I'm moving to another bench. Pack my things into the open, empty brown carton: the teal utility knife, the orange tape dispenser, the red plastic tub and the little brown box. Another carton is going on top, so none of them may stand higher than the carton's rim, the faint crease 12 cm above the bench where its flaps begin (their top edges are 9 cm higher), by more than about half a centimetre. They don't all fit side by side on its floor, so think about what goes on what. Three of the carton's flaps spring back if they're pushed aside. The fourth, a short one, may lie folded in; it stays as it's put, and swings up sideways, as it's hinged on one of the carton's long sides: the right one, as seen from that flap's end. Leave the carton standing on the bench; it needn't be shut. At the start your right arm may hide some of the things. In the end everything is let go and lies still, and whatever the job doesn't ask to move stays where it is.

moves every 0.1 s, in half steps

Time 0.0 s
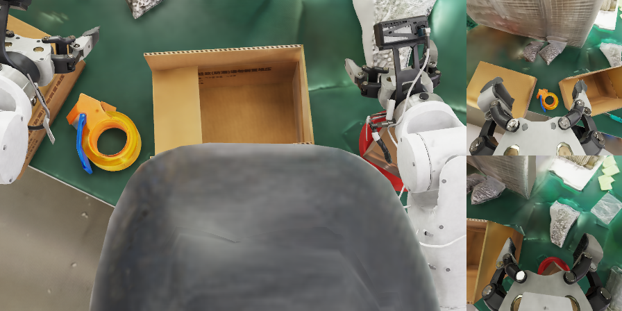C580 R560723332488557581599498516121e576718210 L437688331512559580599502484120e392697230

R480482499496498506493
R460464496493496510493
R444446497493494514490
R438446497493492518493
R434454499491492518490
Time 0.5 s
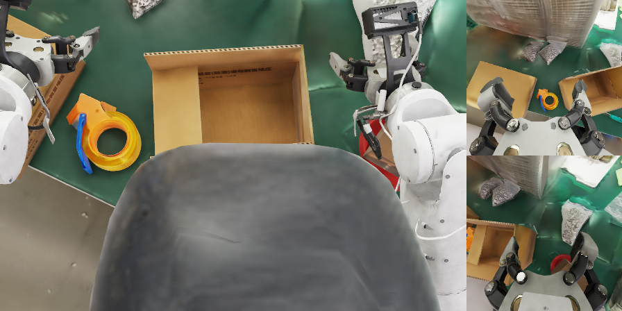C580 R549714331479562576598510519108e573718219 L437688331512559580599502484120e392697230

R434462497491492517493e503494554
R430472496491492513490e513492547
R432486496490492507493
R428496496490492505490
R426504494488494505493e500492538
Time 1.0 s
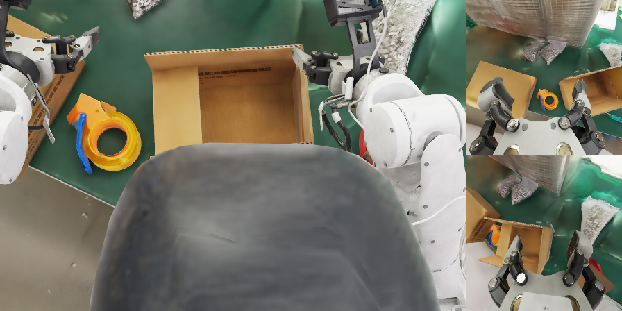C580 R531710329469566568595522523093e571717229 L437688331512559580599502484120e392697230

R425510492488494503495e510490538
R429514490490494499500
R429518490488494501500
R427518488486494503500e504486540
R429518488486494503500e516480545
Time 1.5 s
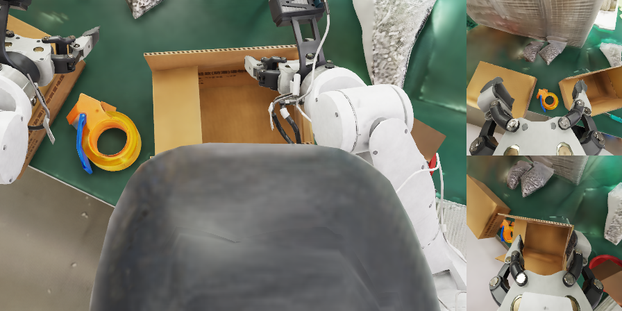C580 R513714327464573559593527523090e571715238 L437688331512559580599502484120e392697230

R433520489488494501500
R433520489488494501500
R429520488486494503500e492482540
R431522488484494503500
R433522489486494503500
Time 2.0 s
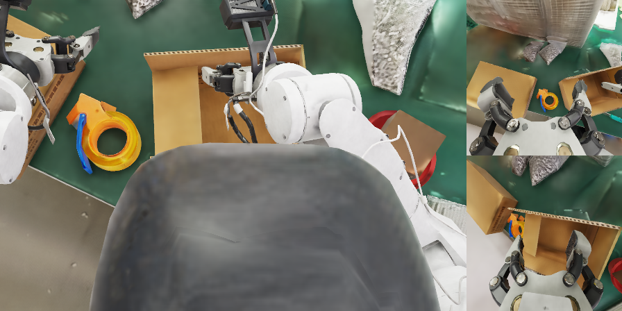C580 R496720324460579548592532524090e569711248 L437688331512559580599502484120e392697230

R457512490492496502500
R463512490490496503500e497488522
R464516492488496503500e497486526
R468518496492496500500
R476512497494498500500
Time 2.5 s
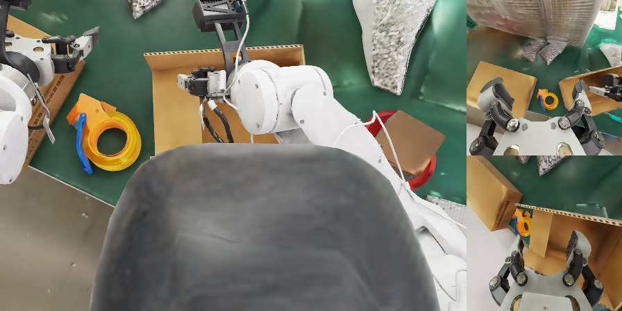C580 R487723322458581540590536524090e566709252 L437688331512559580599502484120e392697230

R478512495492498502500
R482512495492498502500e505490516
R486512497492498502500e511488517
R494512500494498500500
R492512500494498500500
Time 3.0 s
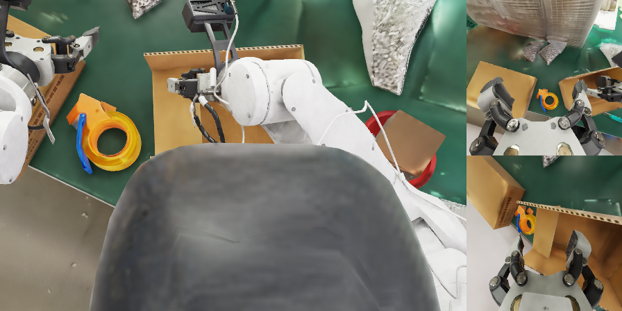C580 R483726321455583534589539523090e566708254 L437688331512559580599502484120e392697230

R490512499494498502500
R488508499496498502500e507490514
R492506498e515488515
R502504502
hold
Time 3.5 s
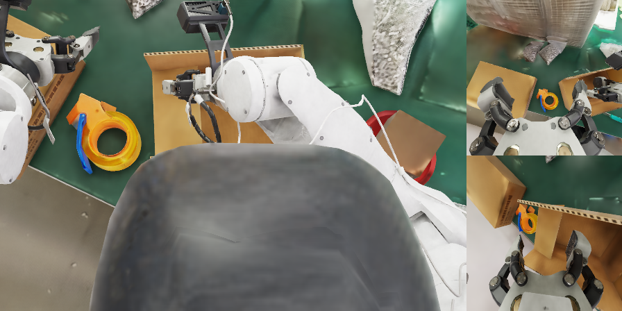C580 R481728321454583531588541523090e566707256 L437688331512559580599502484120e392697230

hold
hold
R496520502498496508500
R494538502497492516500
R494558500495492520500
R492560500495492522500
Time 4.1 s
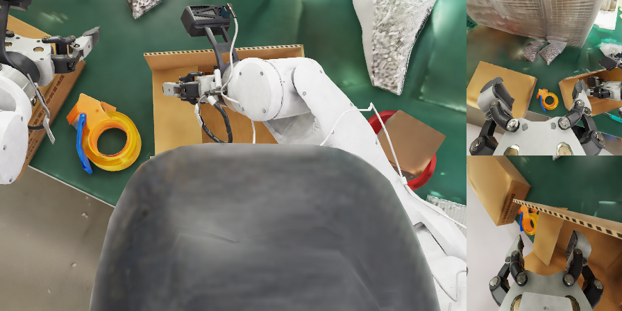C580 R480735322443577527582550528090e567710250 L437688331512559580599502484120e392697230

R490560499495492524500e506518466
R484556497495492524500e503514474
R482548495495492520500
R474534493495492520500
R468508494497496514500
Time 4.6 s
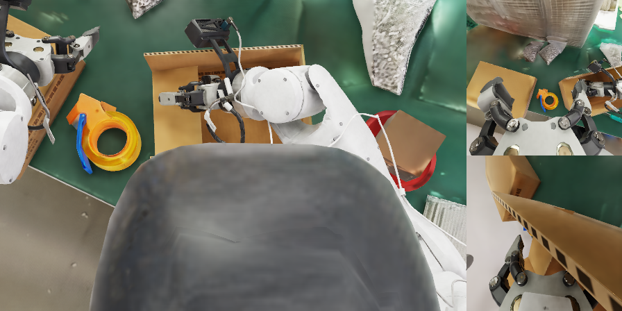C580 R475745321427565521568565533090e566713245 L437688331512559580599502484120e392697230

R470494496496500506500
R478474499
R490462503500498500500
R496448500500496500500
R496440500
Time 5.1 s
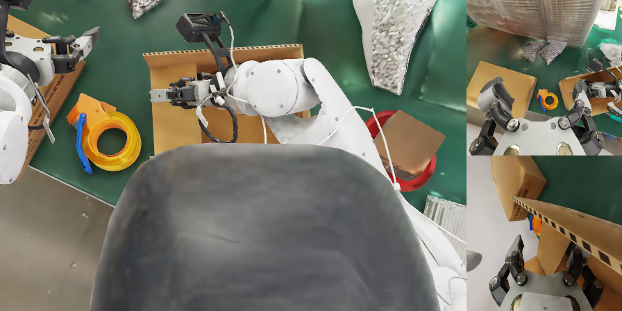C580 R471739320426565518567567532090e564712247 L437688331512559580599502484120e392697230

R498430494500496500500
R499422490500494500500
R501416482500494500500
R503418472
R504424462500496500500
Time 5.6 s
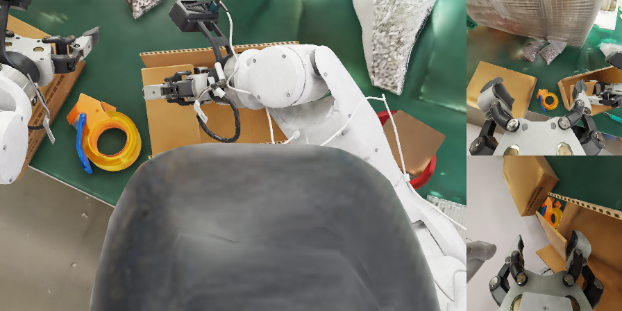C580 R472720315426566514566568533090e566709252 L437688331512559580599502484120e392697230

R506432456500494500500e537480524
R507442450500494500500e545478524
R509454445502494498500
R507464438500494498500
R505470434498492498500
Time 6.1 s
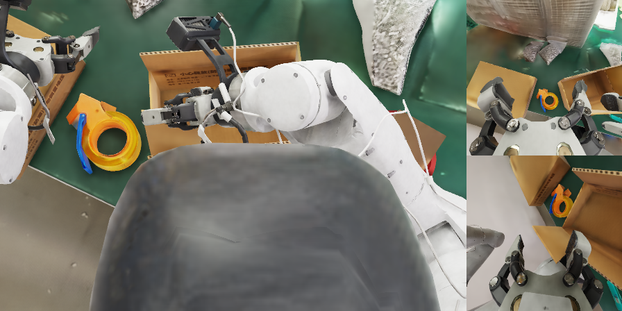C580 R473708303426566510565568534090e573707254 L437688331512559580599502484120e392697230

R504480430498488496500e539480514
R504488428500484494500e543474518
R508498429502482494500
R506502428498482496500
R506510430498484496500e530488500
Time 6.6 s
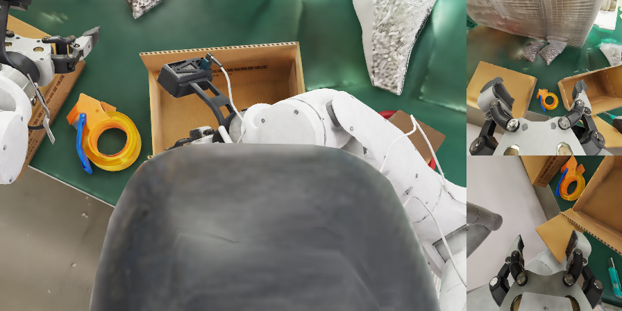C580 R475706283428569498562566542090e580703256 L437688331512559580599502484120e392697230

R507514434498484496500e534486500
R511518443498486496500
R509520449498486498500
R507524452498486500500
R508526454498488500500e530490492
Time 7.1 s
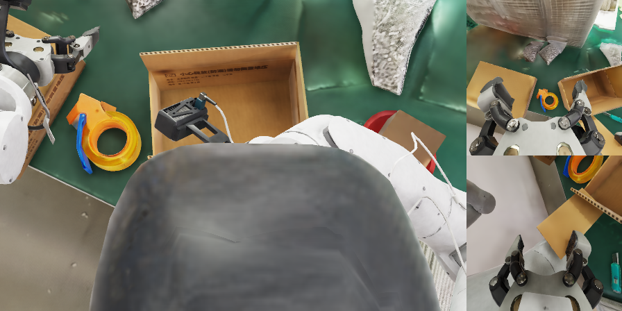C580 R477711270430570488558566548090e586702253 L437688331512559580599502484120e392697230

R522512465498492500500e542480496
R535498480
R524494491
R520492497
R520490501e526478505
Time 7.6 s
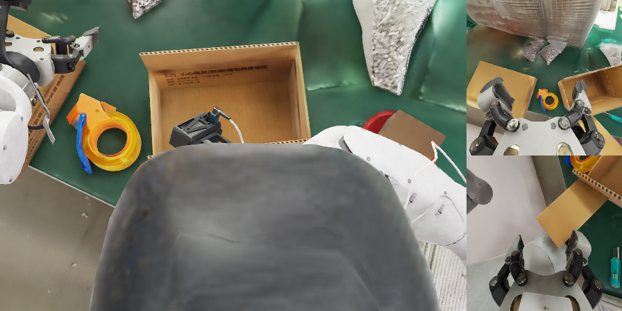C580 R482710266430570486556566549090e594699252 L437688331512559580599502484120e392697230

R520490503e526474509
R518494505
R514494501
R512492501
R514492501
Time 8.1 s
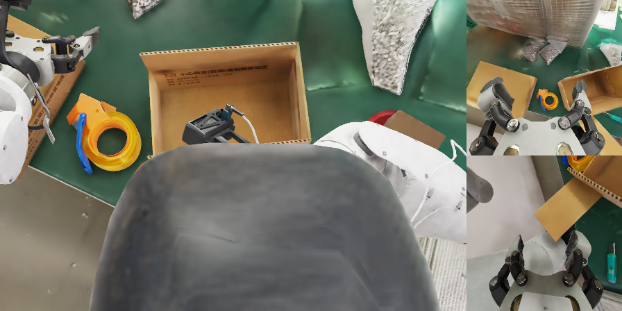C580 R486709266430570486557566549090e598696252 L437688331512559580599502484120e392697230

R514494501e518480505
R508496502e514482507
hold
hold
hold
hold
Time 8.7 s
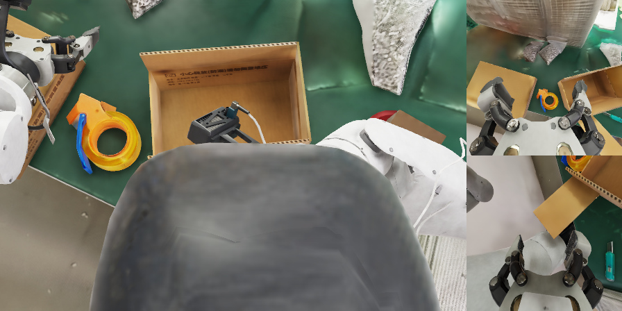C580 R488708267430570486557566550090e601693252 L437688331512559580599502484120e392697229

R524510497502494492494 L496524500498492500488
R546520496503490486494 L492548498498484500488
R560528499507488480490 L493568490494486498480e486494471
R564532499507486476493 L493574484490488495486e480490469
R562536495507484474490e529446517 L487574481488490493479
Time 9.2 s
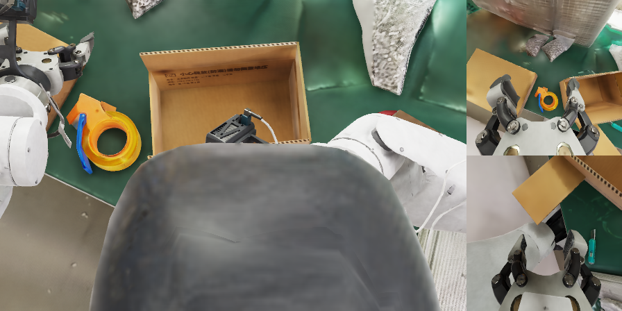C580 R500714265444581482560555558078e607686252 L435700329504562579600499496096e390697224

R560538495507484474493e527444517 L491572476485494489486
R558542495505488476490 L489570473483494487480
R556544491503490478493 L487566473485494487486e492496460
R553548487499490482489 L488566471483494489480e488490467
R551548485499490484493e522466495 L484566469482494493486
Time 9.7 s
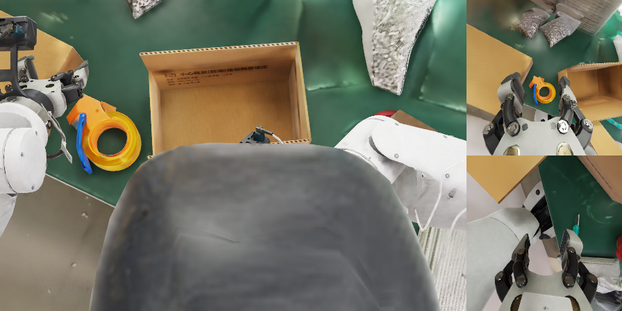C580 R513724263461590480562542566064e612679253 L433716323508570571599488501069e390697215

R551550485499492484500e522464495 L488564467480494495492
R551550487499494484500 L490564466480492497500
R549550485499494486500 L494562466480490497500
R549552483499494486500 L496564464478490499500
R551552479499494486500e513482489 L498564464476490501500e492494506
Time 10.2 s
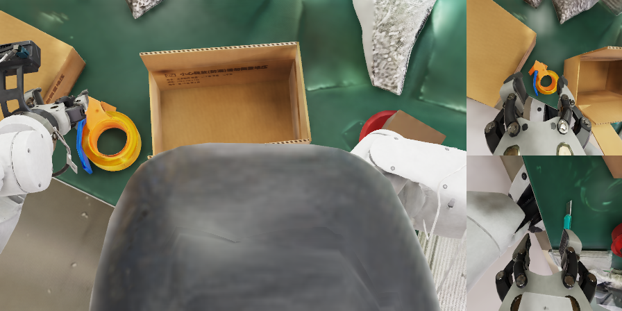C580 R527738259475594478562533571061e617674249 L431733314504583556598487512061e391698212

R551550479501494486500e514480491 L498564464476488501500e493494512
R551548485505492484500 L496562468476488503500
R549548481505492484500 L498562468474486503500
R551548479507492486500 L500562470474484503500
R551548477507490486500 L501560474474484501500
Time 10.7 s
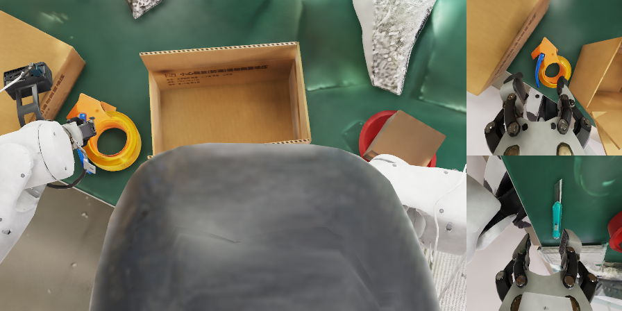C580 R540751256490598483561520577061e619671246 L430749305496593535596494528061e391698217

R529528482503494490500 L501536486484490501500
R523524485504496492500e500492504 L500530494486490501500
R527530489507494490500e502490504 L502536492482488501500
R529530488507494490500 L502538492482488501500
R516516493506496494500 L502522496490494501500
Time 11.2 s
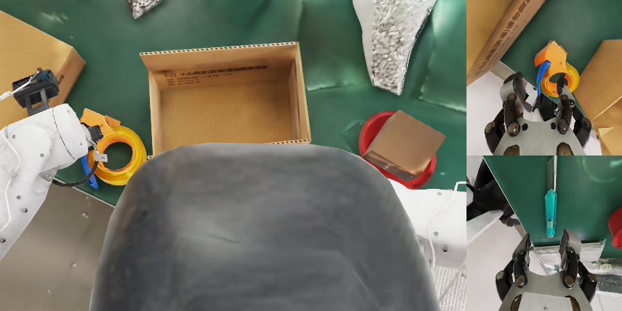C580 R547758253498599488558510580061e620670246 L430758302493598521593499538061e393699223

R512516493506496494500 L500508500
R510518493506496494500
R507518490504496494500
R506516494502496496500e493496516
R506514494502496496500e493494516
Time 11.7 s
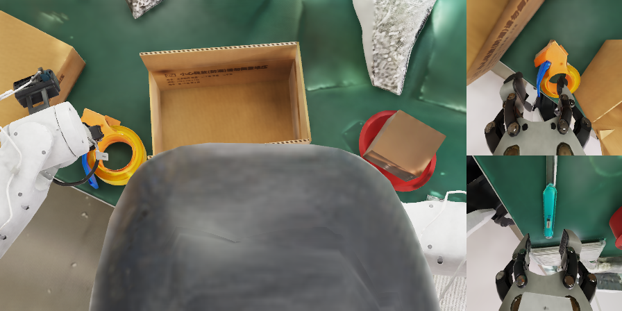C580 R549762252503600492556505583061e619671247 L430759302492598520593499538061e393699224

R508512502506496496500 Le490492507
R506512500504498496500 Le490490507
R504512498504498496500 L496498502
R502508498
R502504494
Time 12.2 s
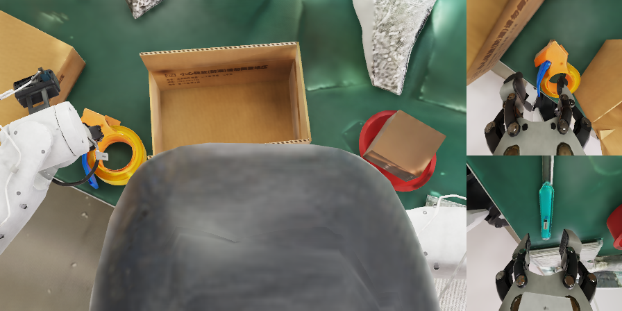C580 R550764252506600496555500584061e618671248 L430759302492598520593500538061e392698224

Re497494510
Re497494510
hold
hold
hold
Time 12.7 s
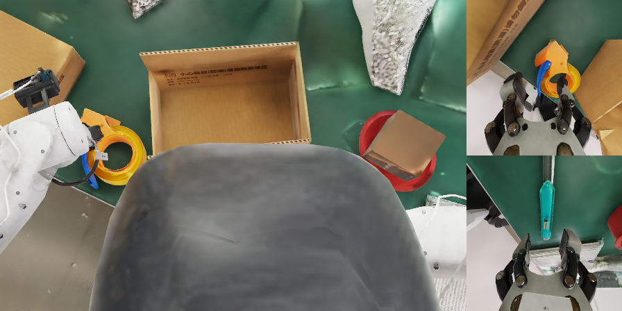C580 R550764252506600496555500584061e618671249 L430759302492598520592500538061e392698224

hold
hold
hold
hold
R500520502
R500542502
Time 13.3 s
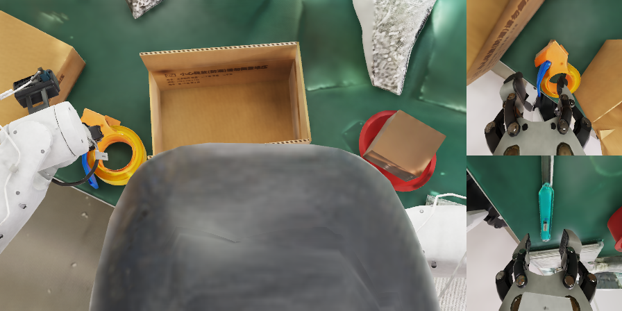C580 R550766252506600496555500584061e618671249 L430759302492598520592500538061e392698225

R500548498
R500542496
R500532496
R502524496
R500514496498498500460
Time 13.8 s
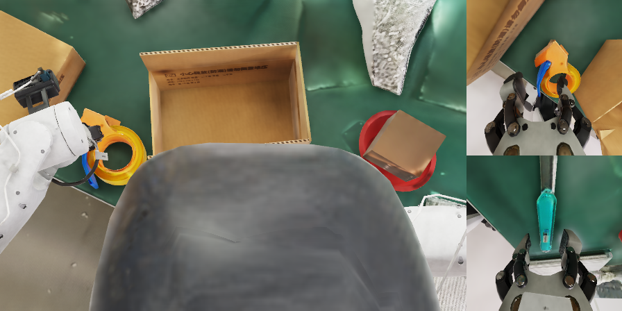C580 R550775252507600496555500584054e615675251 L430759302492598520592500538061e392698225

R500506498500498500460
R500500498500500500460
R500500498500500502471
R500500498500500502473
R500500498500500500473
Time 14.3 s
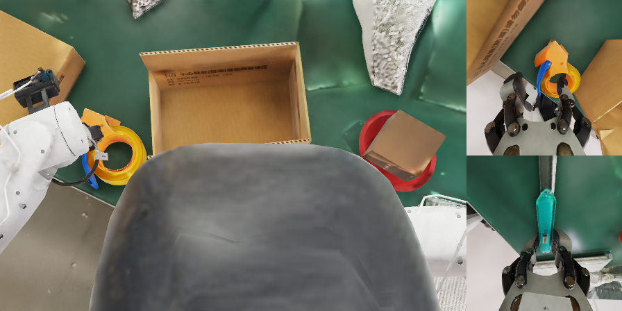C580 R550776252506600496554500584027e615675251 L430759302492598520592500538061e392698225

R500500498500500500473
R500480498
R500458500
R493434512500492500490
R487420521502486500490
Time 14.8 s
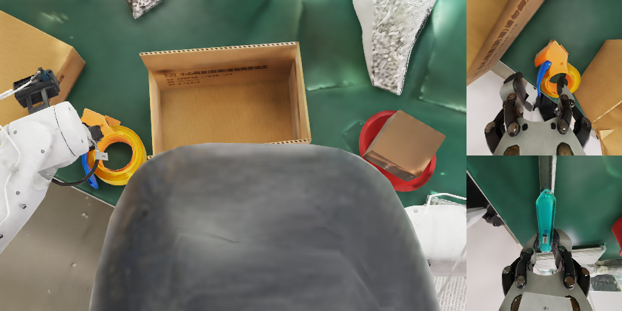C580 R550766252507600495551501586027e616672251 L430759302492598520592500538061e392698225

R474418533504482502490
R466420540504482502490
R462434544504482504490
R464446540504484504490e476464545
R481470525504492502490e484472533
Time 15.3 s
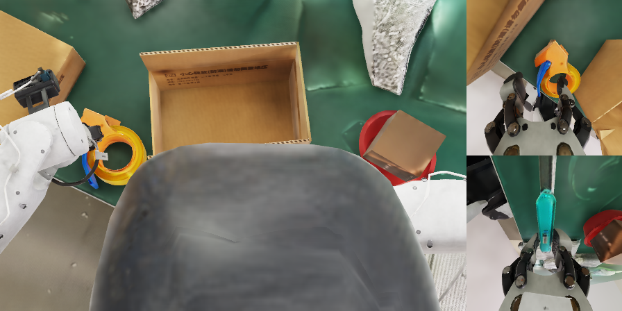C580 R543750259506600497539501592027e614665258 L430759302492598520592500538061e392698225

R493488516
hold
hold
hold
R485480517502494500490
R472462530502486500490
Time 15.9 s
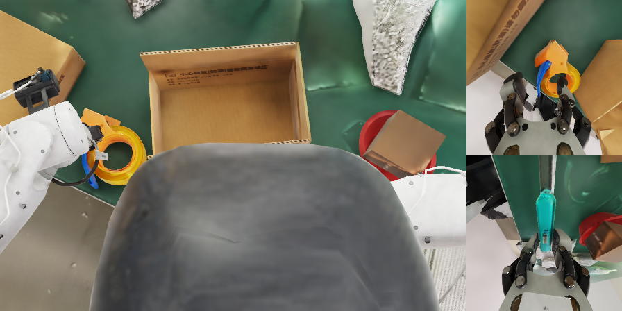C580 R541747261506600498535500594027e612663261 L430759302492598520592500538061e392698225

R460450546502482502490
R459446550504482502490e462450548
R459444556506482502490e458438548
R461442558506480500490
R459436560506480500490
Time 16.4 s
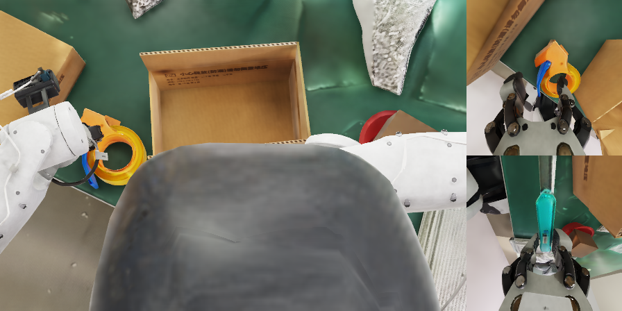C580 R531734273506600500518499598027e603652271 L430759302492598520592500538061e392698225

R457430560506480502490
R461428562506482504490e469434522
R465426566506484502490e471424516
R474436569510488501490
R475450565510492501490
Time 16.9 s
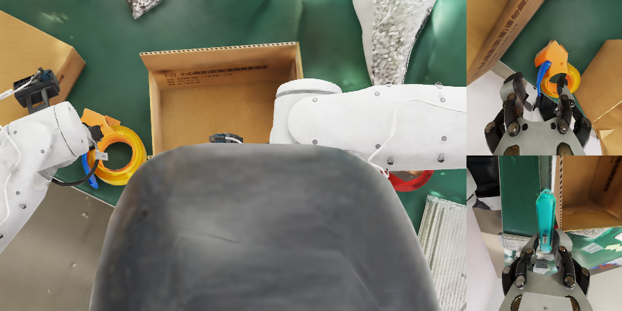C580 R522718286504600505504495600027e596640276 L430759302492598520592500538061e392698225

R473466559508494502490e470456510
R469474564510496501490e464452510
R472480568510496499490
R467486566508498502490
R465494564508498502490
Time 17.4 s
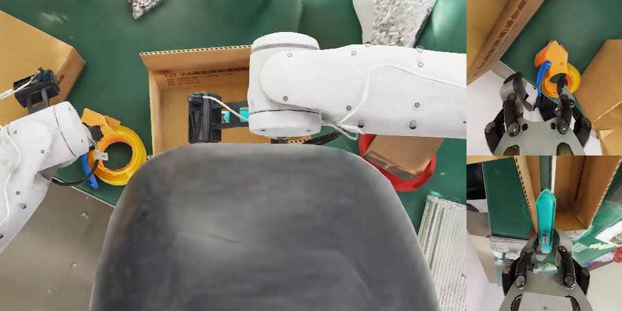C580 R514712303503599513499487599027e587633279 L430759302492598520592500538061e392698225

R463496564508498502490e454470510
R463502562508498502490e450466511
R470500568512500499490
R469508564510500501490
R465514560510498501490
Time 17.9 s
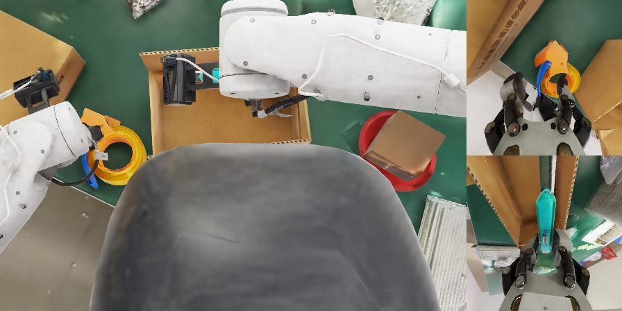C580 R505713319500598521498479598027e577630282 L430759302492598520592500538061e392698225

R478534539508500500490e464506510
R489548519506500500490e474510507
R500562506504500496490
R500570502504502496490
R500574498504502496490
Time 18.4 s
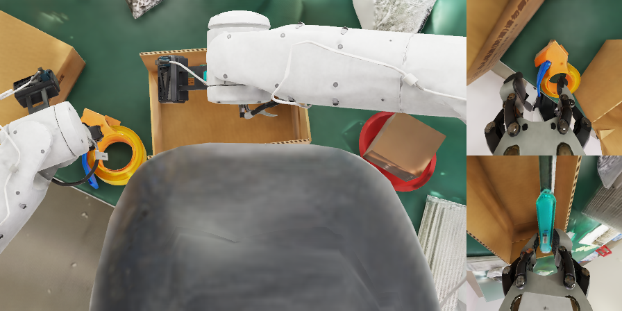C580 R503727324502596527498473596027e570635285 L430759302492598520592500538061e392698225

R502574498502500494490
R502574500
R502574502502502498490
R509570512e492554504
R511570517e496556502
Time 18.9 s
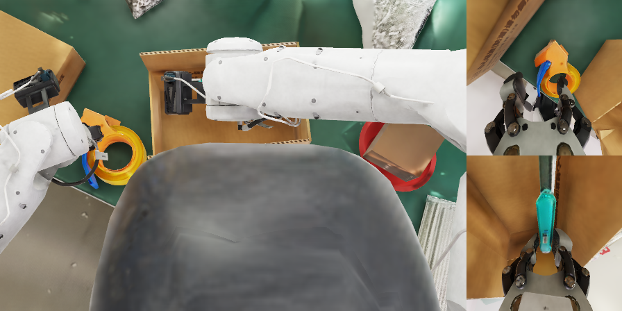C580 R504744326505596529498471596027e566645286 L430759302492598520592500538061e392698225

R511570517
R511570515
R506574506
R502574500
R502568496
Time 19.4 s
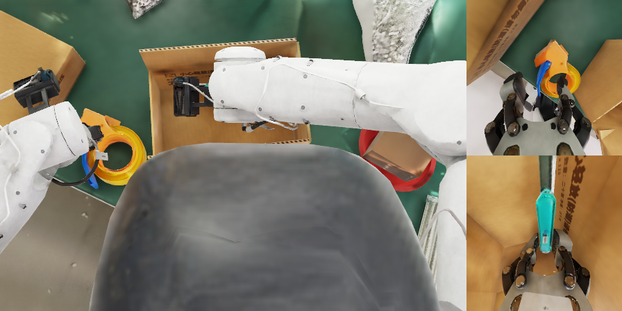C580 R505762328505596529498471596027e563657286 L430759302492598520592499538061e392698225

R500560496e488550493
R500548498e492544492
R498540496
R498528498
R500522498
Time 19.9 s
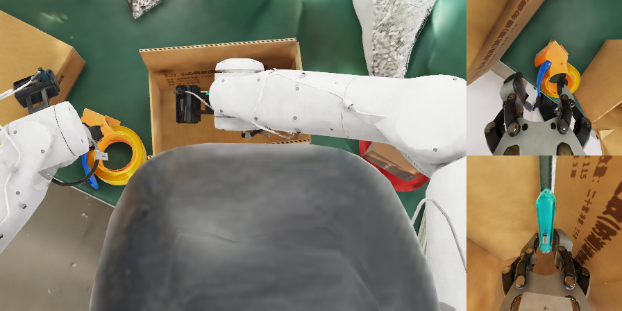C580 R505771328505596529498472596027e560664285 L430759302492598520592499538061e392698225

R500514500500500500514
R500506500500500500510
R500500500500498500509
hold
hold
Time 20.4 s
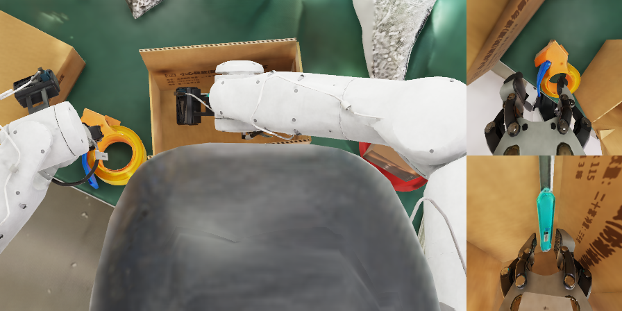C580 R505773328505596528498472596036e560665285 L430759302492598520592499538061e392698225

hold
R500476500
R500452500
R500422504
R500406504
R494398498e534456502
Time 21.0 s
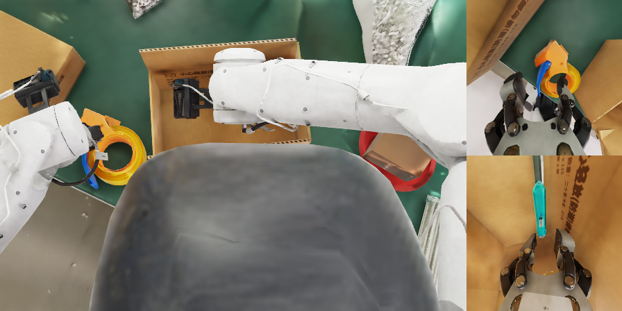C580 R505757327505596528497472596036e565656286 L430759302492598520592499538061e392698225

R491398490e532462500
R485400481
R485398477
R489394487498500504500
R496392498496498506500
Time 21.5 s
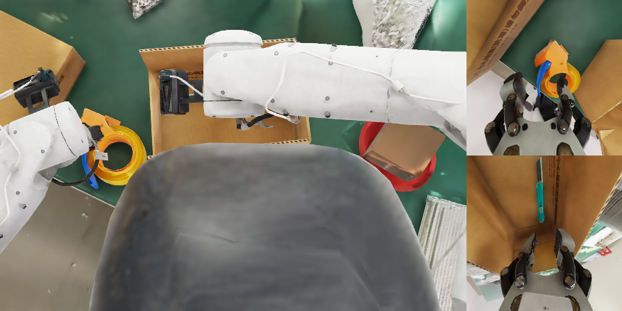C580 R503732323504596526497474596036e571645286 L430759302492598520592499538061e392698225

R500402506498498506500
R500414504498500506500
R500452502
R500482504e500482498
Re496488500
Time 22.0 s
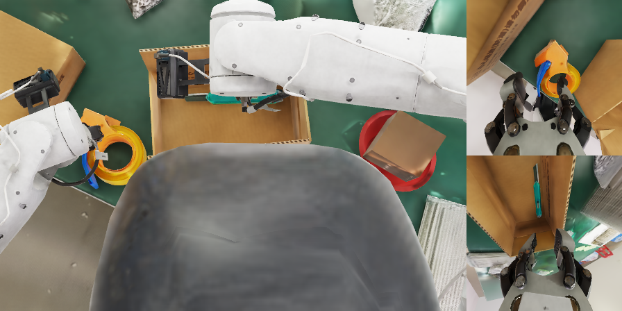C580 R503719323500597525498475597036e575638284 L430759302492598520592499538061e391698225

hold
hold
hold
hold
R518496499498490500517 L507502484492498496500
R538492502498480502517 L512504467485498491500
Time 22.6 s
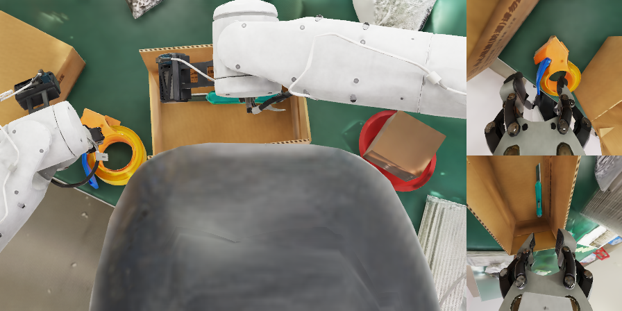C580 R505718323499597524492476597047e576636284 L431759300495599516592498539061e391697225

R532494506502490500510 L507502480492500494500
R514498503 L498500494
Re498488498 L500500498
Re498488498
hold
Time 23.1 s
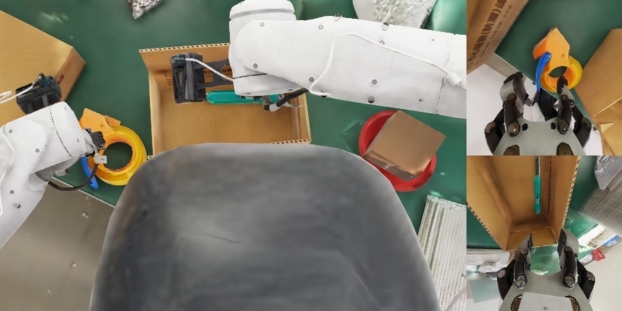C580 R508718323498597525490475596052e580635282 L431759298496599514592498538061e390697224

hold
hold
R524498493498490500513 L505506486498504502500
R545498486496482500513 L511514475498510502500
R565498483496478498522 L509532478498508502500
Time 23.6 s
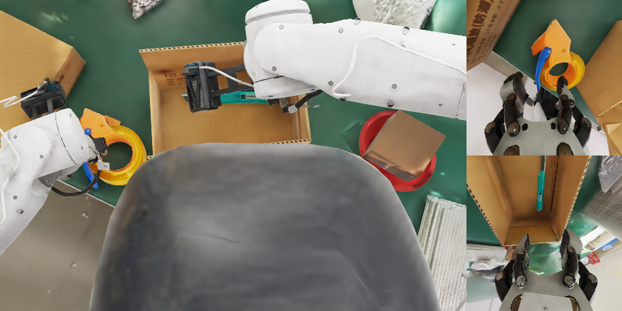C580 R512718322497597523483476596064e584634281 L432760296496599514593499536061e390697224

R567498480494474496516 L503544488
R569498478494474496522 L504546492e512510493
R569500480496472496515 L502542494e510508497
R567504478496472496522 L500534496
R567508476496474496516 L502530496
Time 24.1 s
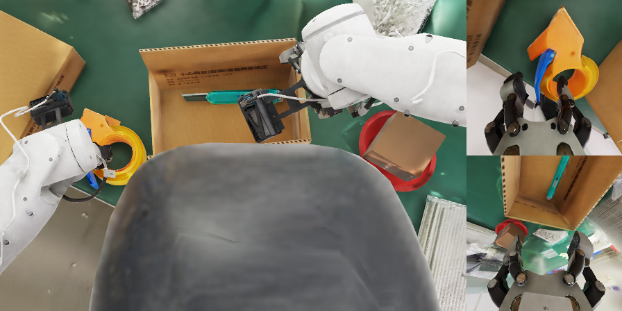C580 R530718316495598517455482587101e601634272 L432770295495599514594500535061e393699221

R565516475496476494522 L502518496498502500460
R563522475496478494515 L502508496498502500460
R559530475496480496509 L502502500498500500460
R559536473496484496500 L500502500498500500463
R556538469494486494500 L500502498500500500463
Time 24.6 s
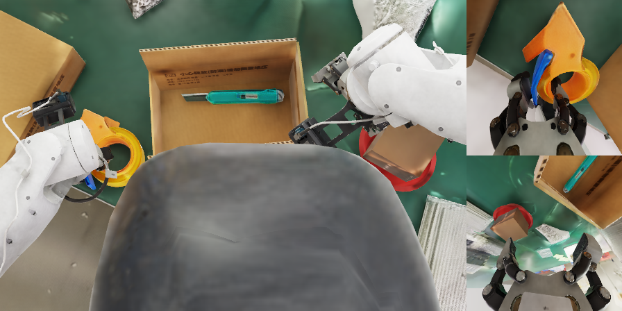C580 R545724310497599514437487577119e612639262 L433771295495599513594500534038e393700221

R556538469494486494500e524486469 L500502498500500500463
R558534469496484496500e516460469
R565526473496484494500
R567524474496486494500 L500478500500504500490
R565524473496484494500 L500454500502506500490
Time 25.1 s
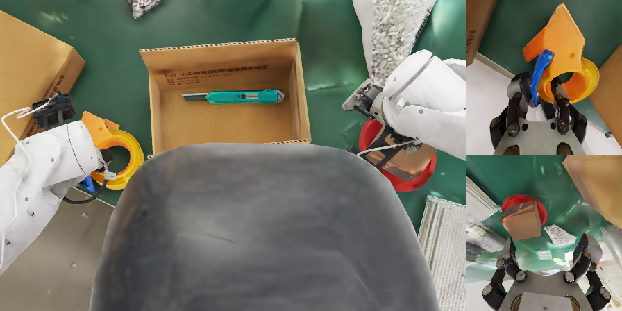C580 R558732304499599511427492568119e616634256 L433771294495599512594500533038e393699221

R561524473496484494500e513476471 L501432510508516502490
R557522475496484494500 L501422516512526501490
R541514482496488496500 L501440516512520501490
R529520484496488496500 L501442518510520501490
R529526486496482494500e481466513 L501432520510526501490
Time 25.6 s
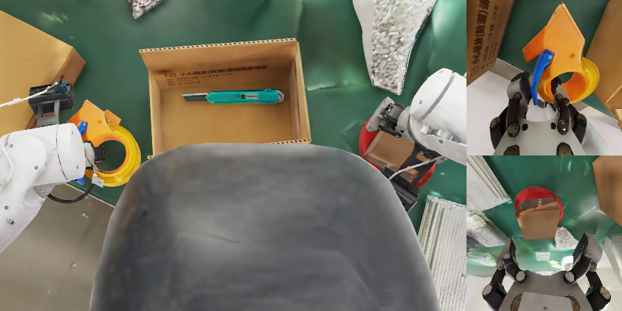C580 R570737299502600508417497556119e619632250 L433757295497598518599500517038e386693222

R525524487496484494500e473458521 L499436524512520499490
R522508497498494494500 L499436528512520499490e469458518
R508502500 L502430530512526499490e465448524
Re479472513 L498438530512522501490
Re471462518 L504442530510524501490
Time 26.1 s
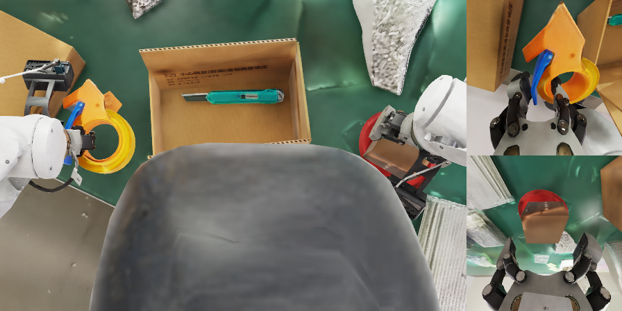C580 R572741297502600506414499551119e615625254 L433742300502596526600499496038e379684226

R508498502 L508438534510528499490
R506498502 L504444534510520499490e477454525
Re473470513 L505454528508518500490e477452527
Re465462520 L505458526508520502490
R508498500 L507462526508516500490
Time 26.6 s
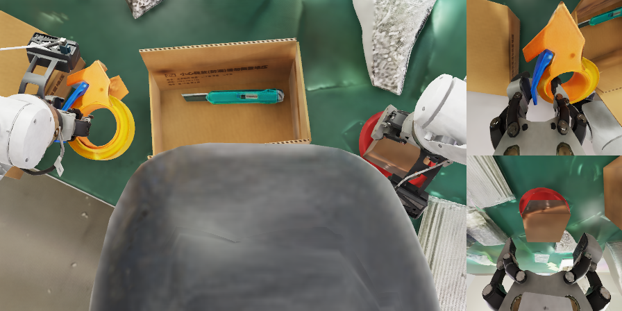C580 R573740297503600506414500550119e610619256 L435730306509595530597499475038e375676231

L507468520506512500490
Re475476513 L503476516504508500490e489466519
Re469472516 L505480514504508500490e487462519
L501484514504508504490
L507484512502508502490
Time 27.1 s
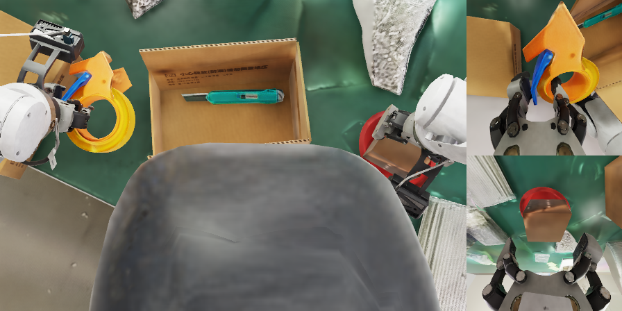C580 R573740297504600506414500551119e607616258 L436725310511594532594500466038e374670235

L507484510502508500490
Re479484511 L509484512504508500490e495476512
Re479484511 L507484512504506500490e493472514
L501486510
L502490506
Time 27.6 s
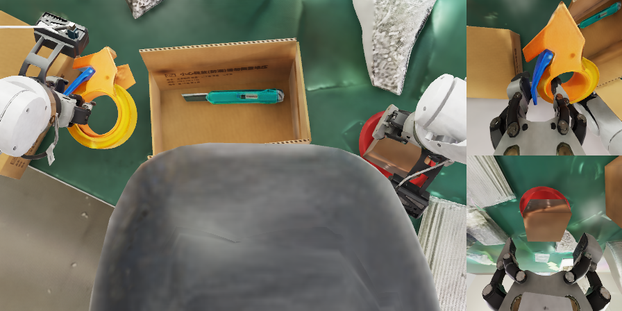C580 R573740297504600506414500551119e605614259 L437723311512594532593501462038e373667237

L502494504
L502496504
L502496502
L502496502
L502496502
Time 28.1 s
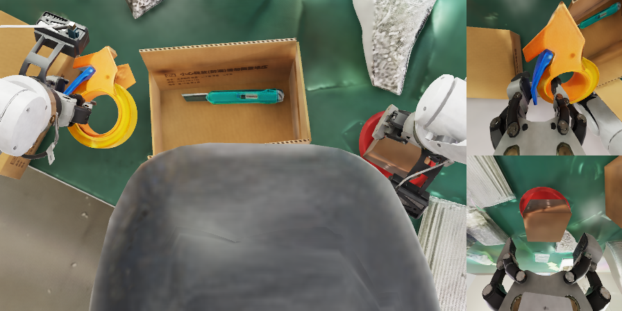C580 R573740297504600506414500551119e605614259 L438723311513594532592501462038e374667237

L500496502
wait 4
L510490507500510500490
L519480515502520502490
L533472522502528502490
L541470524502534504490e516488547
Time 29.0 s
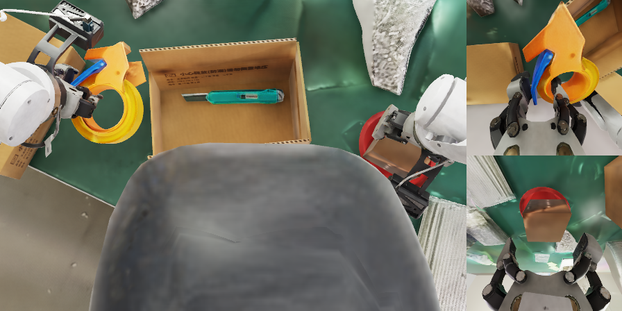C580 R573740297504600506414500551119e604614259 L443718314517594530585502447038e376668242

L551472523502536504490e519484555
L553474521502536508490
L561478517500536508490
L565482515500536508490
L567484513500536508490e537476562
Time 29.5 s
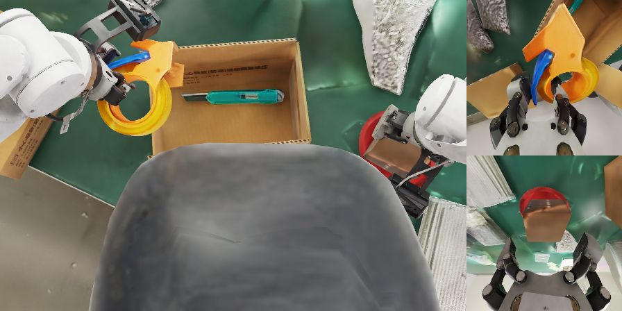C580 R573740297504600506414500551119e604614259 L458713318520595525562507422038e384667256

L569486510501536510490e539466564
L565484511503536512490
L566484507501536512490
L564484505501536512490
L560484505503536512490
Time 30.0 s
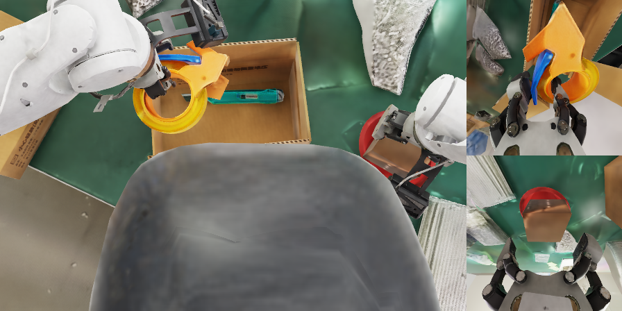C580 R573740297504600506414500551119e604614259 L475708320518596520532513406038e395660271

L552490505503536512490
L546494504503536512490e540458536
L530504502503530510490e527460525
L516510503505526510490
L504534502500518508490
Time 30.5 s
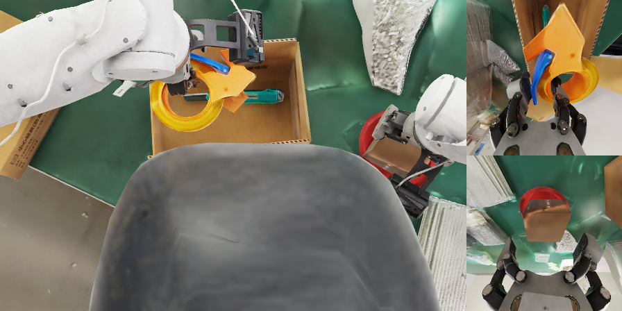C580 R573740297504600506414500551119e604614259 L483708320515597518504517402038e403653277

L502550500496510504490
L498568498494508504490e506490506
L500574496492510504490e508484508
L492572500494508508490
L494572502496508506490
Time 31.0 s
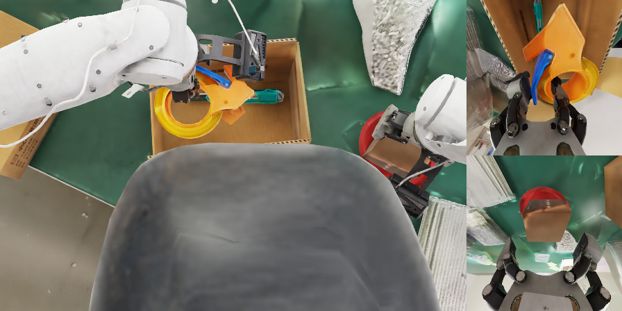C580 R573740297504600506414500551119e604614259 L484723321513598514494514401038e405653279

L496576494494506502490
L491576488494504502490e508516500
L487574483e500516498
L481572481
L485572481
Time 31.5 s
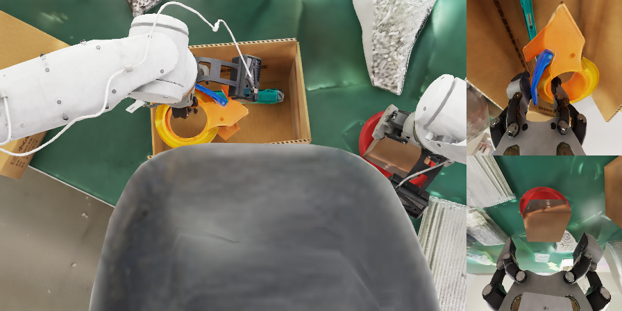C580 R573740297504600506414500551119e604614259 L482742319512599511490513401038e406659278

L485574483
L491576488
L496576492
L498570494
L496562494
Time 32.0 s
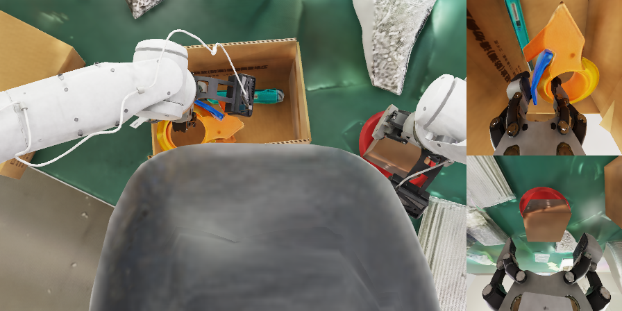C580 R573740297504600506414500551119e604614259 L481758317512599511490512401038e408666276

L498550494
L498540496
L498530496
L498526496e506522494
L498518496498500500514e504518494
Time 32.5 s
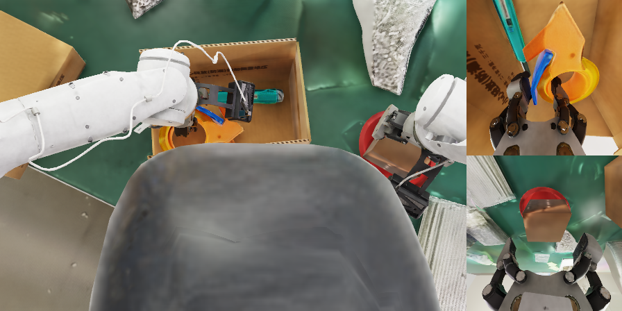C580 R573740297504600506414500551119e604614259 L481766317512599510490512401038e410671276

L500510496498498500509
L498504500500500500507
L498504496
L498504496
L498504496
L498478498
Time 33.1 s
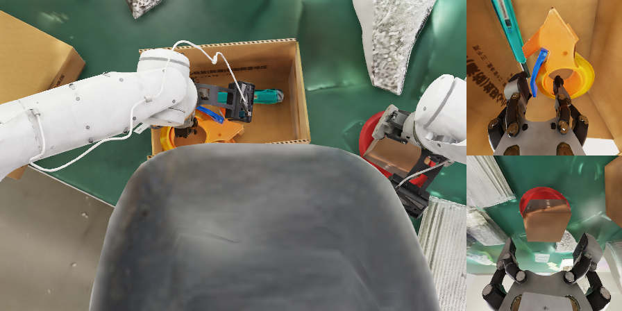C580 R573740297504600506414500551119e604614259 L480766317512599510490511401046e410671275

L498450498
L502414504
L502394506
L511386515
L517386523
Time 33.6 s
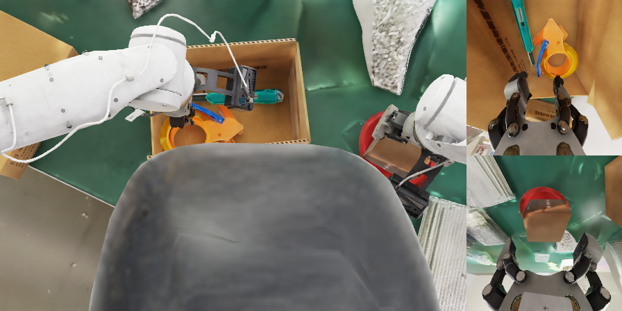C580 R573740297504600506414500551119e604614259 L481744317512599509490510401047e406662277

L519386525504498498500
L515386523506494498500
L511396515508492498500
L505406510510492495500
L500446504506496496500
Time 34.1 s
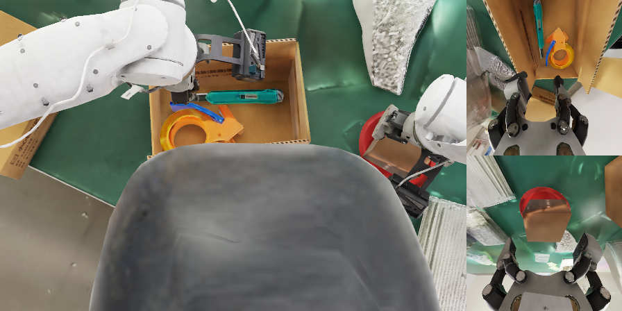C580 R573740297504600506414500551119e604614259 L484720320513598514496515401047e405652278

L500480502e496478500
Le502484502
hold
hold
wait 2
R498520502502502498500 L474500499500498500500
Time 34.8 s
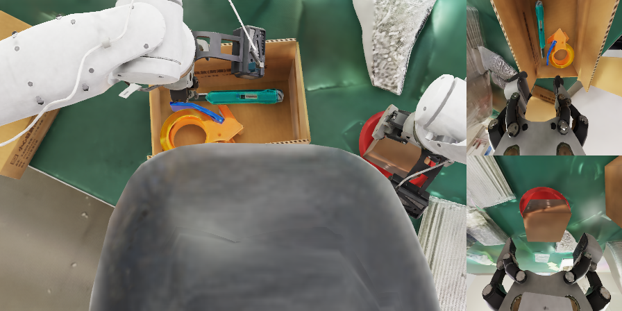C580 R573741297504600506414500551119e604615259 L483718320514598514497515401047e403649278

R498538502 L450502501498496500500
R498546498 L434502501498494498500
R500544498 L432502500498494496500e448480467
R500536500 L430502498498494498500e450478465
R502528500 L428500500500494500500
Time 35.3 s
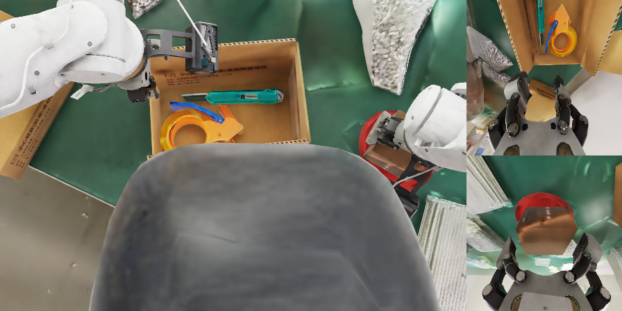C580 R573750297504600506414500552119e603621264 L466719320515598514502513401047e391646270

R502516502500502500460 L432500500500494498500
R500506502500502500460 L430500502500494496500
R500500502502500500460 L430500500
R500500502502500500460 L430502500498496498500
R500500504500500500460 L432502500498494498500
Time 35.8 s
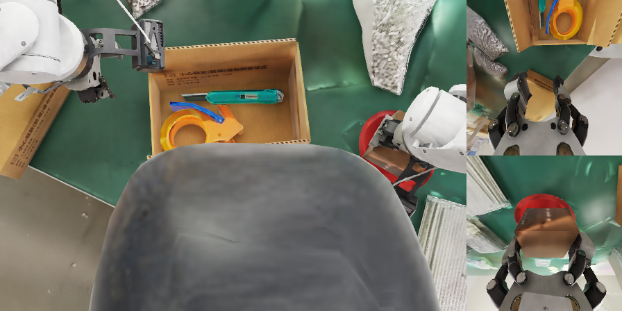C580 R573752297505600506415501552101e603622265 L449718320517598513506513401047e381645259

R500502502500500500460 L430500502500494498500
L430500502500494496500
L430502500500494496500
R500478502 L428502502500492498500
R500456502 L430500502498492498500
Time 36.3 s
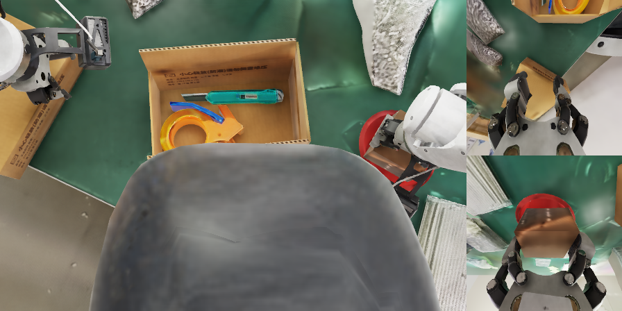C580 R573749297505600506414501552101e603620264 L431719320519597514511512401047e374644249

R494442508504506500490 L440500501498494498500
R493446510506510500490 L452500503
R491452511506508500490 L464500502500498498500
R493462510504506500490 L472500501
R489472511504506500490 L484500501
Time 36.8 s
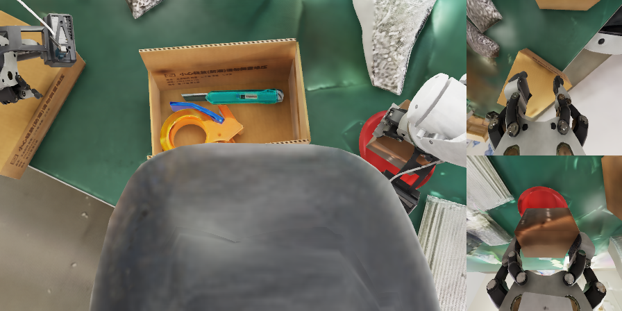C580 R572739298506600508418500557101e604614259 L422718320520597513513511402047e372644244

R489478511504506498490e482478501 L496500500
R488482509e478478503
R492484508502502498490
R494486506502504500490
R492486506502504500490
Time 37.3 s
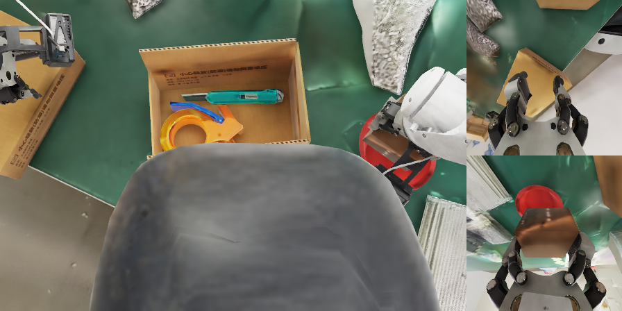C580 R569734299507599510421499561101e601610259 L421718320520597514514511402047e371644244

R492488506e482482503
R492488506502502498490e478480503
R498492504
R500496504
R500498504
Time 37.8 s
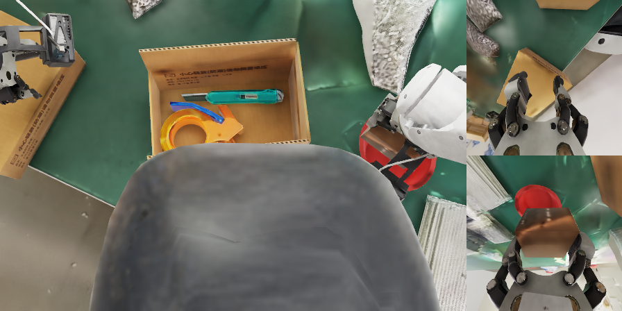C580 R568733300508599510422500562101e598607259 L421718320520597514514511402047e371644244

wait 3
R482480509502510500490
R467462514502518500490
R449442523504524500490
R443434525504528500490
R437428527502528500490
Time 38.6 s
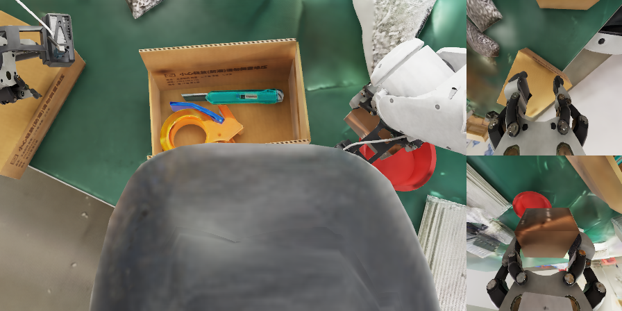C580 R557721302509599508437500578101e590601259 L421718320520597514514511402047e371644244

R437428523500528500490e423448492
R437434523500528502490e421452488
R443438523502526500490
R447446521500524500490
R449452519498522502490
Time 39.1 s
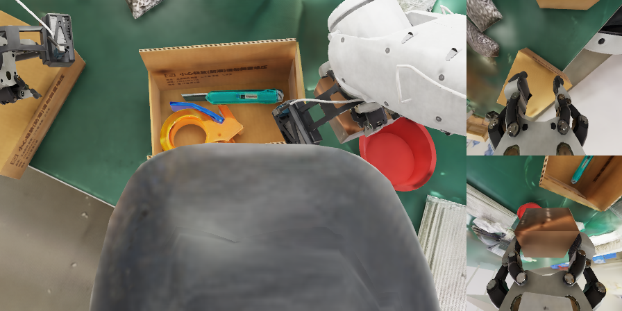C580 R542706306509600503459501591101e572592257 L421718320520597514514511402047e371644244

R447458519498520502490
R445462521498520500490
R441472521498520500490
R439480521498518500490
R439492519496516500490e457518522
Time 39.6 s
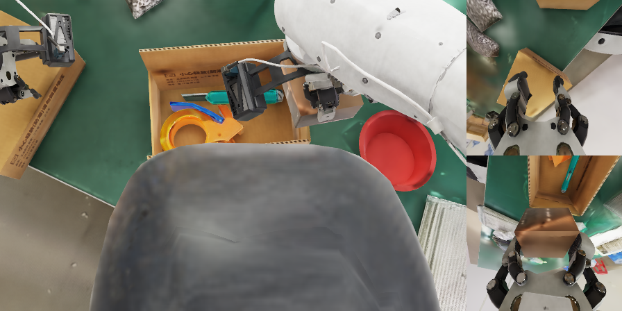C580 R526699310507600498477504597101e556591258 L421718320520597514514511402047e371644244

R439500521494516500490e468528534
R435514517490516503490
R435522517490514503490
R451534515488514503490e485554551
R463540514486514501490e505562560
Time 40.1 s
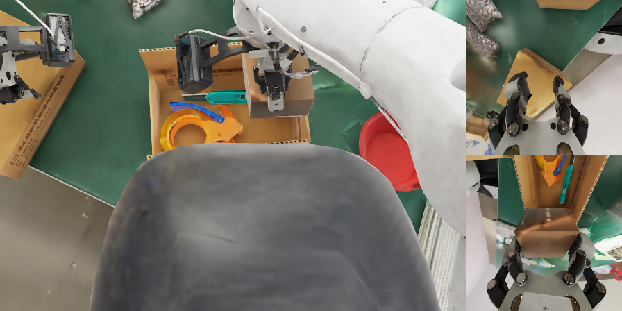C580 R512703314506599488490513599101e548600267 L421718320520597514514511402047e371644244

R476552505490510503490
R490560503498504500490
R502566498502502496490e514542533
R502570498504502494490e518548535
R498572492502502496490
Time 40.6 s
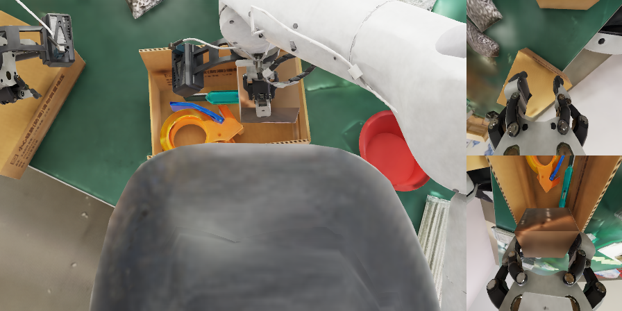C580 R510717316507599488495512599101e550610275 L421718320520597514514511402047e371644244

R500572494502502496490
R506570494
R510570493500502496490e509550526
R516568493e517550525
R517568489
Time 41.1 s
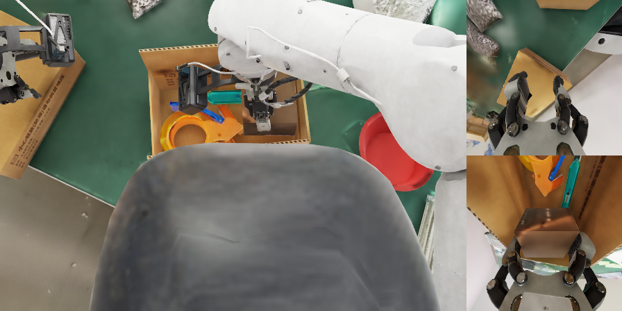C580 R511736314510599490496511599101e550623281 L421718320520597514514511402047e371644244

R516568491
R516570493
R510572495
R506572498e505560516
R502564498e507558514
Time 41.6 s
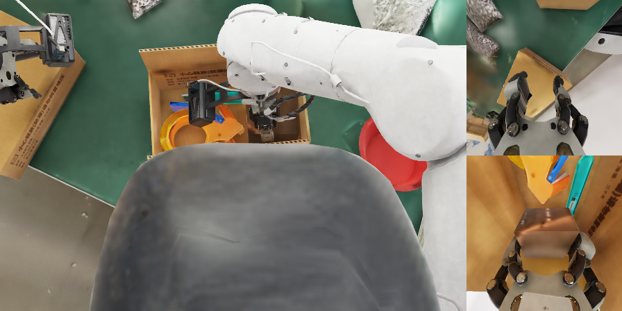C580 R514753314510599489496511599101e550634285 L421718320520597514514511402047e371644244

R500556496
R500544498
R502536498
R502528498
R502524500
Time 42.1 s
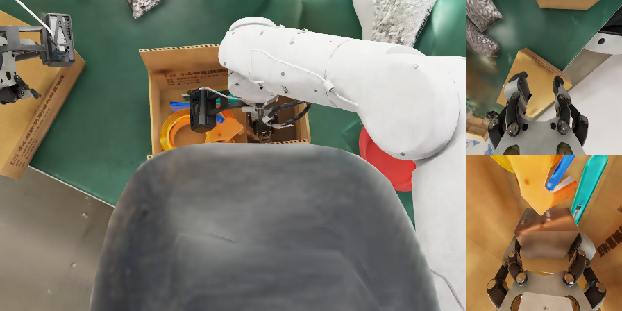C580 R514762313510599489496512599101e549642286 L421718320520597514514511402047e371644244

R502514502500500500514
R502506500500500500508
R502502502500500500506
R502500500
hold
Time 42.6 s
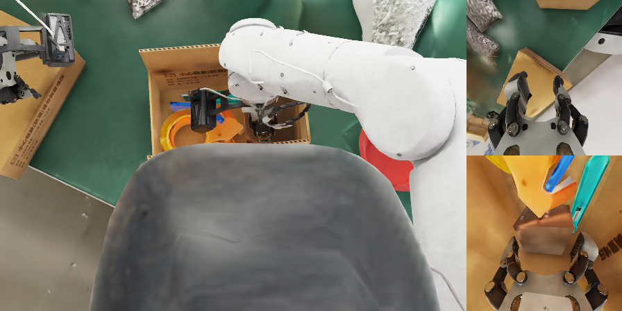C580 R514763313510599489497512599109e549642286 L421718320520597514514511402047e371644244

hold
R502478500
R500454500
R500424504e532452498
R500408504e540444494
R492400506
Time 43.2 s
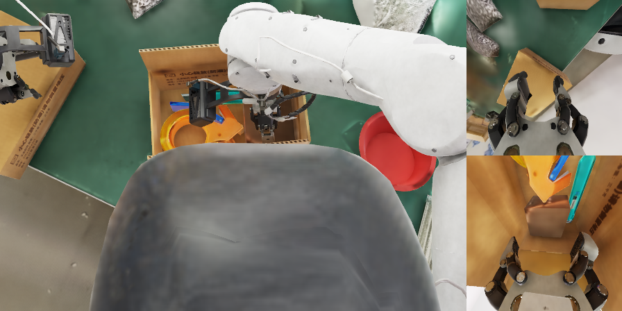C580 R514748313510599488497512599109e554634285 L421718320520597514514511402047e371644244

R484396507
R481396511
R477398513e519458487
R484408509500498504500e527468489
R490420503496498508500
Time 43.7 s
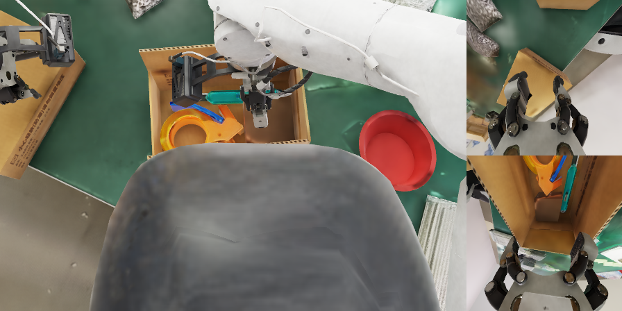C580 R509726315509599488496512599109e557622282 L421718320520597514514511402047e371644244

R500454502
R500484504
hold
hold
R526494495498502506488
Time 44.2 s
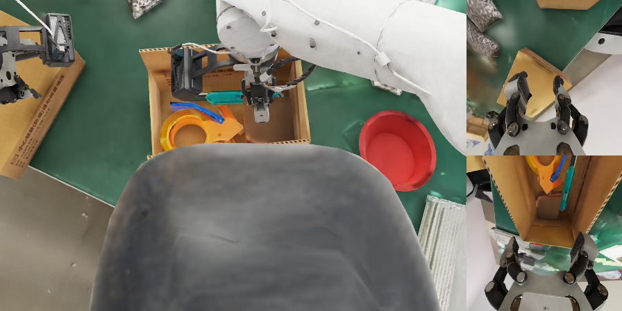C580 R510720315507599487495513599107e561620281 L421718320520597514514511402047e371644244

R550488493497502512488
R568486494495504516480
R568488492495504518486
R570492492495506518479e605516476
R570496490495506518486e605526472
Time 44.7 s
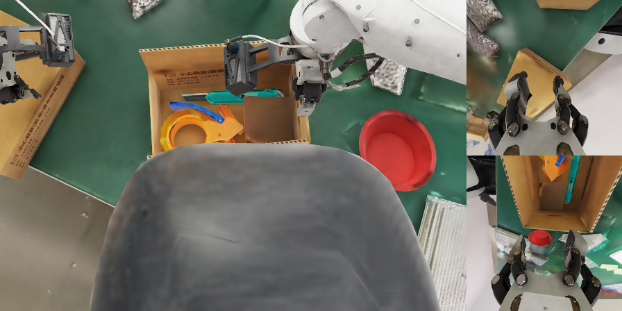C580 R525717313494598484495516599081e580619277 L421718320520597514514511402047e371644244

R567508488495508518480
R563514489497508518486
R563526489501508514479
R559536487503510510486
R553544485502510506492
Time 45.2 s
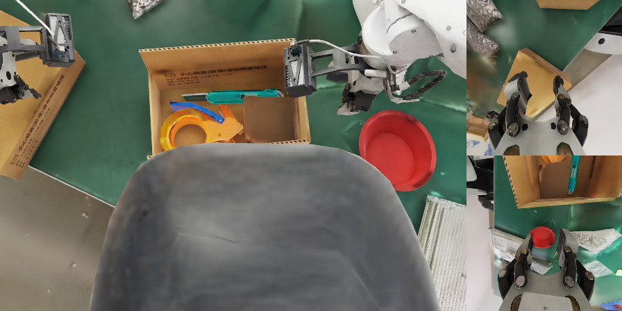C580 R542723311479597485500515599049e602626268 L421718320520597514514511402047e371644244

R551550487502510504500e553546471
R548552489502510502500e547548474
R544554490504510502500
R542554494504510502500
R544556494502510502500
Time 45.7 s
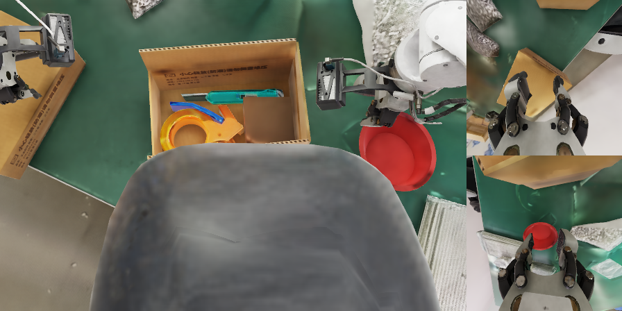C580 R554736310477597491508511599048e612636262 L421718320520597514514511402047e371644244

R546556498500512502500
R550554501500514504500
R554548507498514506500
R554544507494514506500
R534528506496508504500
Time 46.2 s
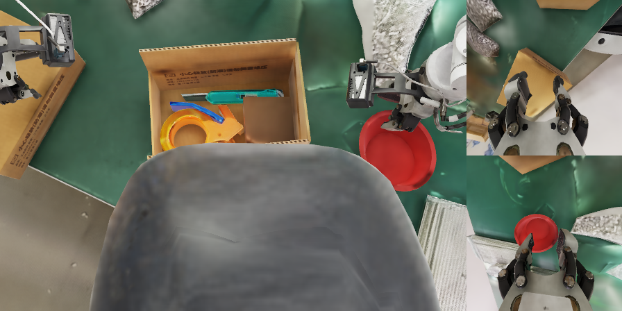C580 R566747312472596493517512598048e616642259 L421718320520597514514511402047e371644244

R530524506496508506500
R531522510495510510500
R537522512494510506500
R525516511496506504500
R514516507496506506500
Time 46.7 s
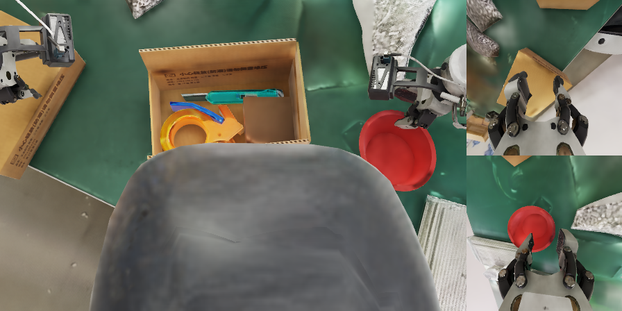C580 R573752314465593491523518596048e616646259 L421718320520597514514511402047e371644244

R508516506496504506500
R510516503498504504500
R508514504498504504500
R506514504496504504500
R506514504496504504500
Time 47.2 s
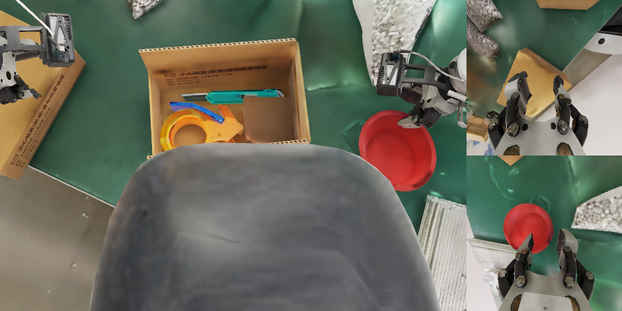C580 R575755315461591490526521594048e615649260 L421718320520597514514511402047e371644244

R504512504498504506500
R504508502
R502504502e494496506
Re494494506
hold
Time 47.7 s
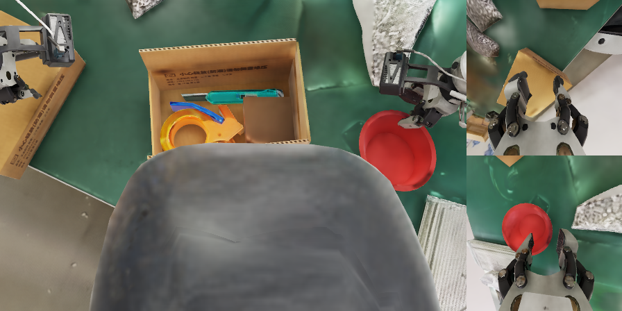C580 R575757315458590490526523594048e614650261 L421718320520597514514511402047e371644244

hold
hold
R500506500500506498500
R502512500500512498500
R504526494498508500500
R504538494498506500500
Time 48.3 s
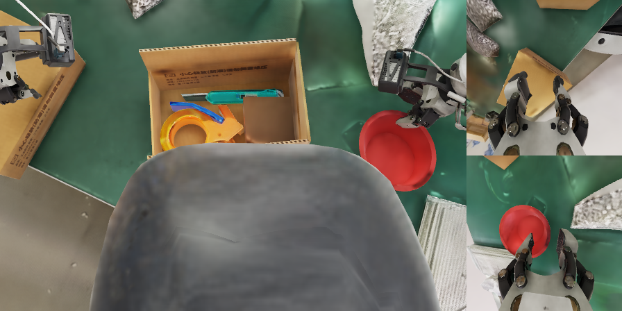C580 R575759316458590493532522592048e614650261 L421718320520597514514511402047e371644244

R504542494
R500538496
R500530498
R500526498
R500514498500500500460
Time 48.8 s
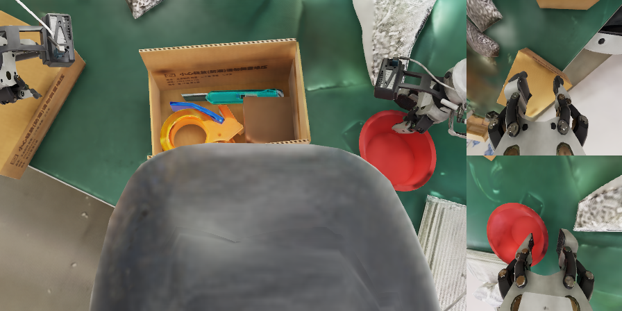C580 R576767315458591493533523592042e612655263 L421718320520597514514511402047e371644244

R500506498500500500460
R498502500500500500465
R500502498500500500484
R500502498500500500489
R500502498500500500489
R500502500500500500489
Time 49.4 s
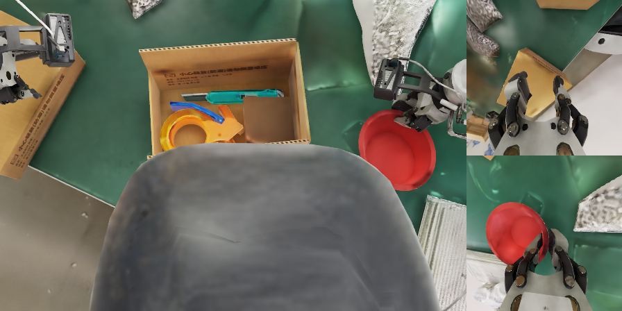C580 R576768315458591493533522592012e612654263 L421718320520597514514511402047e371644244

R500474500500502500490
R500446498502504500490
R490412497504512500490
R482394491506518500491
R467386484506518502491
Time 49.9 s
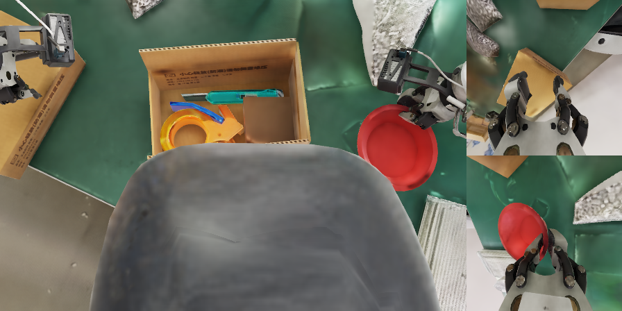C580 R574751313459591499543520588009e619646254 L421718320520597514514511402047e371644244

R459386480506518502492
R451388475506518502492
R446390473506518502492
R442394471506518500492e525506437
R439394473508520500492e519510449
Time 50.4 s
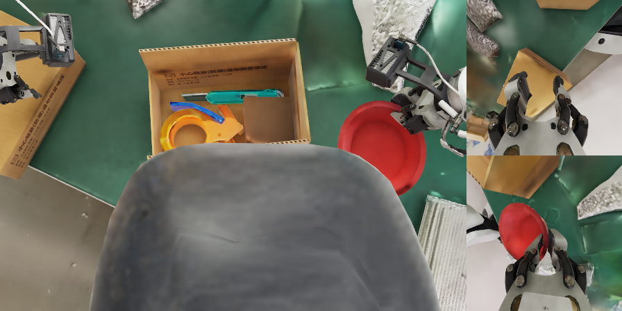C580 R562725306462592510560516578008e627641238 L421718320520597514514511402047e371644244

R433398473506520502492
R433402473504518500492
R439416481506516500492
R445430487506516498492
R468462492502508498492
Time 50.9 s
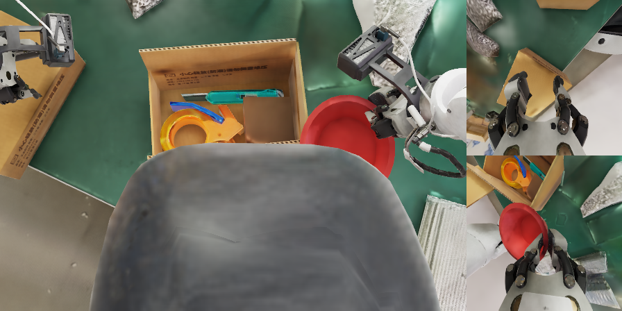C580 R548705301466592519573514567008e627639236 L421718320520597514514511402047e371644244

R488484497
hold
hold
hold
R480482499500506500492
R462466500500516500492
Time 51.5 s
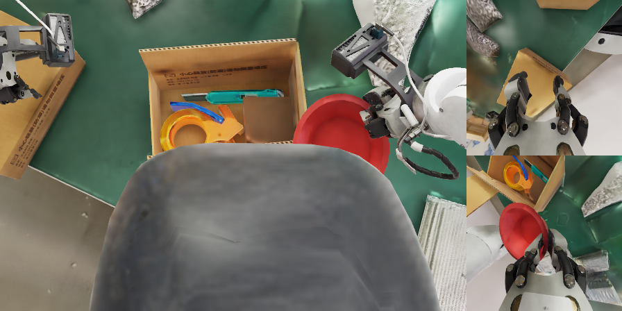C580 R545702300467592520576514563008e626636238 L421718320520597514514511402047e371644244

R448460509500520500492
R443464515498522502492
R439478525496522504492
R440490531494524506492
R442504533494526508492e465502560
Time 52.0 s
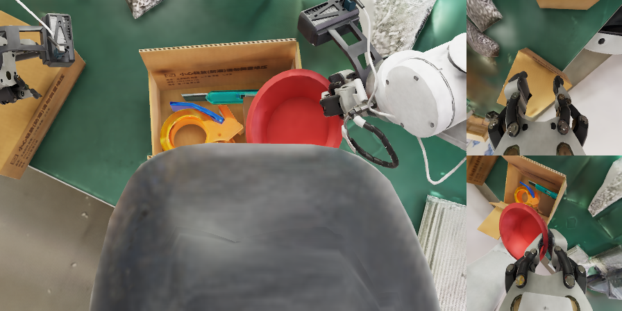C580 R530696306468592524588519543008e618629251 L421718320520597514514511402047e371644244

R442510535495524510492e467514558
R437516529495522512492
R437516529495524512492
R435516523497522512492
R435516521499522512492
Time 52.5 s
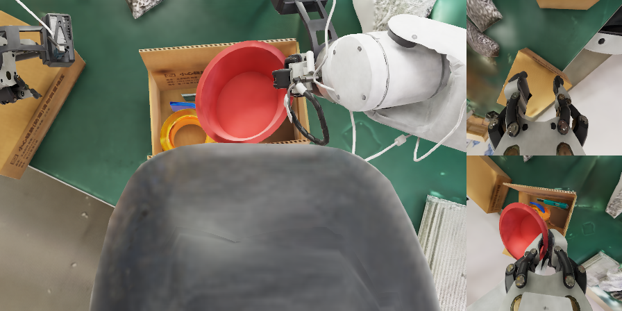C580 R515699314464589529593530522008e609634264 L421718320520597514514511402047e371644244

R435518515499522512492
R435522515499524514492
R442526509499524514492e466532534
R452530505499522512492e467514528
R476542503500512502492
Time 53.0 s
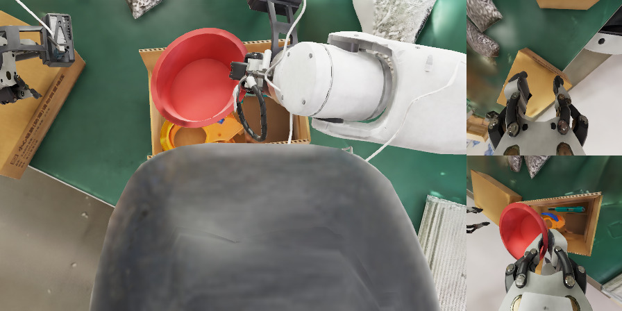C580 R502705318462585537592540502008e601641273 L421718320520597514514511402047e371644244

R492554500500504498492
R500566498500502496492
R500570498500502494492e479502515
R498572496498500492492e473494517
R502570500500500492492
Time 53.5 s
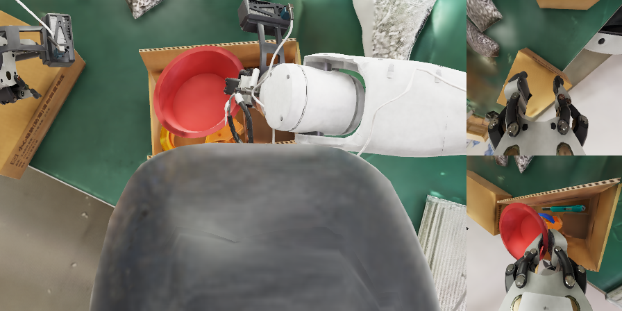C580 R501721318466586537593536500008e596645276 L421718320520597514514511402047e371644244

R500568500502500494492
R498574492
R491572488e473510515
R491572486e469508516
R495562490
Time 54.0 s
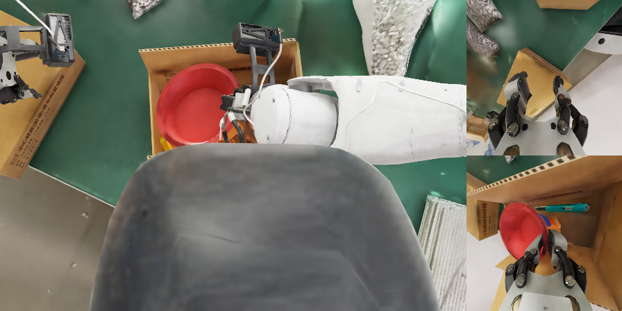C580 R500739316468587538594534501008e590649280 L421718320520597514514511402047e371644244

R496556494
R498546494
R500538496
R500528500e484500507
R500524500e482494507
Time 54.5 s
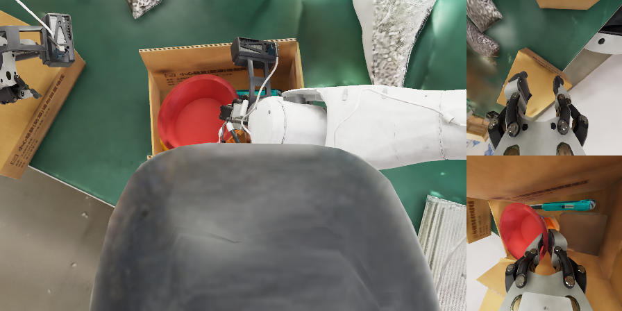C580 R499749315468587537594534500008e587653281 L421718320520597514514511402047e371644244

R500512502500500498540
R500502502500500500540
R500498502502500500535
R500498502502500500516
R500500500500500500505
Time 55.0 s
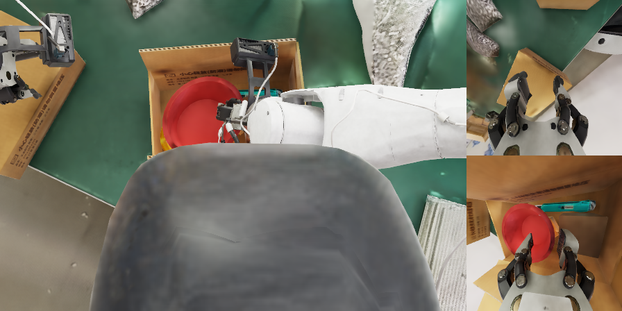C580 R499749315468587538594534500051e586652281 L421718320520597514514511402047e371644244

hold
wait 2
R500476500
R500452500
R505422510
R511406515
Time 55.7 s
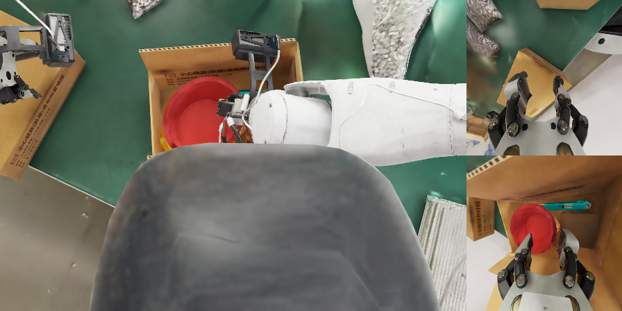C580 R500742315469588537594533500051e588648281 L421718320520597514514511402047e371644244

R509394518
R505390514502500504500
R502386508502500508500e525426475
R502388506502500508500e522424471
R516392497
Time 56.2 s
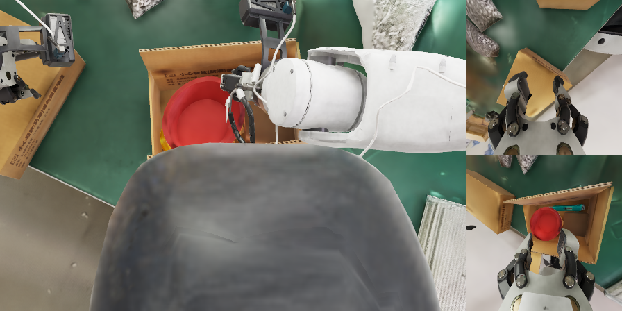C580 R502712317466586537593537500051e595630274 L421718320520597514514511402047e371644244

R529396488
R533412480
R535426478e533446448
R521460487e516460467
R510484501
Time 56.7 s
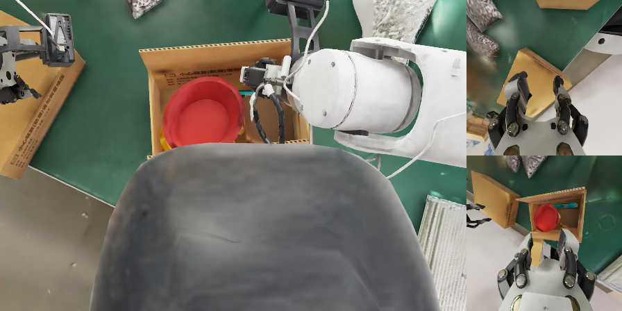C580 R508696313465586538593537501051e602620264 L421718320520597514514511402047e371644244

hold
hold
hold
hold
hold
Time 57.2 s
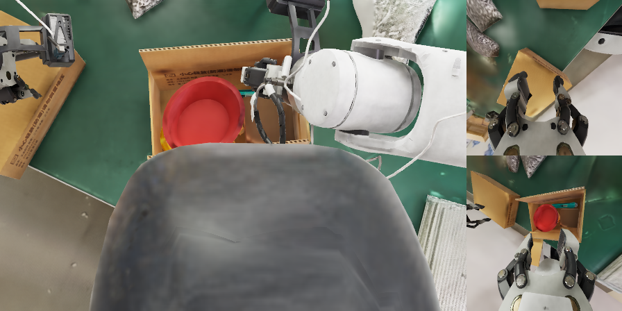C580 R509696313465586538593537501051e603619264 L421718320520597514514511402047e371644244

hold
hold
hold
hold
hold
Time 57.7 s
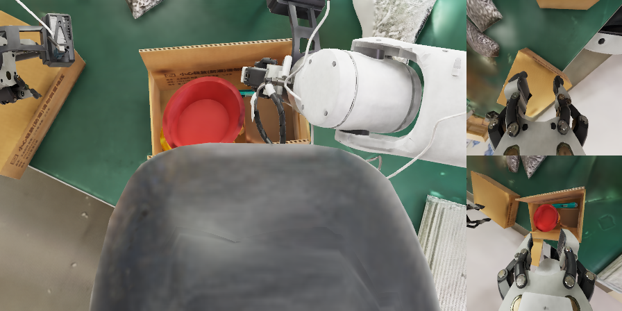C580 R509696313465586538593537501051e603619264 L421718320520597514514511402047e371644244

hold
hold
hold
hold
hold
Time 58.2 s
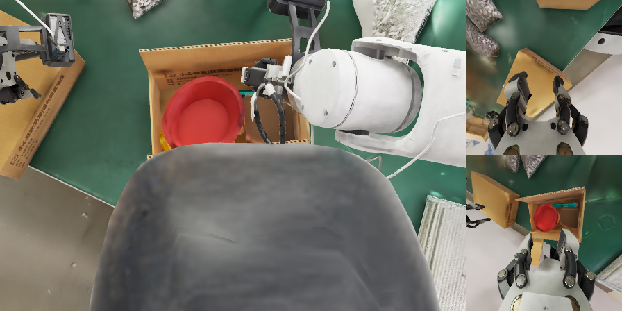C580 R509696313465586538593537501051e603619264 L421718320520597514514511402047e371644244

done
